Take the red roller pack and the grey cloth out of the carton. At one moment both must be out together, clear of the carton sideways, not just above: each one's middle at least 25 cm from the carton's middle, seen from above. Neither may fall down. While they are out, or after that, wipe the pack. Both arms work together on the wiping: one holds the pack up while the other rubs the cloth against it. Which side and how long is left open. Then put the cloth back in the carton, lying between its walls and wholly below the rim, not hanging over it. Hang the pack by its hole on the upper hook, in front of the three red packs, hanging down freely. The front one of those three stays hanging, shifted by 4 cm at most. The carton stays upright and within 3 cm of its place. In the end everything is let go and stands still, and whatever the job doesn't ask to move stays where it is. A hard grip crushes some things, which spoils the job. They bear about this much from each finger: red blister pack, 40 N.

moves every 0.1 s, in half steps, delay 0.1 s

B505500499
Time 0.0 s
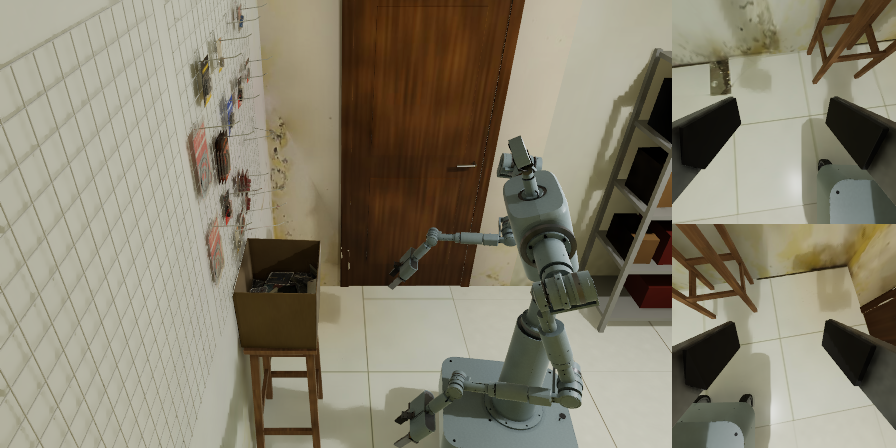C534 R566908732447584505511501599088e696831721 L559914527446584505510501599088e686828507 E500531

R493496495 B510501501
R493496495 B515501502
R498498496 B519501503
B520501503
B520502503
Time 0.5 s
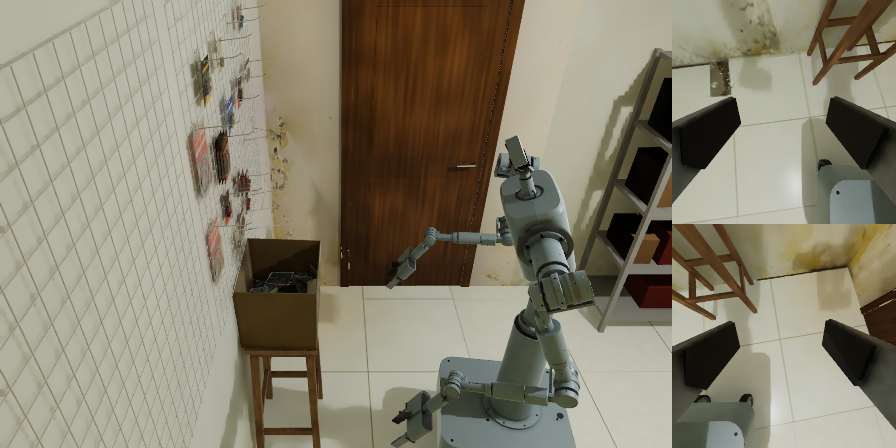C534 R564908732447584505511501599088e694831721 L556914527446584505510501599088e684828508 E500531

B520502504
B520502504
B520502504
B520502504
B520502504
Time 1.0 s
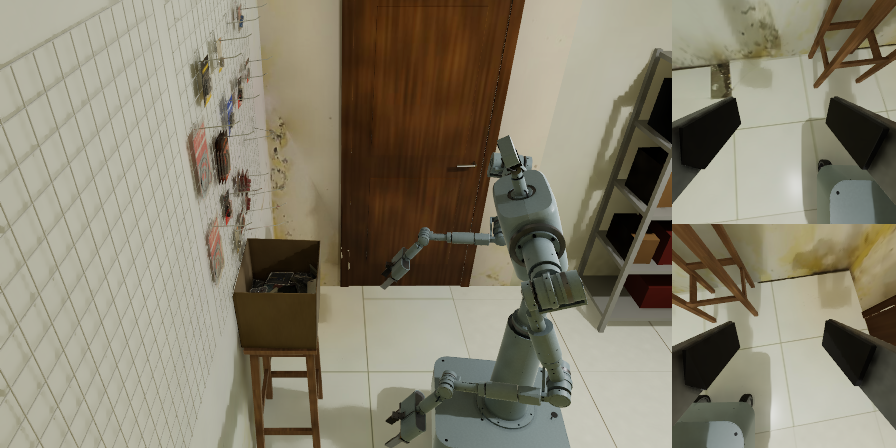C534 R556908731447584505510501599088e686831722 L550914526446584504509501600088e678828508 E500531

B520502504
B520502503
B520502503
B520502504
B520502504
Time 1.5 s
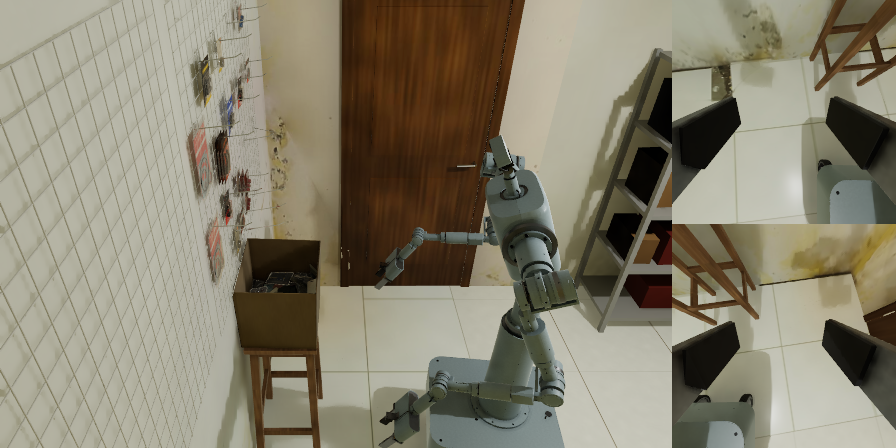C534 R549908731446584504509501600088e679831722 L545914525446584504508501600088e672828508 E500531

B520502504
B520502504
B520502503
B520502504
B519502504
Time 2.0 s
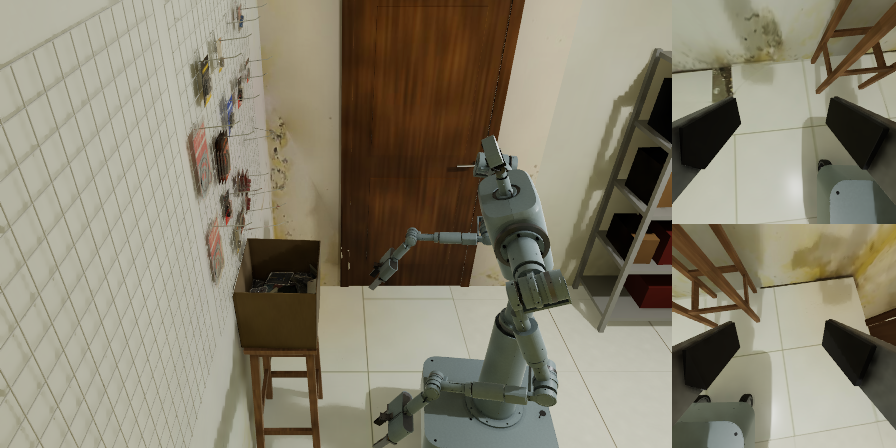C534 R541908730446584504509501600088e671831723 L539914525446584503507501600088e667828509 E500531

B519502504
B519502504
B520502503
B520502503
B520502504
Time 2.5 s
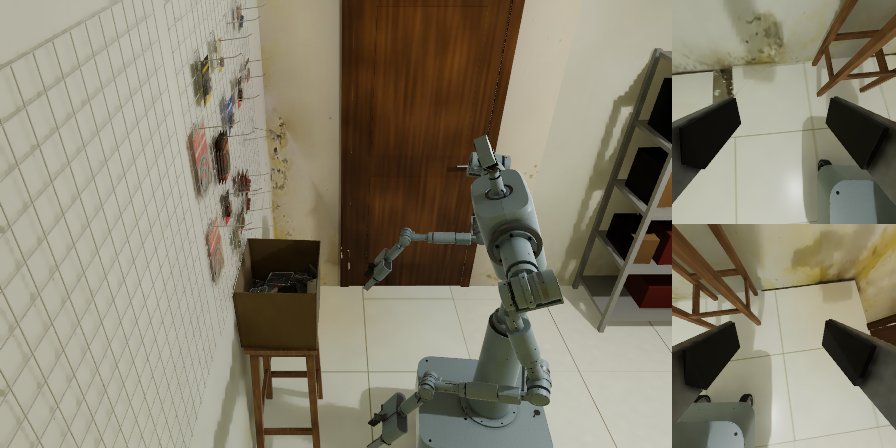C534 R534908729446584504508501600088e664831723 L534914524446584503506501600088e662828509 E500531

B520502504
B520502504
B520502504
B520502504
B520502503
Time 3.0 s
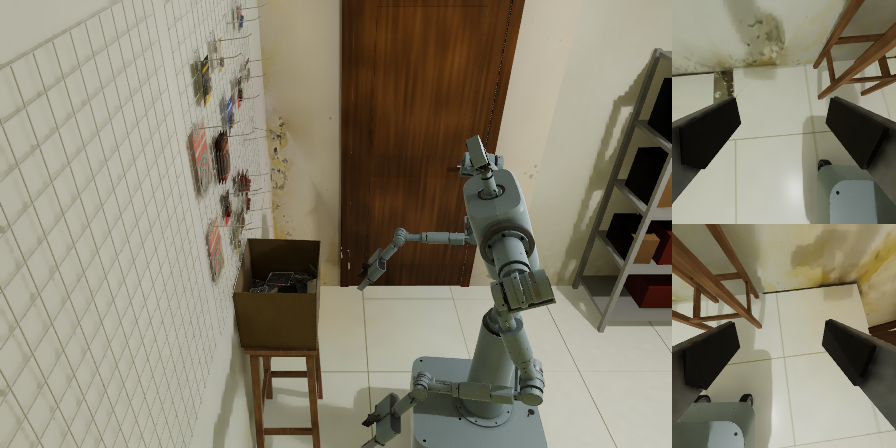C534 R527908728446584503507501600088e657831723 L529914523446584502506501600088e656828509 E500531

B520502504
B520502504
B520502504
B520502504
B520502503
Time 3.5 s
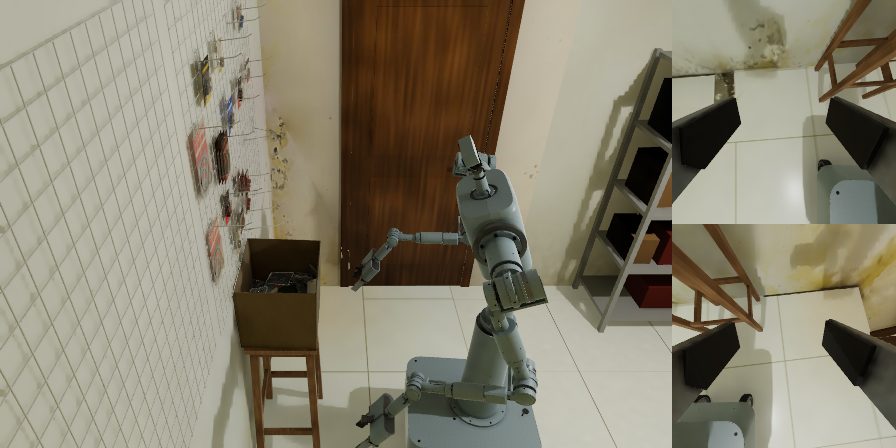C534 R520908727446584503506501600088e650831723 L523914522446584502505501600088e651828509 E500531

B520502504
B520502504
B520502504
B520502504
B520502503
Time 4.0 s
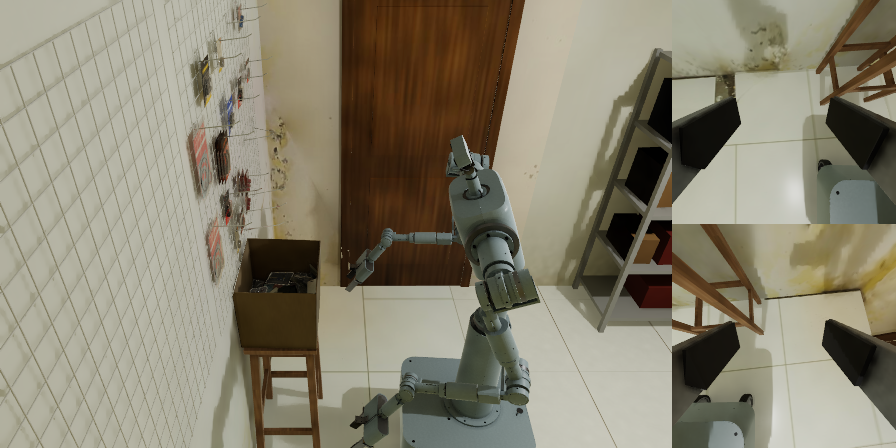C534 R513908726446584502505501600088e643831723 L518914521446584501504501600088e646828509 E500531

B520502504
B520502504
B520502504
B520502504
B520502503
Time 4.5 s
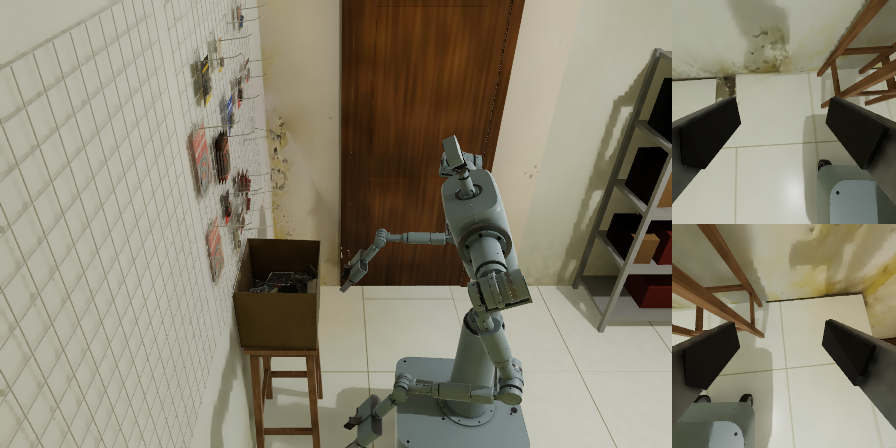C534 R506908725446584502504501600088e636831723 L513914520446584501503501600088e641828509 E500531

B520502503
B520502504
B520502504
B520502504
B520502504
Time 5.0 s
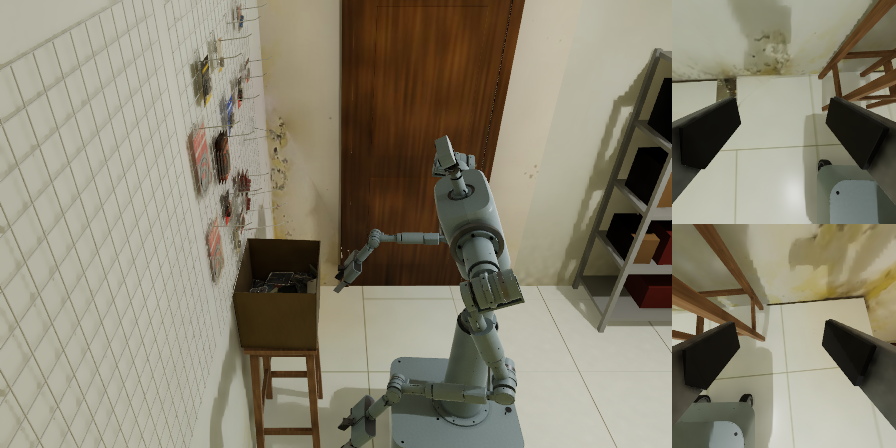C534 R498908724446584501503501600088e628831723 L507914518446584500502501600088e635828509 E500531

B520502504
B520502504
B520502503
B520502504
B520502504
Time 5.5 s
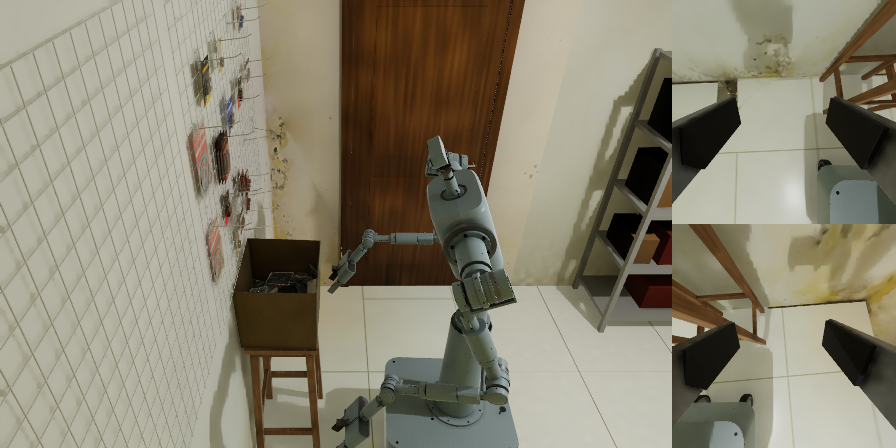C534 R491908722446584501503501600088e621831723 L501914517446584500501501600088e630828509 E500531

B520502504
B520502504
B519502503
B519502503
B519502504
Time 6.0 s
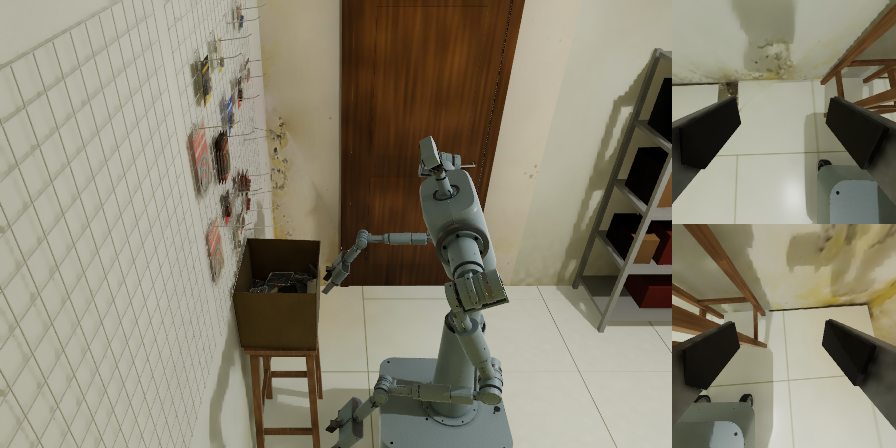C534 R484908721446584500502501600088e614831723 L496914516446584500500501600088e624828509 E500531

B520502504
B520502504
B520502504
B520502504
B520502503
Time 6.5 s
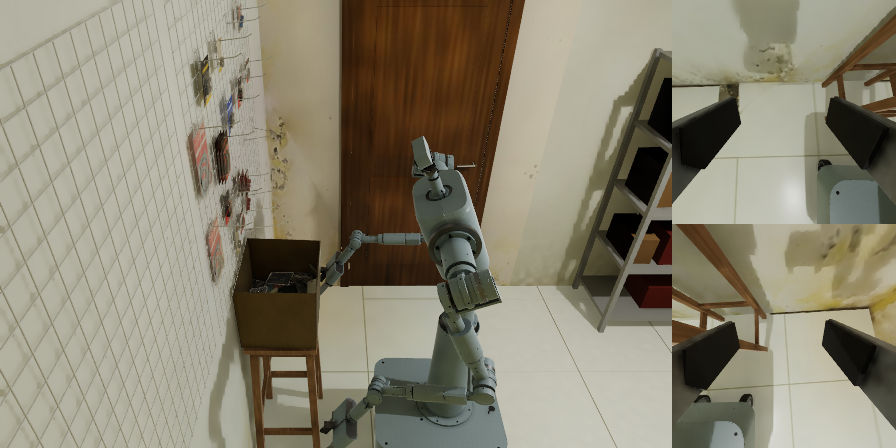C534 R477908720446584500501501600088e607831722 L491914515446584499500501600088e619828509 E500531

B520502503
B520502504
B515502503
B510501502
B506501501
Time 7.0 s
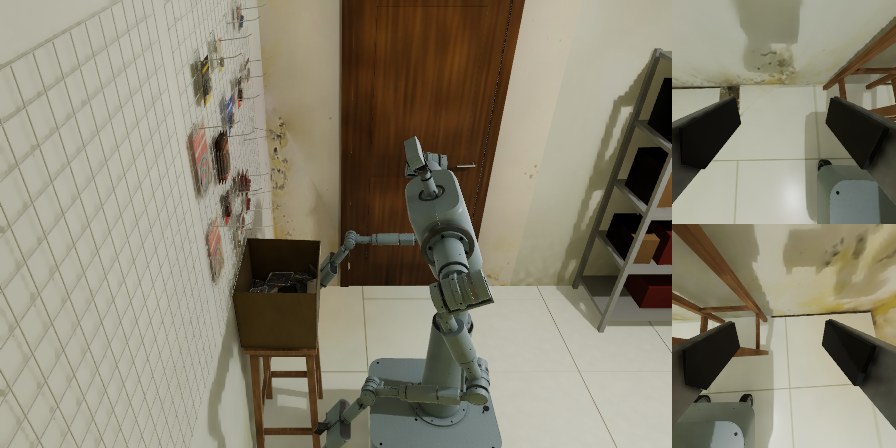C534 R471908718446584499500501600088e601831722 L486914513446584499499501600088e614828509 E500531

hold
hold
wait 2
R500490502 L496488508500504500500
R498478502500496500500 L492476516500510500500
R498454504502492500500 L484450528498518500500
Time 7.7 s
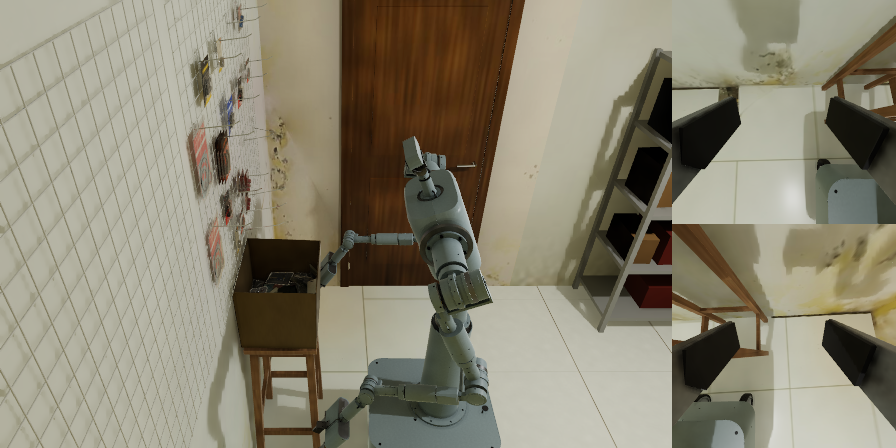C534 R470907718447584499499501600088e599831723 L485912515446584500501500600088e613828507 E500531

R498434508504490500500 L479430540498526500500
R496412508504488500500 L469406554498534502500
R496400508504486500500 L465394562496538502500
R494396510506486500500 L461390565498540504500
R494396512506486500500 L459390565498540504500
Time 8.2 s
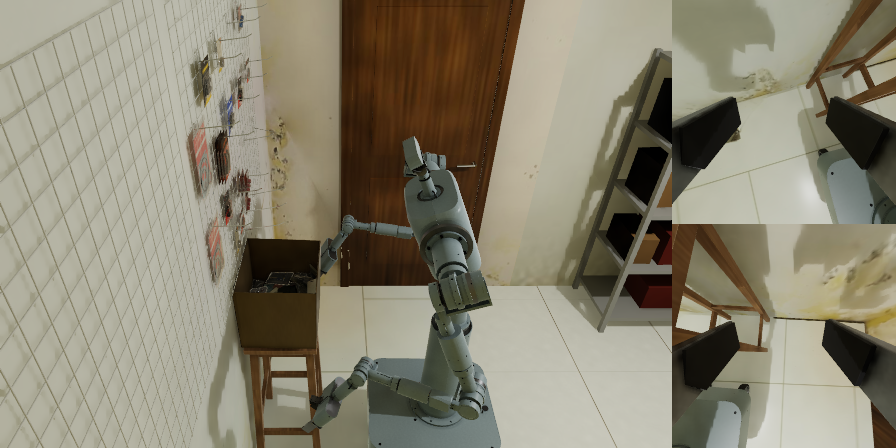C534 R470889718448585496490499599088e599830729 L480893526448585511525503597088e606828496 E500531

R492394510504486500500 L455392563496540502500
R494396510504486500500 L451394565496540502500
R494396510504486502500 L449396563498540504500
R494398510504486500500 L449396561498538504500
R492398510506486500500 L457390561496538502500
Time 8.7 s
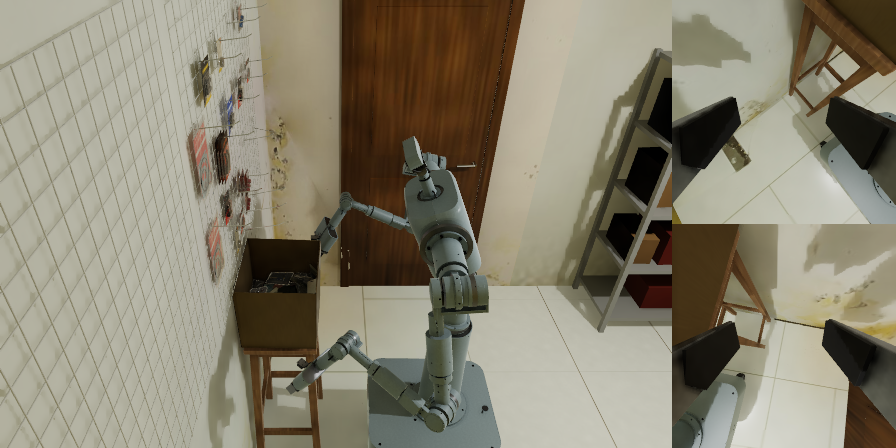C534 R469860721450586492475495597088e587828739 L468863546455584530562505578088e576824482 E500531

R490394510506484502500 L463382564498540504500
R492396506504484500486 L471376564498540504500
R490398502504486500486 L479376562496540502500
R486402494506486502481 L479374562498540504500
R484404486506484502485 L477376562498540504500
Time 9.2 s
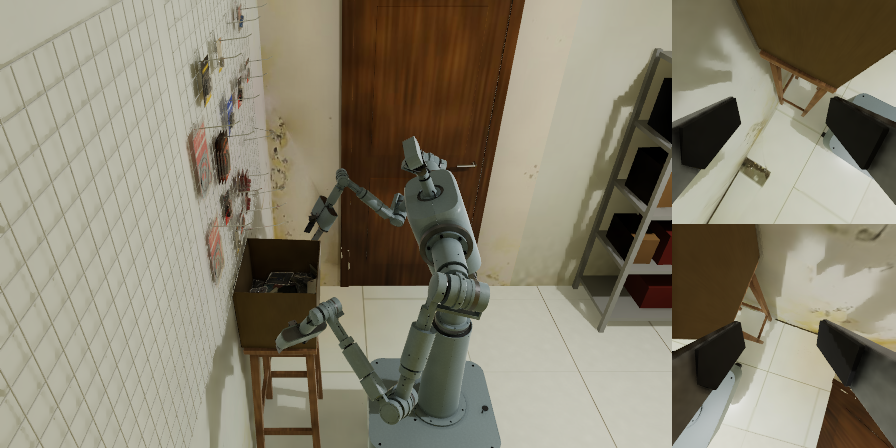C534 R468833721453588488462491592071e568823746 L462833562468585542586508550088e543812482 E500531

R482406482504484500482 L477382562498538502500
R482410480504486500485 L475384562498538502500
R482410478504486500481 L475394568498534504500
R482408478504484500485 L475404576498530504500
R484414480504486502493 L477436596498522502500
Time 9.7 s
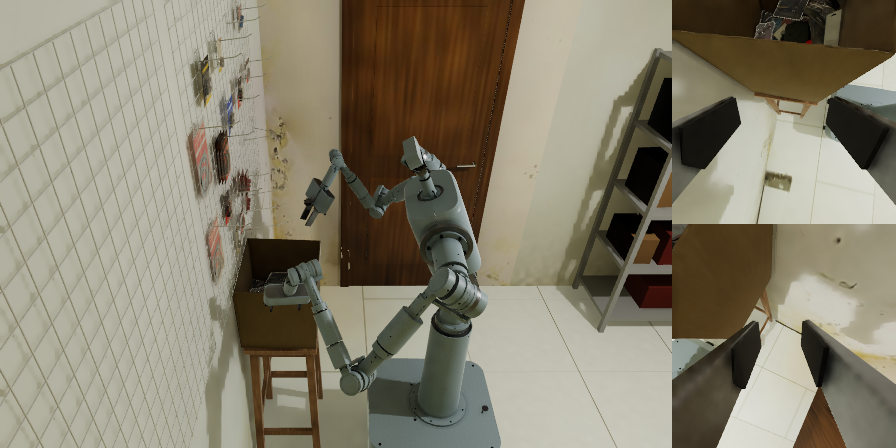C534 R464809717456589486449488585040e545813747 L456804579483586548598510517088e516794492 E500531

R484422480504486502500 L475460610500512502500e451472611
R490446486502490500500 L479486616500506500500e472492620
R492464492502494500500e466480476 L484500620
R496486496e482496476 L487524610
R498496496 L489544598496502498500e505508590
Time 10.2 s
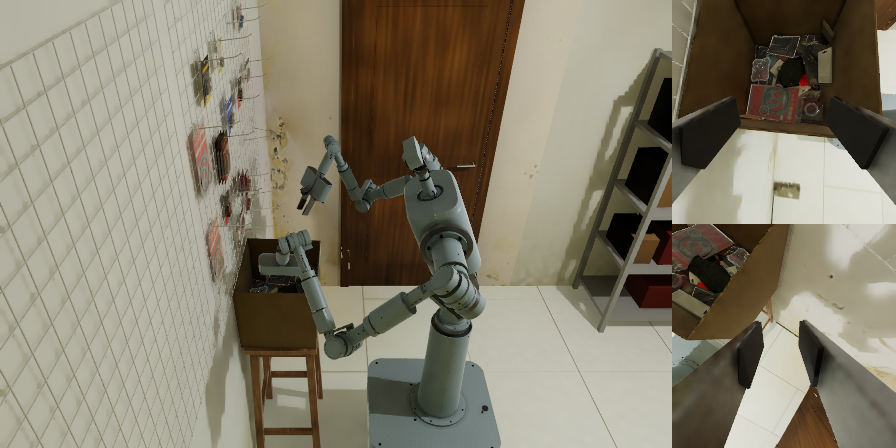C534 R461795713457589484441486579036e530803744 L451799608486586549599511509088e505787517 E500531

L495564584494500498500e513518584
L499576580496500498500
L499586574494500496500
Re500508482 L497586572492500498500
Re500508478 L499574564494500498500
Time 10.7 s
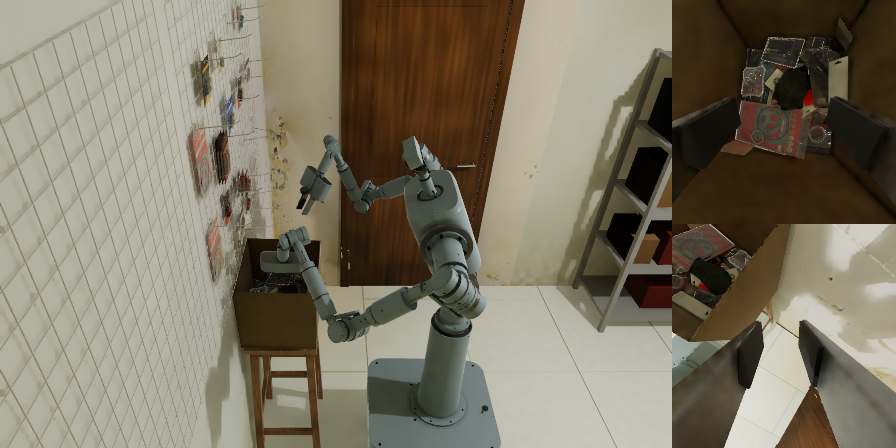C534 R461794713457589484441486579036e529803743 L448817629487589544599510509088e507789534 E500531

L501566552496500498500
L500546536
L502530524496500498500
L500512512
L500502504
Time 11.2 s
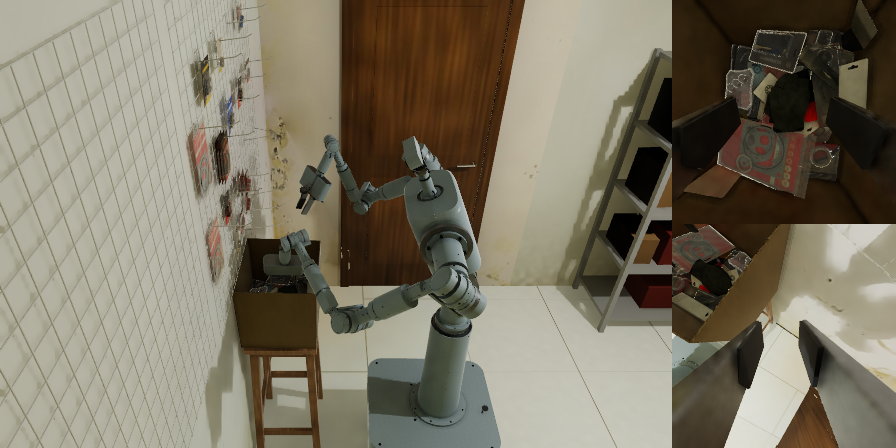C534 R461794713457589484441486579036e528804740 L448831640489590541599508509088e509789543 E500531

hold
hold
hold
L498510502
L498520504498498498500
L498542510494494496500
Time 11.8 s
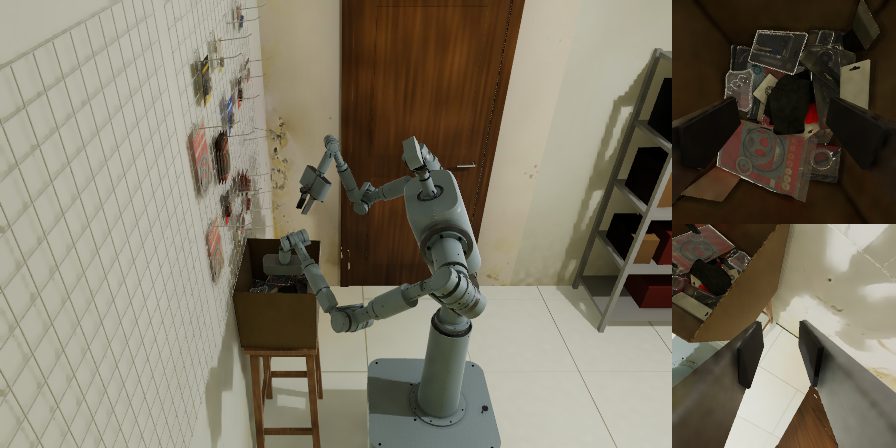C534 R461794713457589484441486579036e528804740 L448831640488590541599509509088e509789543 E500531

L494560516492492496500
L496566516492492496500
L498566514492492496500
L498560510494496496500
L500552508
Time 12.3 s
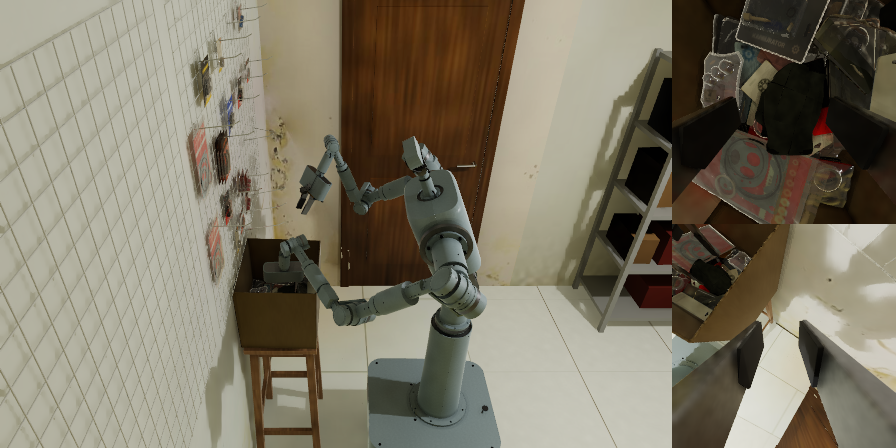C534 R461794713457589484441486579036e528804740 L446845643488593534599507515088e510788550 E500531

L502540504
L502530502
L500516502500500500464
L502508500500500500464
L502504500500500500481
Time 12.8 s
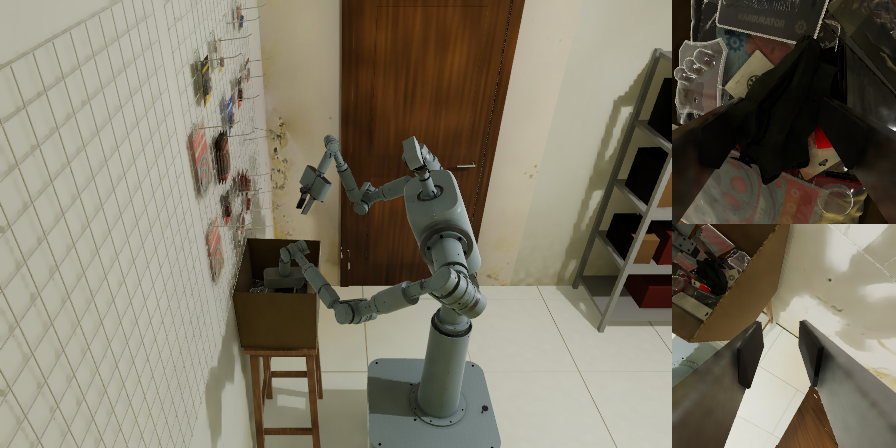C534 R461794713457589484441486579036e528804740 L446854645489593534599506516064e512789552 E500531

hold
Le494494494
Le494494494
hold
hold
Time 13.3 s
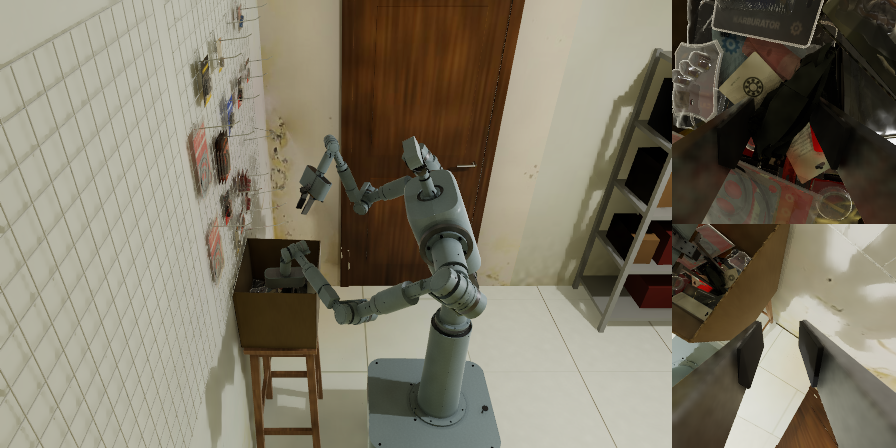C534 R461794713457589484441486579036e528804740 L447855646489593534599506515054e512789552 E500531

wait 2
R500502498 L500500500500500500495
R502502498 L500500500500500500495
R502500494 L500500500500500500493
R500500490 L500500500500500500493
R502500490e498506478 L500500500500500500493
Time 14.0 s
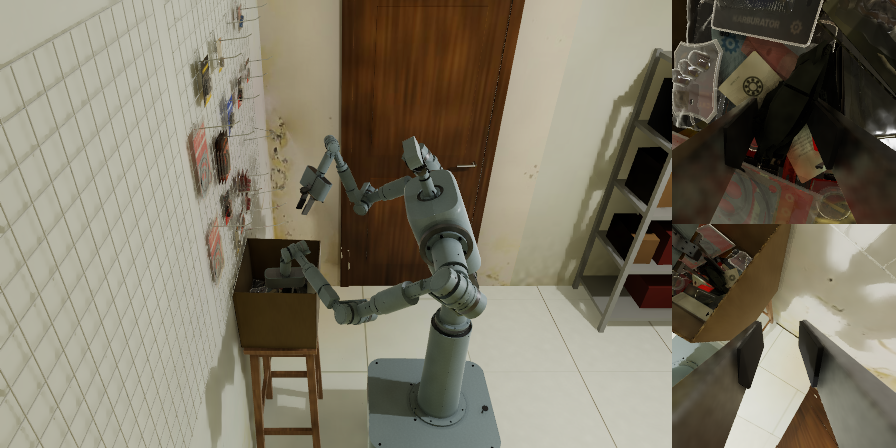C534 R461794712457589484441486579036e528804739 L447855646489593534599506515047e511789552 E500531

R502500490e498506474 L500500498500500500493
R502500488 L500496498500500500493
R502502488 L500492498500500500493
R500502488 L502462494504500502493
R500500488 L502436490506500504493
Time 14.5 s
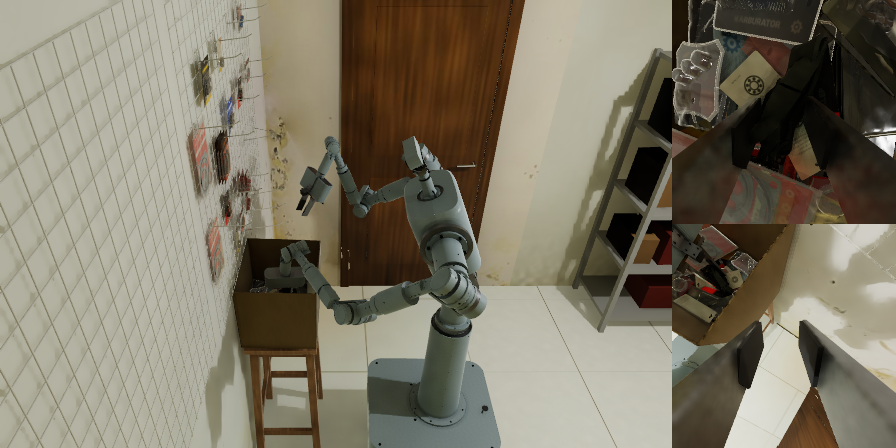C534 R461794709457589484441486579036e527805735 L447853645489593534599506515041e511789551 E500531

R502500488 L502418482508500506493
R502500490e498506478 L502406476508500506493
R502500490e498506476 L503394460508500504495
R502500486 L505384450508500504506
R502500488 L505382444508500504500
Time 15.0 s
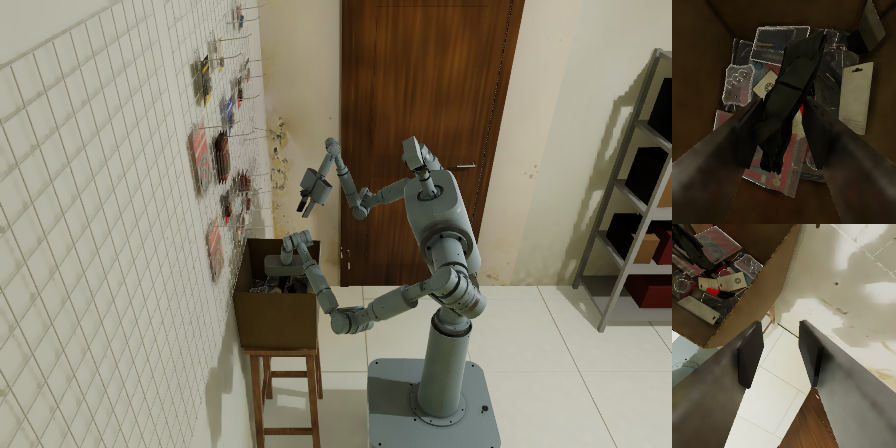C534 R462794707457589484441486579036e526805731 L449828638486590540598508516037e508789541 E500531

R500500490 L507384442508500504500
R502500476 L507382442506500504500
R504500464 L507378440506500504500
R509500430498502502500e495508438 L515384438508504502500e488480482
R513502400e495510414 L523394436508508502500e492486486
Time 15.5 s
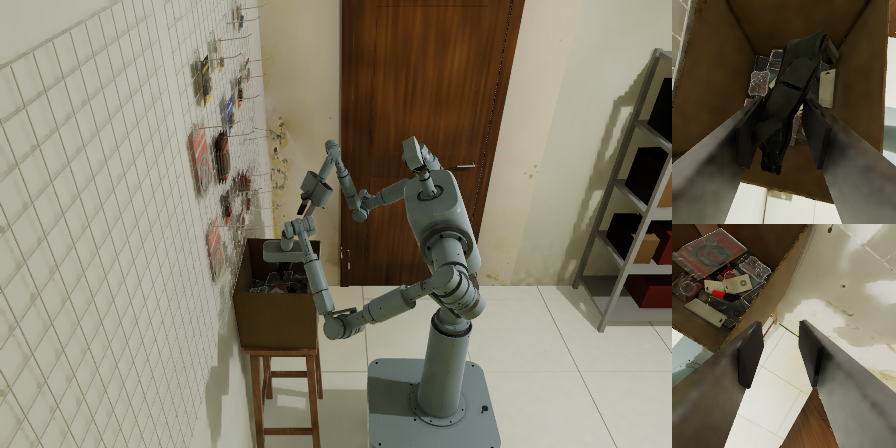C534 R463795700457589484442486580036e526806726 L452797622484588546598509516037e504785531 E500531

R514500380500500502500 L549420433510518498500
R514500378500502504500 L571442427512528496500
R500516392 L585456419512532494500
R489532404 L593460417510536492500
R469560432e541530443 L593464419510536492500e514518482
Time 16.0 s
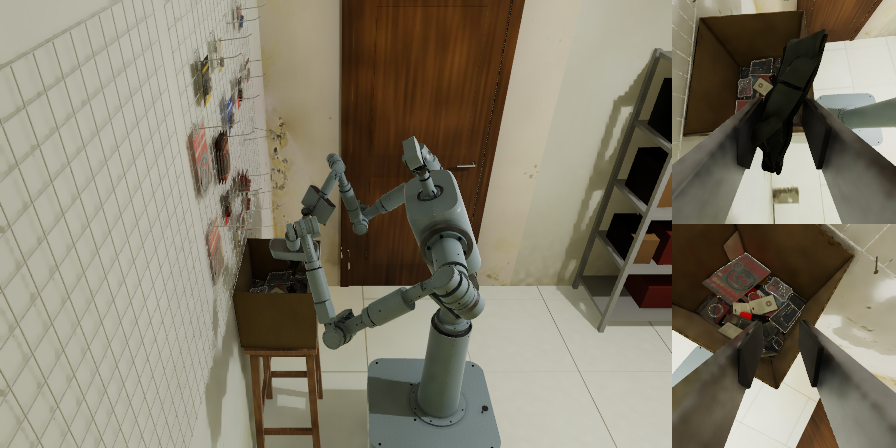C534 R464796671454587484444485581036e527808706 L470779603500583556600505493037e504785523 E500531

R453578455e551536455 L591464421512534492500e514520490
R448590463 L587466429512532492500
R444594465 L581468431510530494500
R442590473 L551480453506520496500
R442584479502500494500e516506474 L524490476504510498500
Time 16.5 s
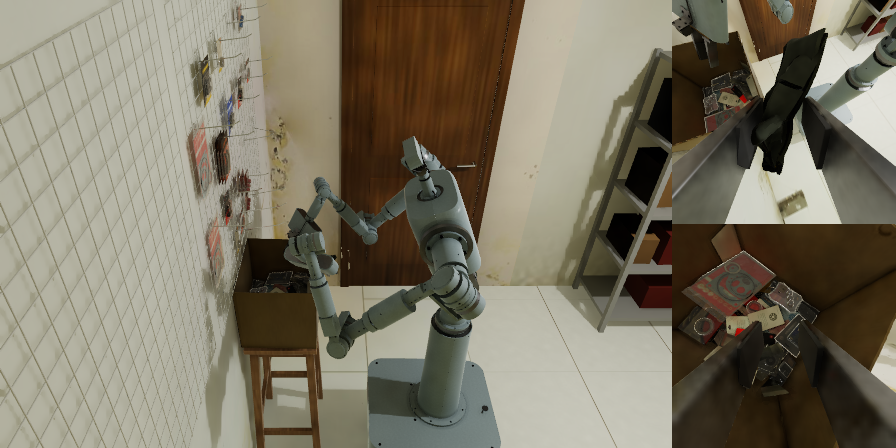C534 R450817660454587484443485581036e535815699 L493770583523577559593500464037e506788518 E500531

R436578489502502490500e498492470 L512496490
R432574491500502488500
R432566499502500488500
R434560501502502490500 Le500502512
R452544501502502492500 Le500502514
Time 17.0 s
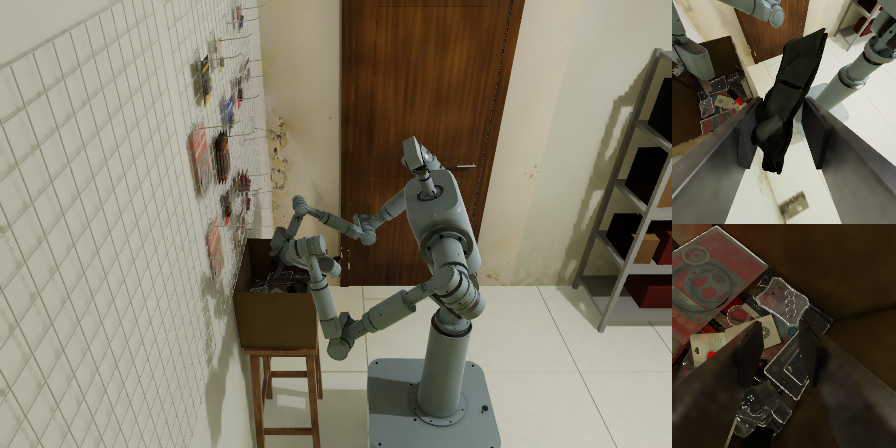C534 R432838657462591486443489581036e533812694 L495770581525576559592500461037e506788517 E500531

R470528500500500494500
R484512498e496492484
R496504500e502498484
hold
hold
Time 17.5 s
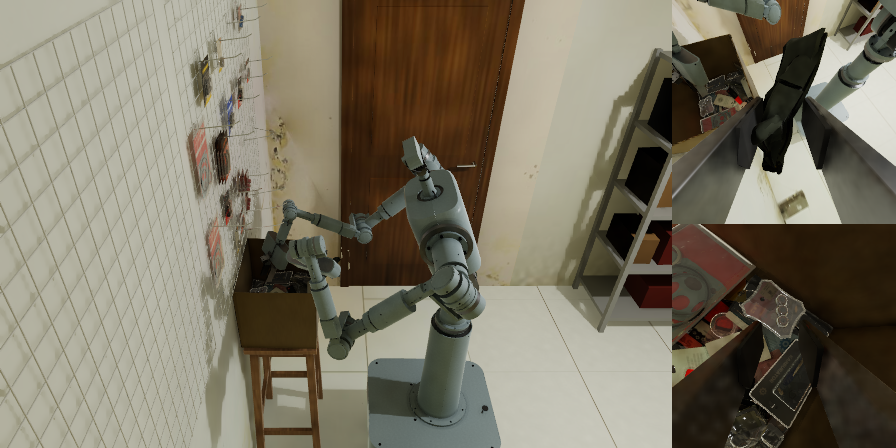C534 R426842657465593486443490582036e529808692 L495770581525576559592500461037e506789517 E500531

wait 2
R494510498502500498500
R488522494502500496500
R478538490500498494500
R470550486500496492500
R474544490502498492500
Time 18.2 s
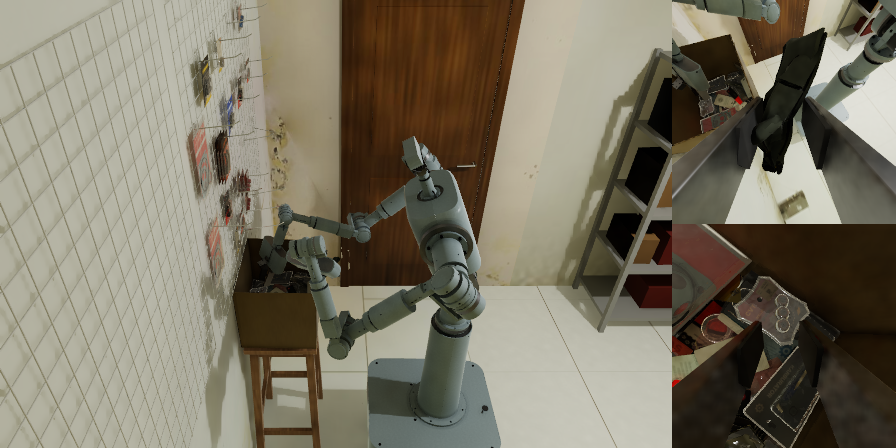C534 R424848657467594487442491581036e528807692 L495770581525576559592500461037e506789518 E500531

R480534494
R490530488
R494528496
R496520500
R498514500
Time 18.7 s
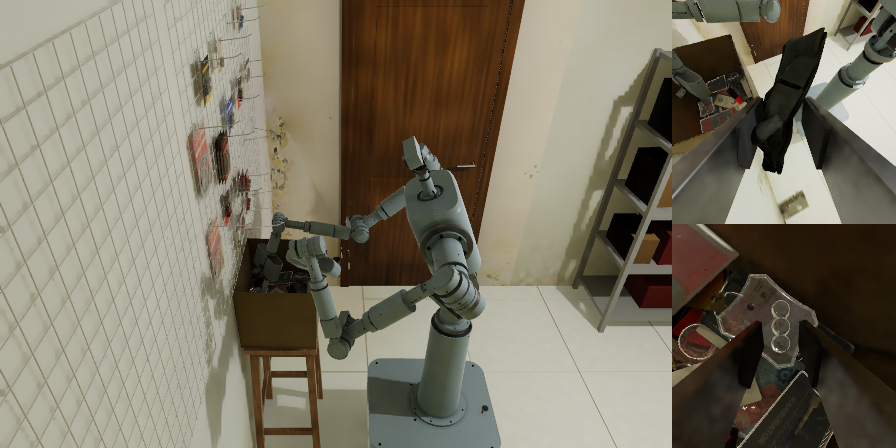C534 R418857655470595487441493581036e526803685 L495770581525576559592500461037e506789518 E500531

R498508500
Re500496490
hold
hold
hold
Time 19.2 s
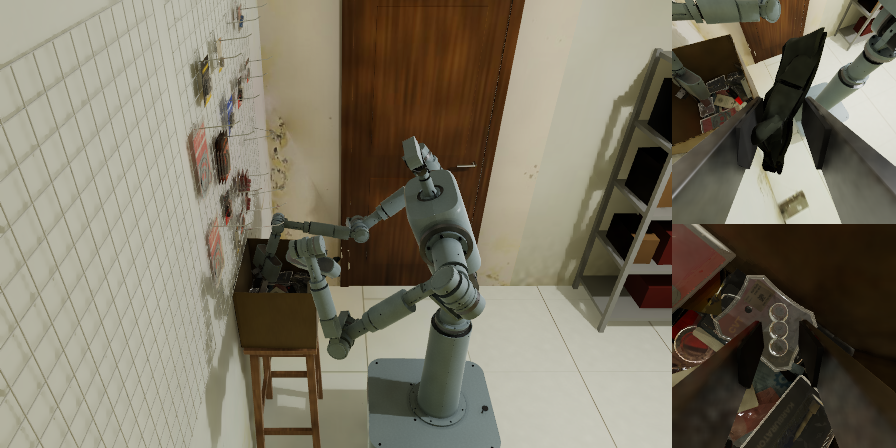C534 R418858655470594487441492580036e525802684 L495770581525576559592500461037e506789518 E500531

hold
R502502502500500498495
R502502502500500498495
R500500500500500500491
R500500500500500500491
R500502500500500500491
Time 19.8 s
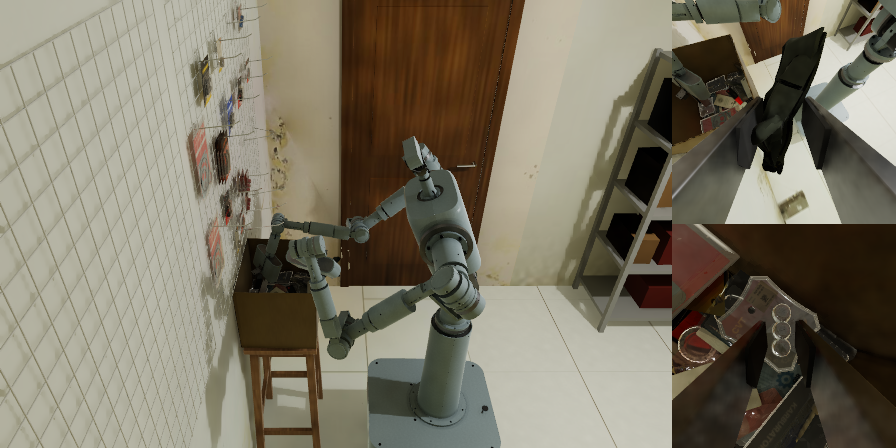C534 R418857654471595486441493580027e526802683 L495770581525576559592500461037e506789518 E500531

R500502500500500500491
R502500500500500500491
R500500500500500500491
R500502500500500500492
R500500500500500500495
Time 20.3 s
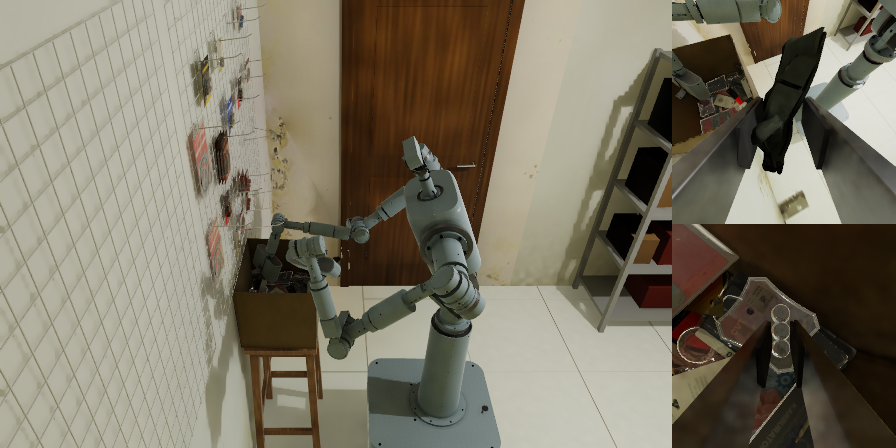C534 R418857654470594487441493581018e526802683 L495770581525576559592500461037e506789518 E500531

R500500500500500500495
R502492500500500502505
R504482498
R510460496500500506500
R516440494500500512500
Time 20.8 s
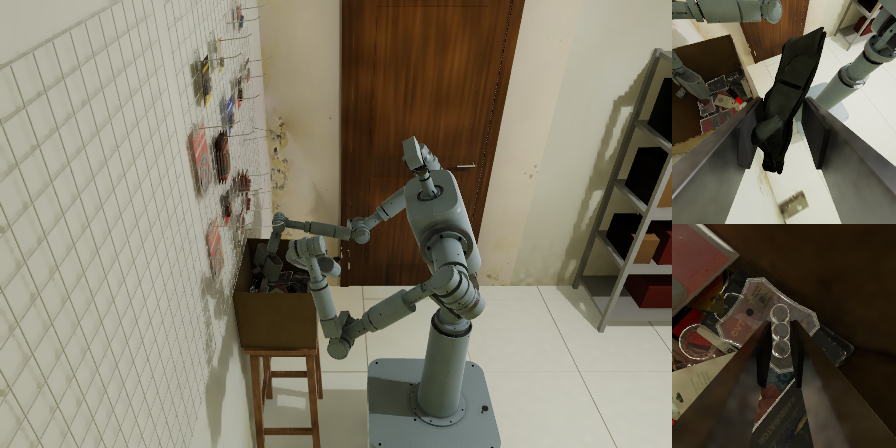C534 R418857655470594487441493581018e526802683 L495770581525576559592500461037e506789518 E500531

R542436491498500514500e540538505
R566436489498500514500e552548509
R584436487500500514500
R594436487498500512500
R586424483492502510500
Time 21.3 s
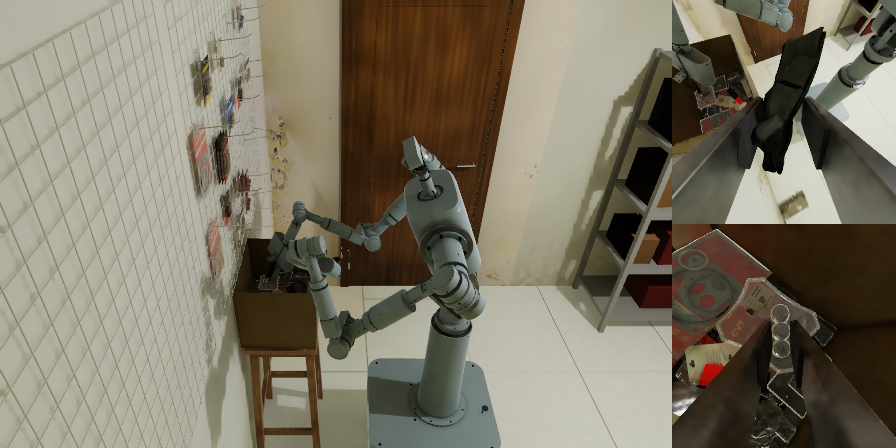C534 R434837652458590487443485580018e538812683 L495770581525576559592500461037e506789518 E500531

R574410479488502508500e520514504
R564396477482502506500e496500506
R554386479480502504500
R550386473476502504500
R550388467472504506500
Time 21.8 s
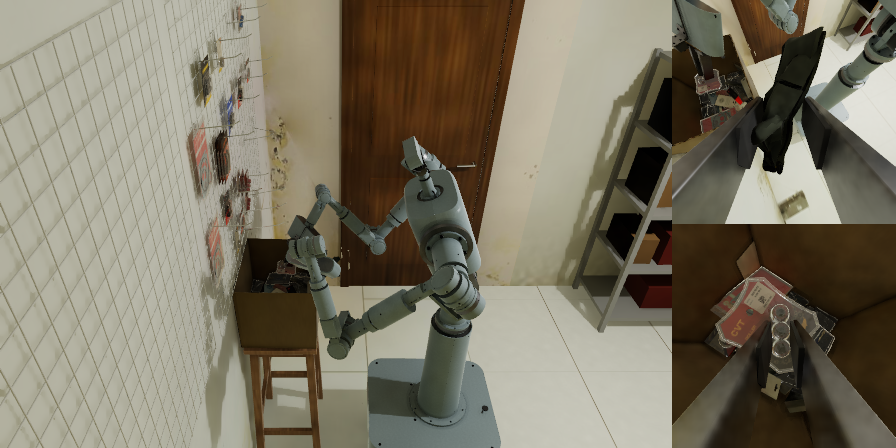C534 R453812647454585475445494583018e544814680 L495770581525576559592500461037e506789518 E500531

R547404459464504506500e498494490
R545416449456504507500e510506500
R533428444452506507500
R521432430448506507500
R505454424446504507500e564526485
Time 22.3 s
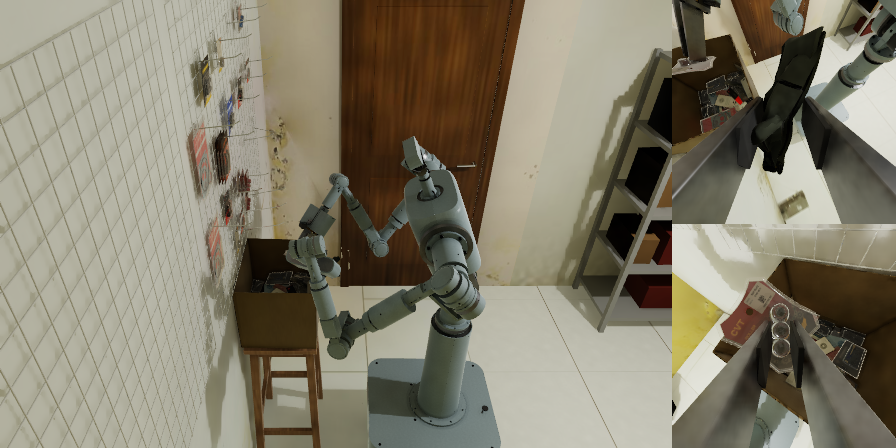C534 R463788633446566448448522582017e548814674 L495770581525576559592500461037e506789518 E500531

R491474424446504507500e574540509
R497506434448506505500
R509522434446506505500
R533534440448504505500e654544526
R551538445448504505500e655542554
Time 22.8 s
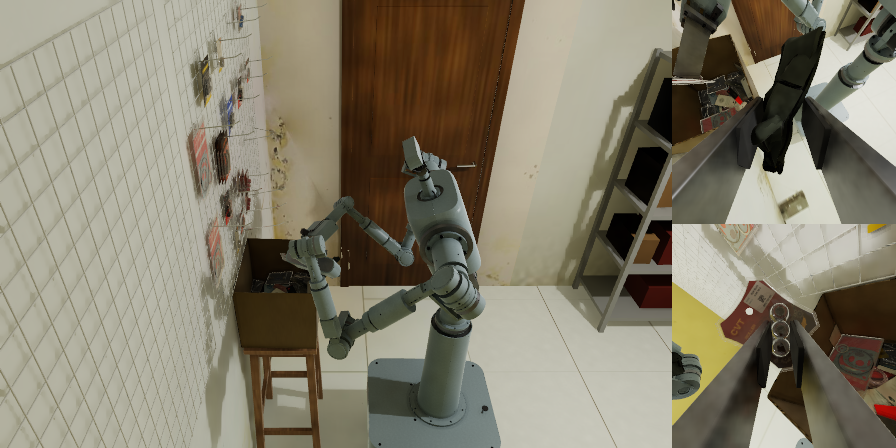C534 R463783613439527426448556564017e576821671 L495770581525576559592500461037e506789518 E500531

R575538455448504505500
R592530463446504503500
R604510475448502501500e635508588
R610494485450502503500e605510613
R612474495452502505500
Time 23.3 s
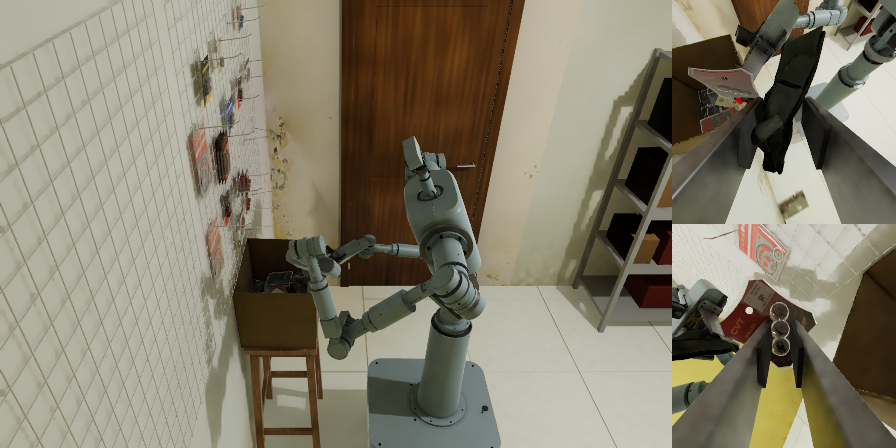C534 R484785604435484426445577532017e616825684 L495770581525576559592500461037e506789518 E500531

R610464501450502503500
R576466505460502500500
R542476509474504496500
R518490506488502500500e524484492
R504498502e500504508
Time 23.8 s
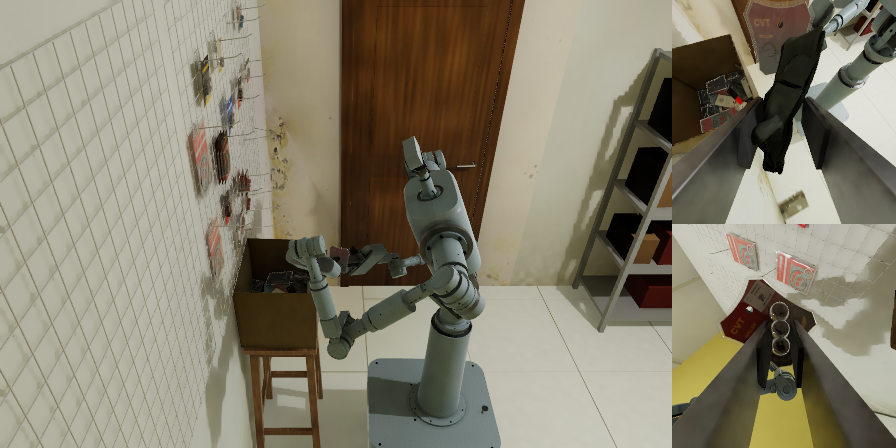C534 R504778604435460436442581508017e639815683 L495770581525576559592500461037e506789518 E500531

hold
hold
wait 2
L510514512
L520530522
L526540534
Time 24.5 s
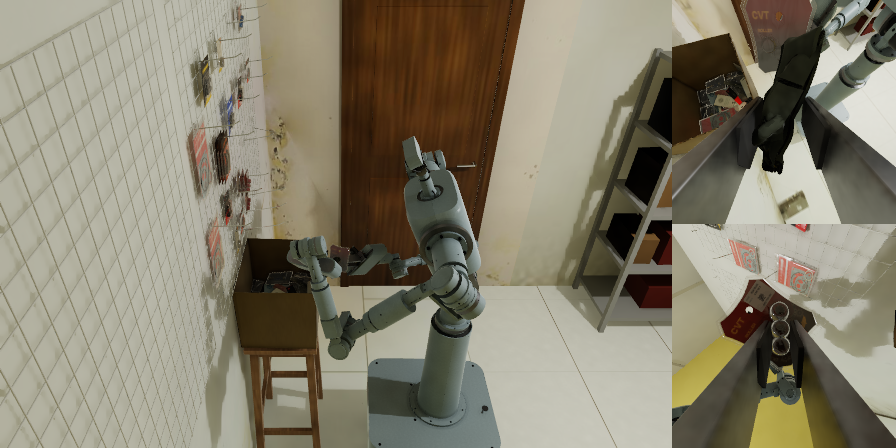C534 R505777605434458437442581507017e639815684 L496772582525577559592500461037e507790519 E500531

L529546542500502502500
L511532544
L495516542
L472506532e490488500
L458502525e482480492
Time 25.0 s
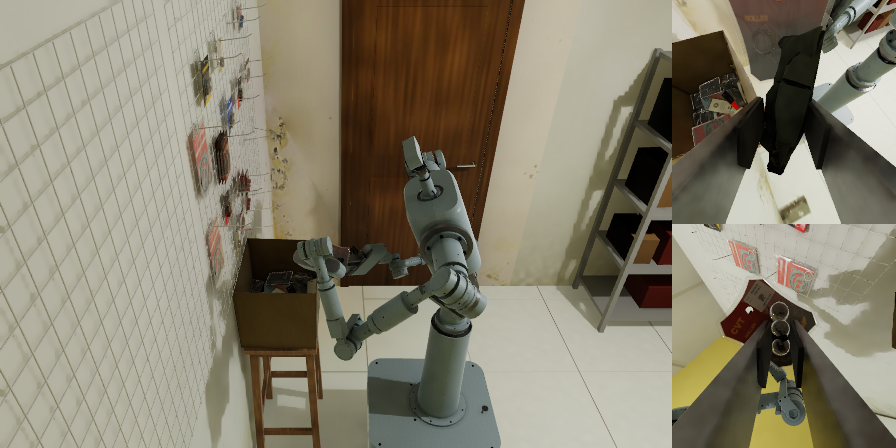C534 R504777605434458437443582506017e639815684 L498779591524577559592501461037e512796524 E500531

L482500508
L514500496
L534502490
L544502485
L516502496
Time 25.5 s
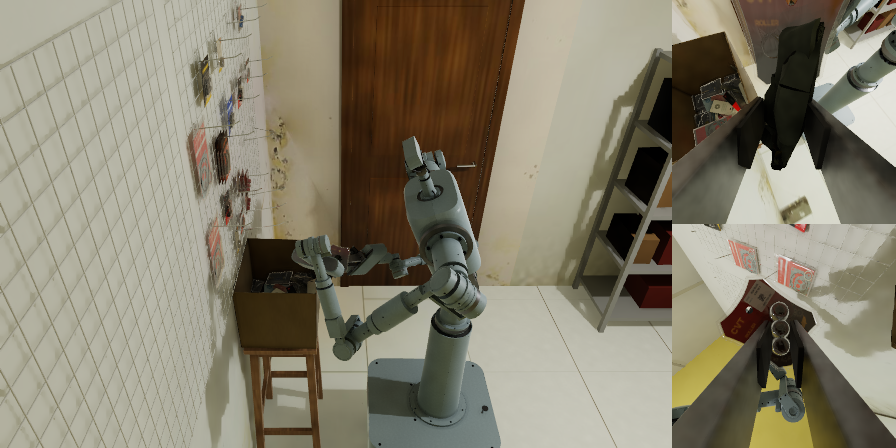C534 R505777605434458437442581506017e639815684 L498780593525577559592501461036e511795522 E500531

L484502510
L466500516
L458498519e484478496
L492500504e494492490
L526502490
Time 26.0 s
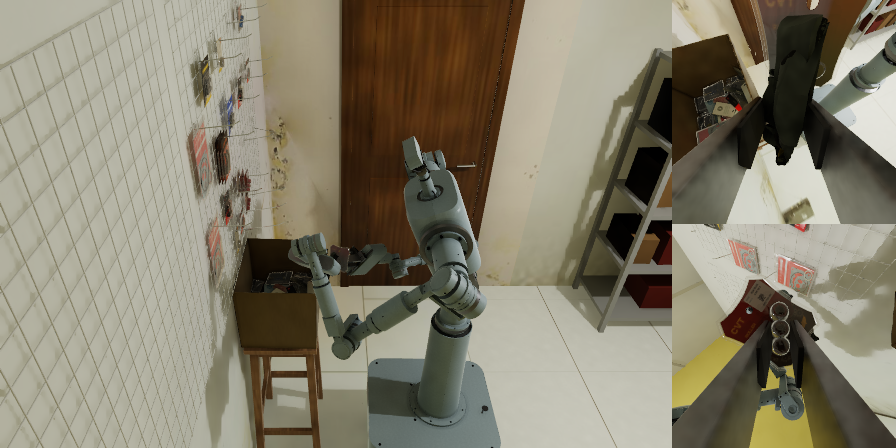C534 R505777605434458437442582506017e639815684 L494780596525576559592501460036e510794523 E500531

L534502488
L532500490
L518500494
L504502498
hold
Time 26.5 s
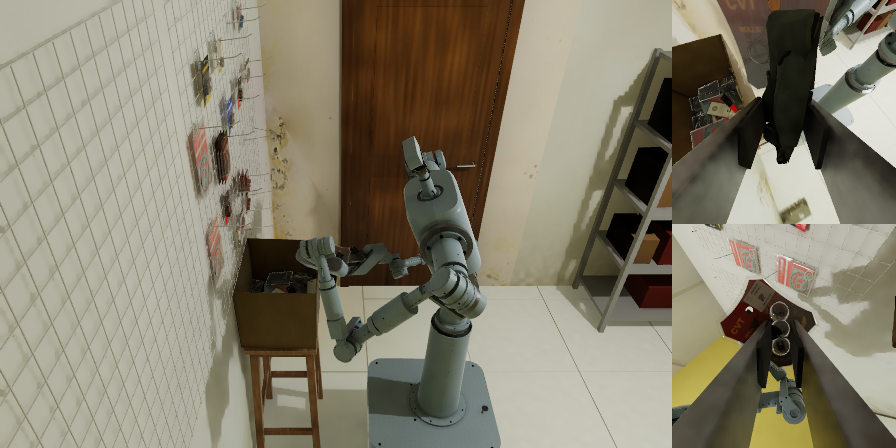C534 R505777605434458437442581506017e639815684 L500779594525577559592501460036e511796522 E500531

hold
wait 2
R498502510502502498500 L492492492
R494502520 L484486484
R491502542502506498500 L466474466498498500500
R487506560502510496500 L451464453
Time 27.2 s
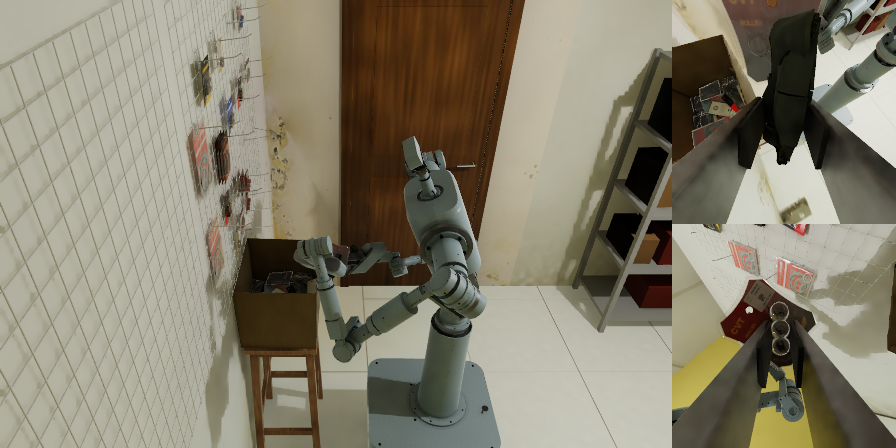C534 R504777607434459438443582507017e639816685 L499778592525576559592501460036e511795521 E500531

R487506570502510494500e513502538 L436474477498488502500
R485508572504510494500e511504542 L424488505494478504500
R487506570504510496500 L417510539490466508500
R485506570504512496500 L409524567488458510500e495494540
R489506554504508496500 L407532577488458508500e495494550
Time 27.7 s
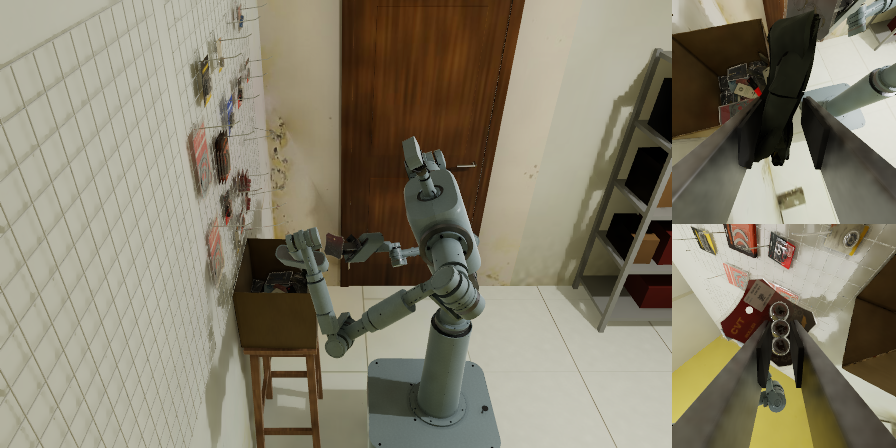C534 R500778626425464444448584516017e643816693 L478775592509581558598503480036e505787519 E500531

R492504538502506498500 L407532579488456508500
R496502518 L419542575488462508500
R500502506 L429550575488468506500
L451570575490480502500
L471586572492492500500
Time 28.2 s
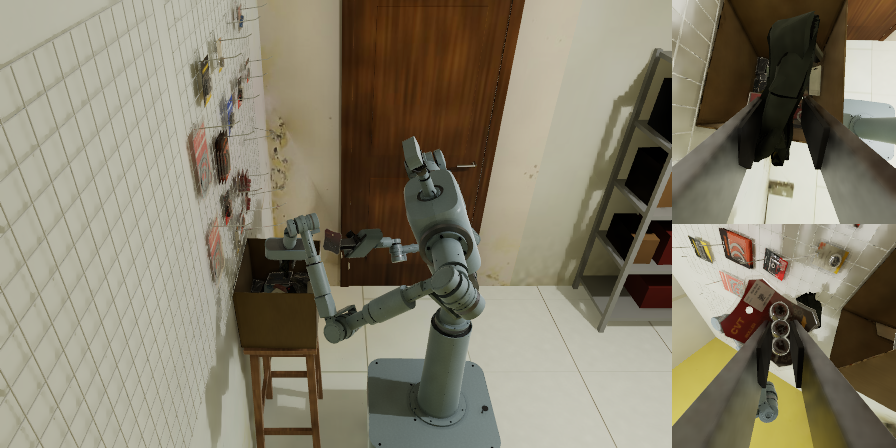C534 R498780633423466446450584519017e644815696 L457785610485586549599509514036e504785530 E500531

L481596568494498498500
L483596568494500498500
L485598568494500498500
L485598568494500496506
L487600564492500496500
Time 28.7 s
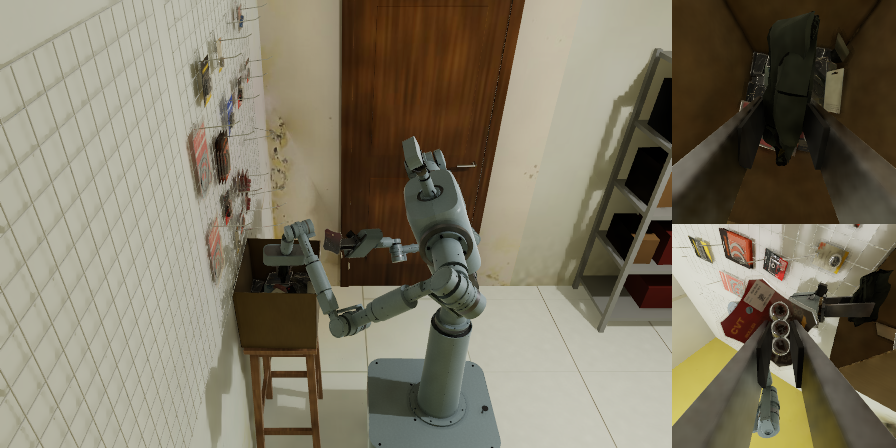C534 R498780633423466446450584519017e644815696 L449811631484589543598509517035e508789540 E500531

L487600560492500496500
L493602544492500494500e500490526
L496602530490498494500e498486522
L494596518490498494500
L496586516490500494500
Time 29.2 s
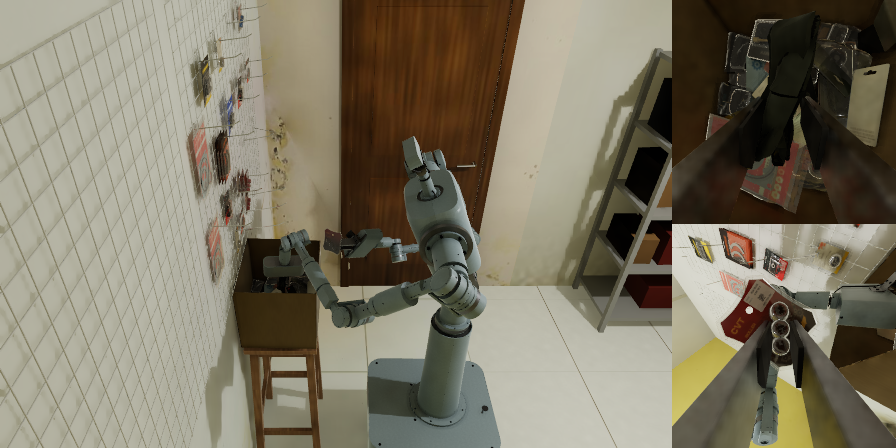C534 R498780633423466446450584519017e644815696 L447839643488593536598506517035e510788548 E500531

L500566514494500498500
L502550510
L502532504500500498538
L502518502500500498538
L500506502500500500522
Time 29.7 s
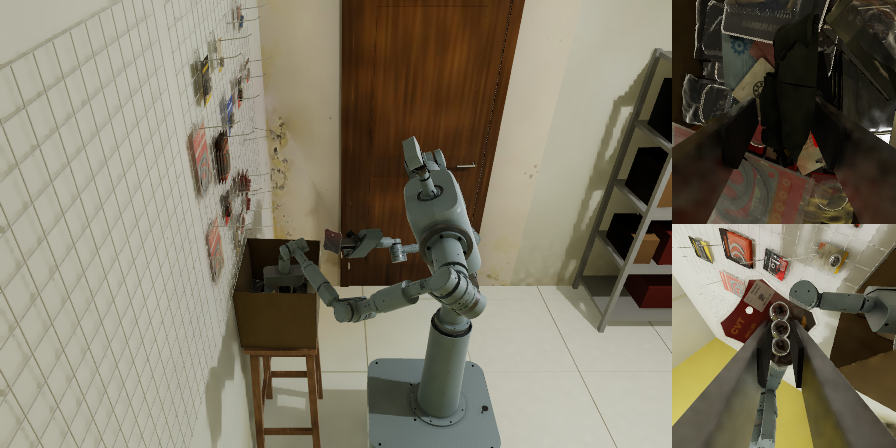C534 R498780633423466446450584519017e644815696 L446853645490594533598505517061e511787553 E500531

hold
hold
hold
hold
hold
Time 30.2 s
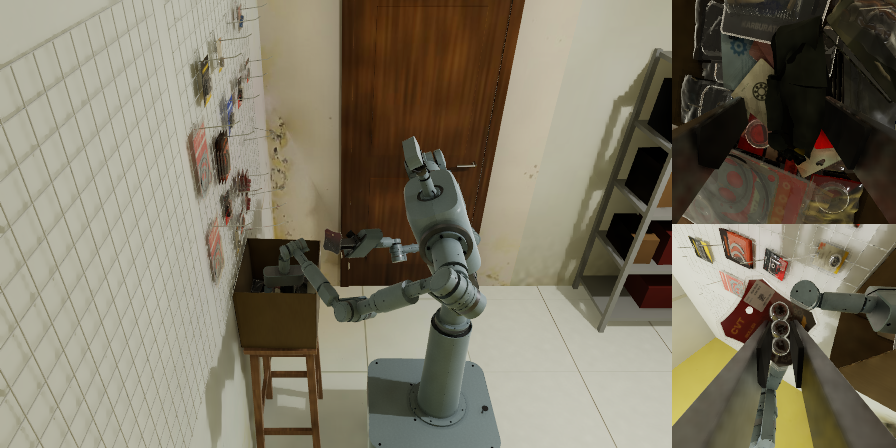C534 R498780633423466446450584519017e644815696 L446853646489594533598505517072e511787553 E500531

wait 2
L500488498
L500476498502500502500
L498446492504500506500
L500424486506502506500
L502408472508502506500
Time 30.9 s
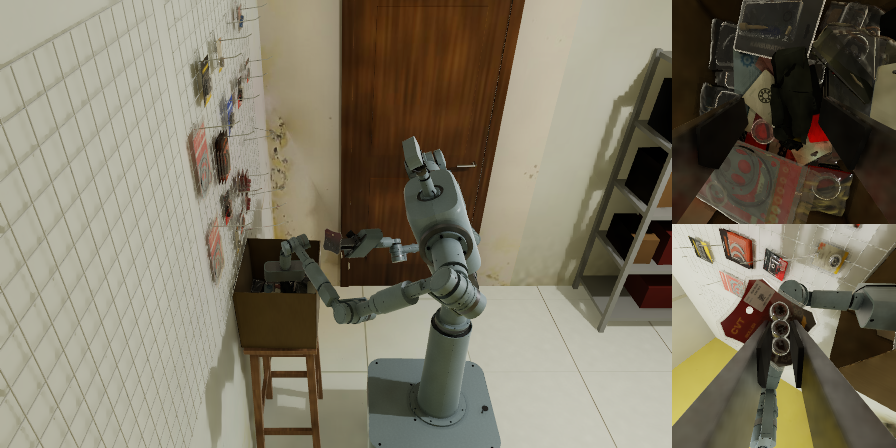C534 R498780633423466446450584519017e644815696 L447844646488593535598507516073e510788550 E500531

L503400460508500506500
R498500500 L503398450510500506500
L503398446510500504500
R480498498502506496500 L505400442508500502500
R462494499504512494500 L505396442508500502500
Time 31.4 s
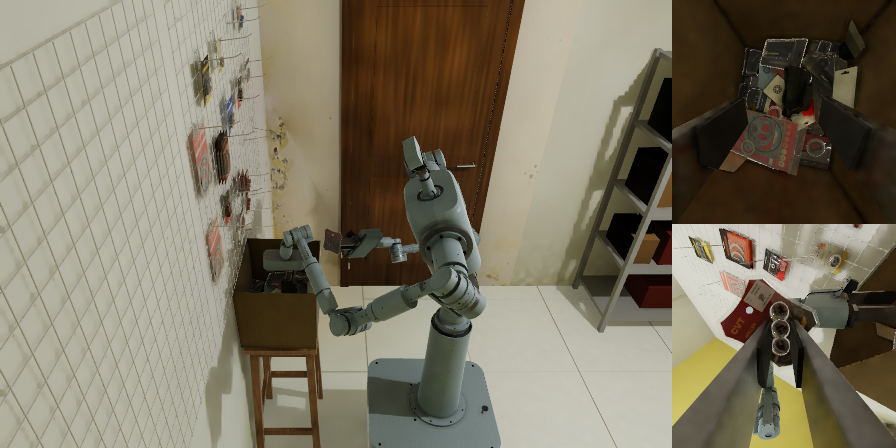C534 R497780634422467447451585520017e642817697 L448818634485589542598510515073e508789539 E500531

R432478499506520492500 L505402436508500504500
R406468499510528488500 L507410428508500504500
R400440497512532490500 L511440408
R400418498514532492500e268566522 L514462392
R414402491510526488500e299524437 L516478384
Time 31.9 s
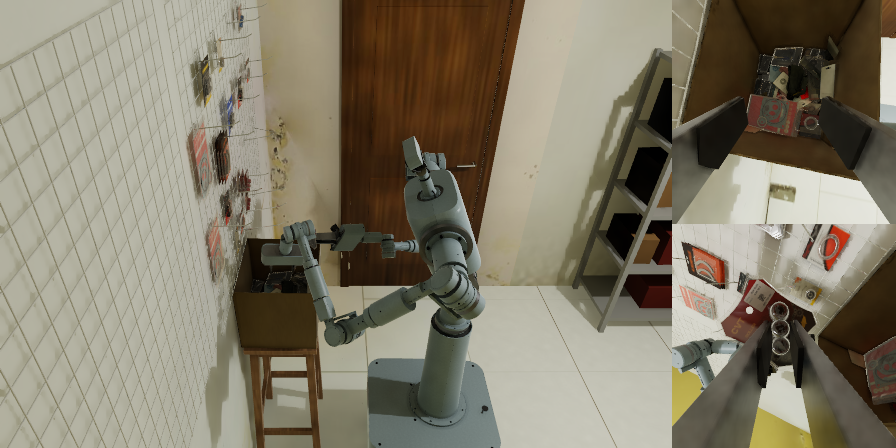C534 R475774636407481468469587538017e614828701 L451796614483586547598511515073e505788526 E500531

R422384509510528490500 L516486384e525534450
R438378529508530490500 L516490386e527534460
R449376543508530490500 L518490394
R471390550508532488500e367436398 L513492414
R489404554508534486500e375428418 L507494438
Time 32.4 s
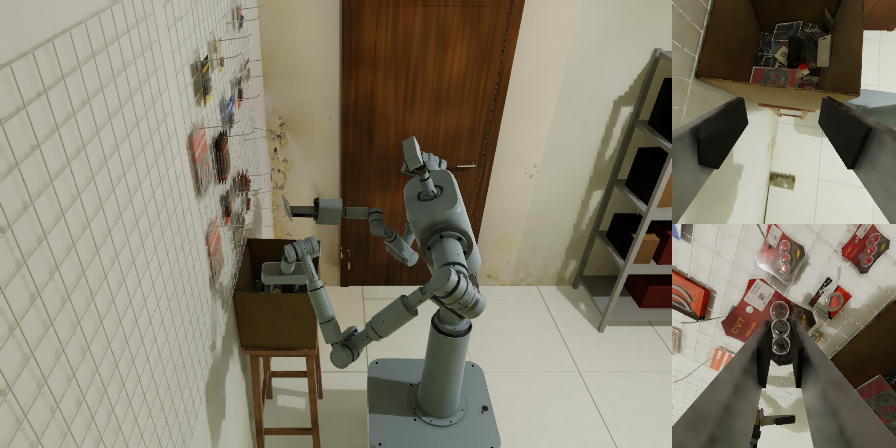C534 R458746644400496495494584553017e573824675 L456792584483586547598511516073e509793512 E500531

R488424532510534488500 L504498468
R484446508510534488500 L502500490e506510514
R482464496508524494500e390440499 Le504510524
R482470492506514498500 L500500504
R490490496502506498500
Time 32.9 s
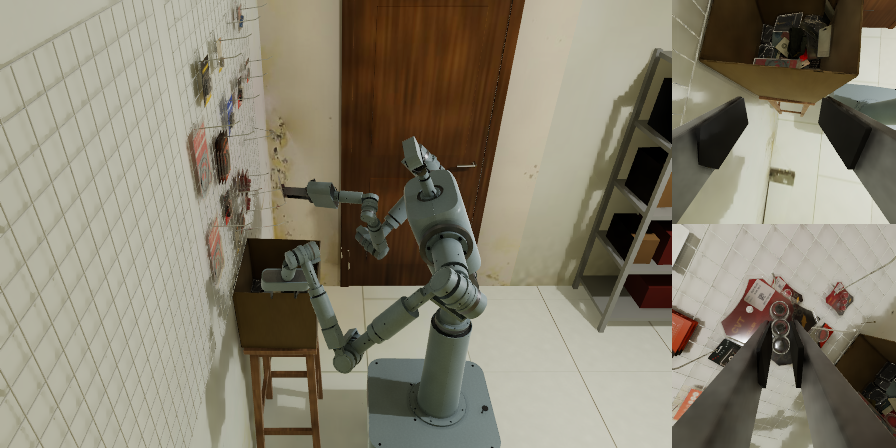C534 R454733649403507522518579558017e543807664 L457792577482586547598511517073e511795510 E500531

R498492498
hold
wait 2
R494500514
R490500526
R484500544
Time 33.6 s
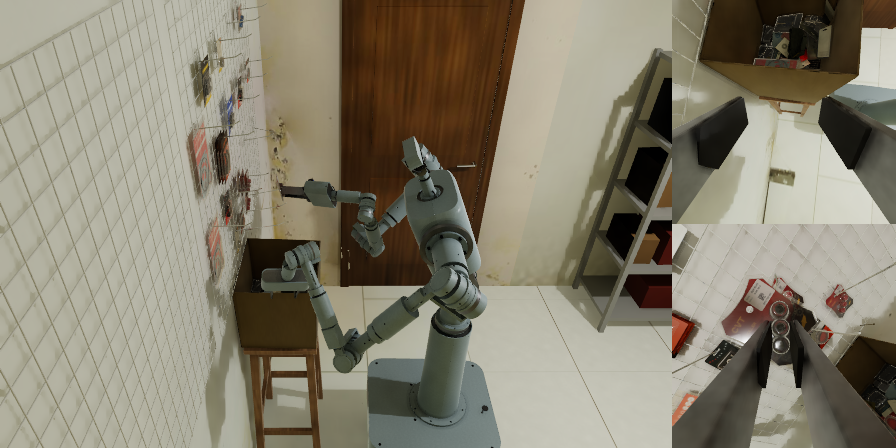C534 R453731649403506523519579558017e540805664 L457792577482586547598511516073e511795510 E500531

R479500554
R479500556e498508518
R479500554e500508514
R478502536
R478502520
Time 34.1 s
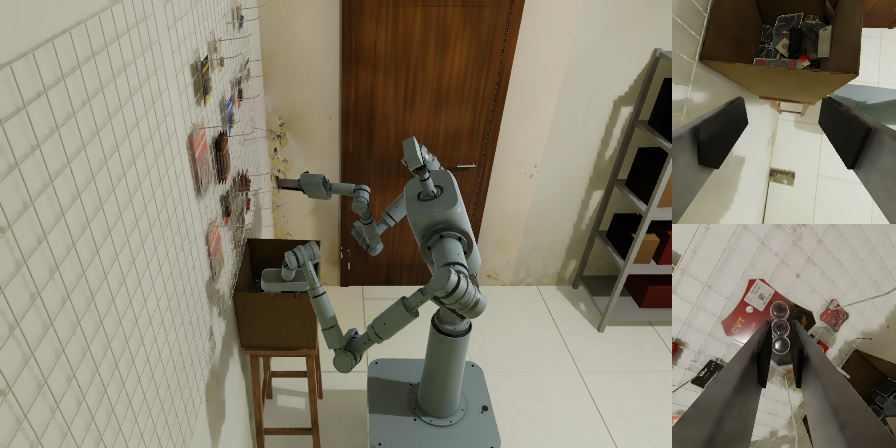C534 R447731663403506523519579558017e538807670 L457792577482586547598511517073e511795510 E500531

R484500508
R488500502
R494500500
hold
hold
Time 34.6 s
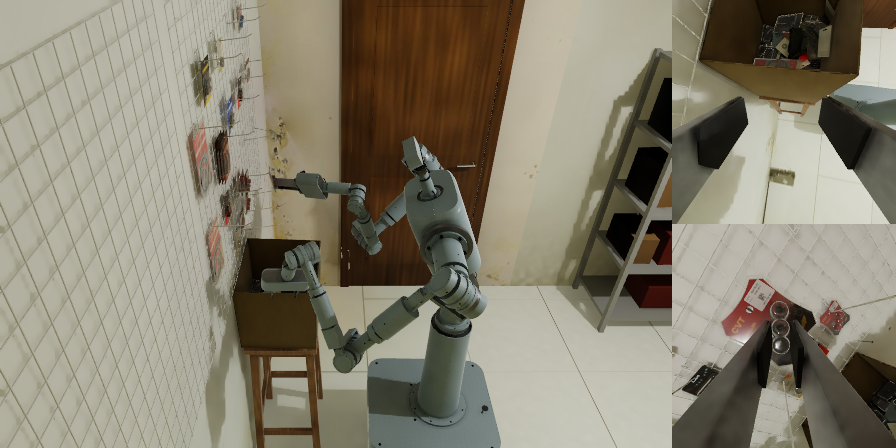C534 R444732664403507524519579558017e537807671 L457792577482586547598511517073e511795510 E500531

hold
R498498500
hold
R496496500
R494496500
R490500500
R486504500
R484506500
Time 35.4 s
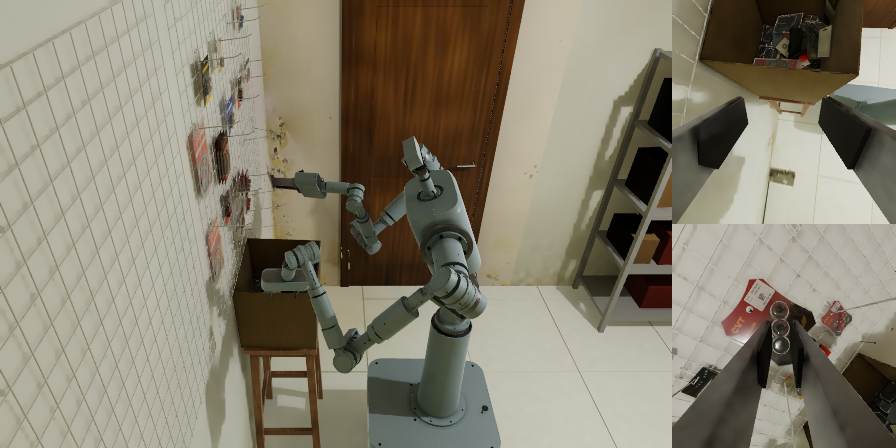C534 R443731664403506523519579558017e536807671 L457792577482586547598511517073e511795510 E500531

R484506500
R480506498
R476504500
R472504500
R470502498
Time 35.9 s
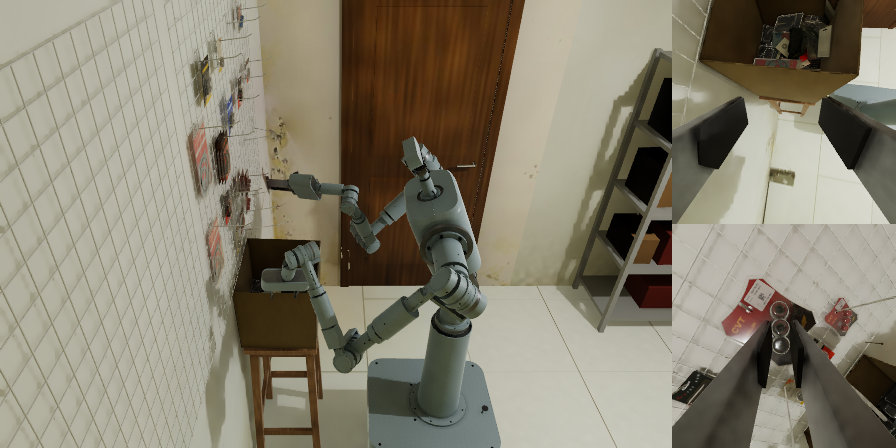C534 R437733664403507523519579558017e535806673 L457792577482586547598511517073e511795510 E500531

R476500500
R482500500
R492502500
R498500500
hold
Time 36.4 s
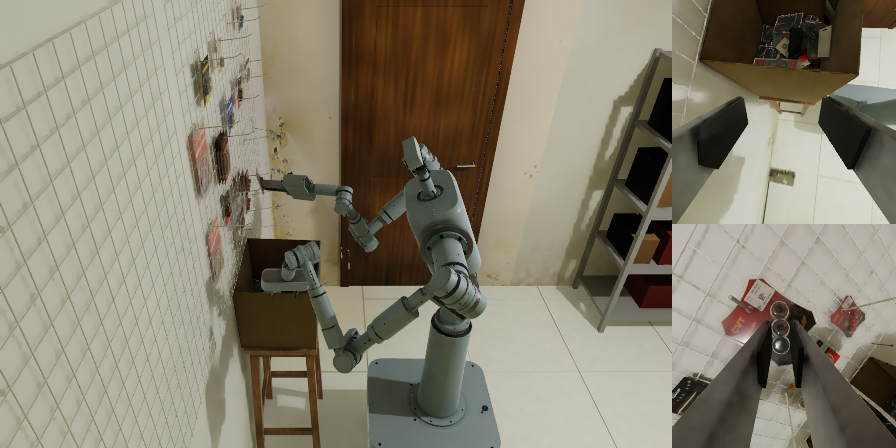C534 R432733664403507524520579558017e533806674 L457792577482586547598511517073e511795510 E500531

hold
R500500500500502500518
R502500502500502500518
R518500502502500500506
R532500502
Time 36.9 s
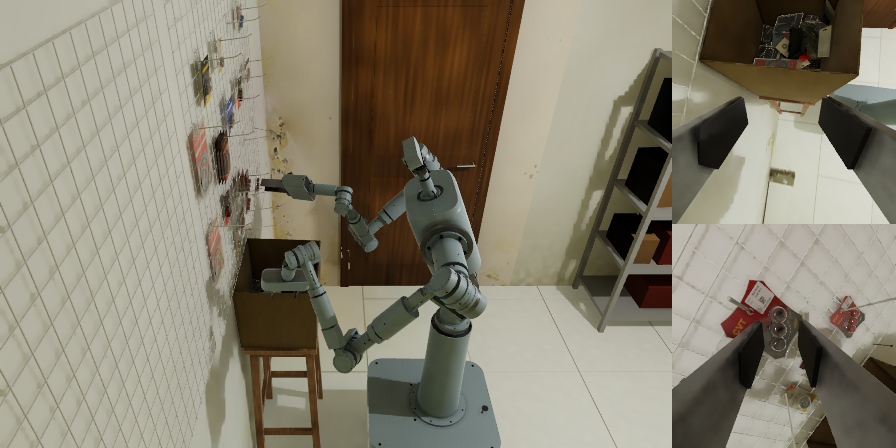C534 R433733664403506524520579558035e534806673 L457792577482586547598511517073e511795510 E500531

R550500499
R564498497
R574494493
R582492491
R566492491e532504470
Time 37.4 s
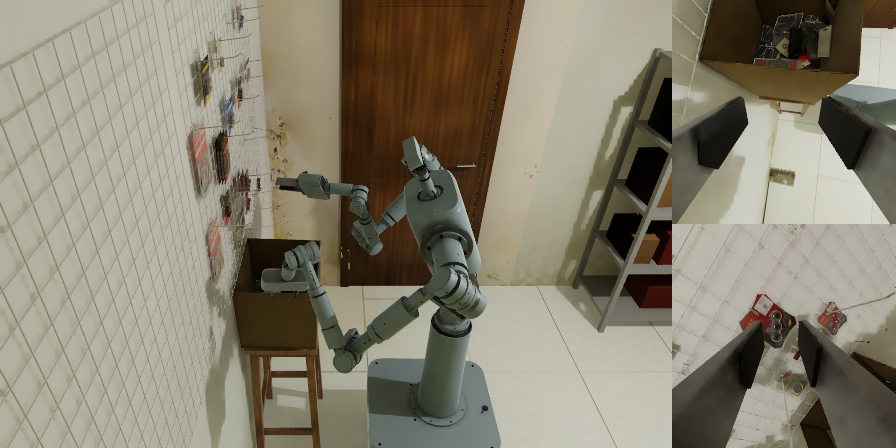C534 R446732664403506524520578559035e538808671 L457792577482586547598511517073e511795510 E500531

R548494491e524502474
R526500496
R508500498
hold
hold
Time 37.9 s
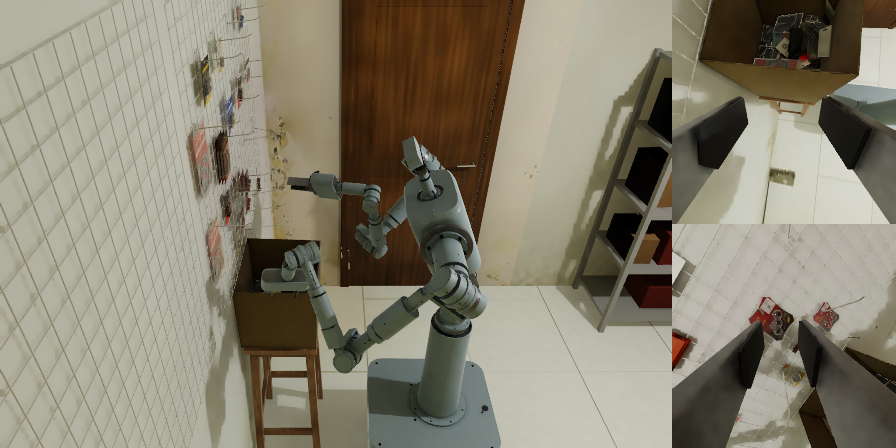C534 R457730662403506524519579559035e543809667 L457792577482586547598511517073e511795510 E500531

hold
hold
hold
hold
hold
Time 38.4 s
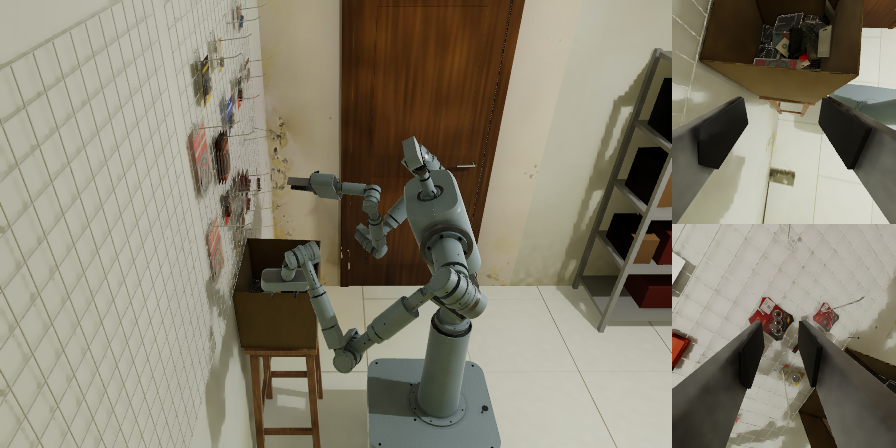C534 R457730663403506524519579559035e543808667 L457792577482586547598511517073e511795510 E500531

hold
hold
hold
hold
hold
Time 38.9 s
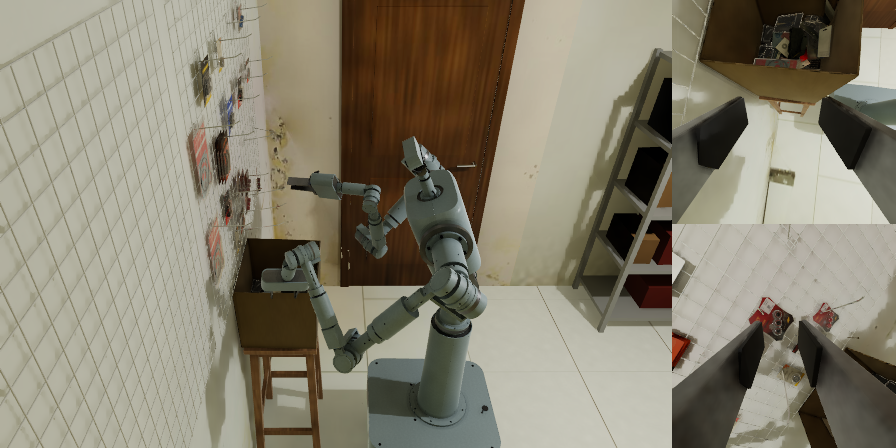C534 R457730663403506524519579559035e543808667 L457792577482586547598511517073e511795510 E500531

done
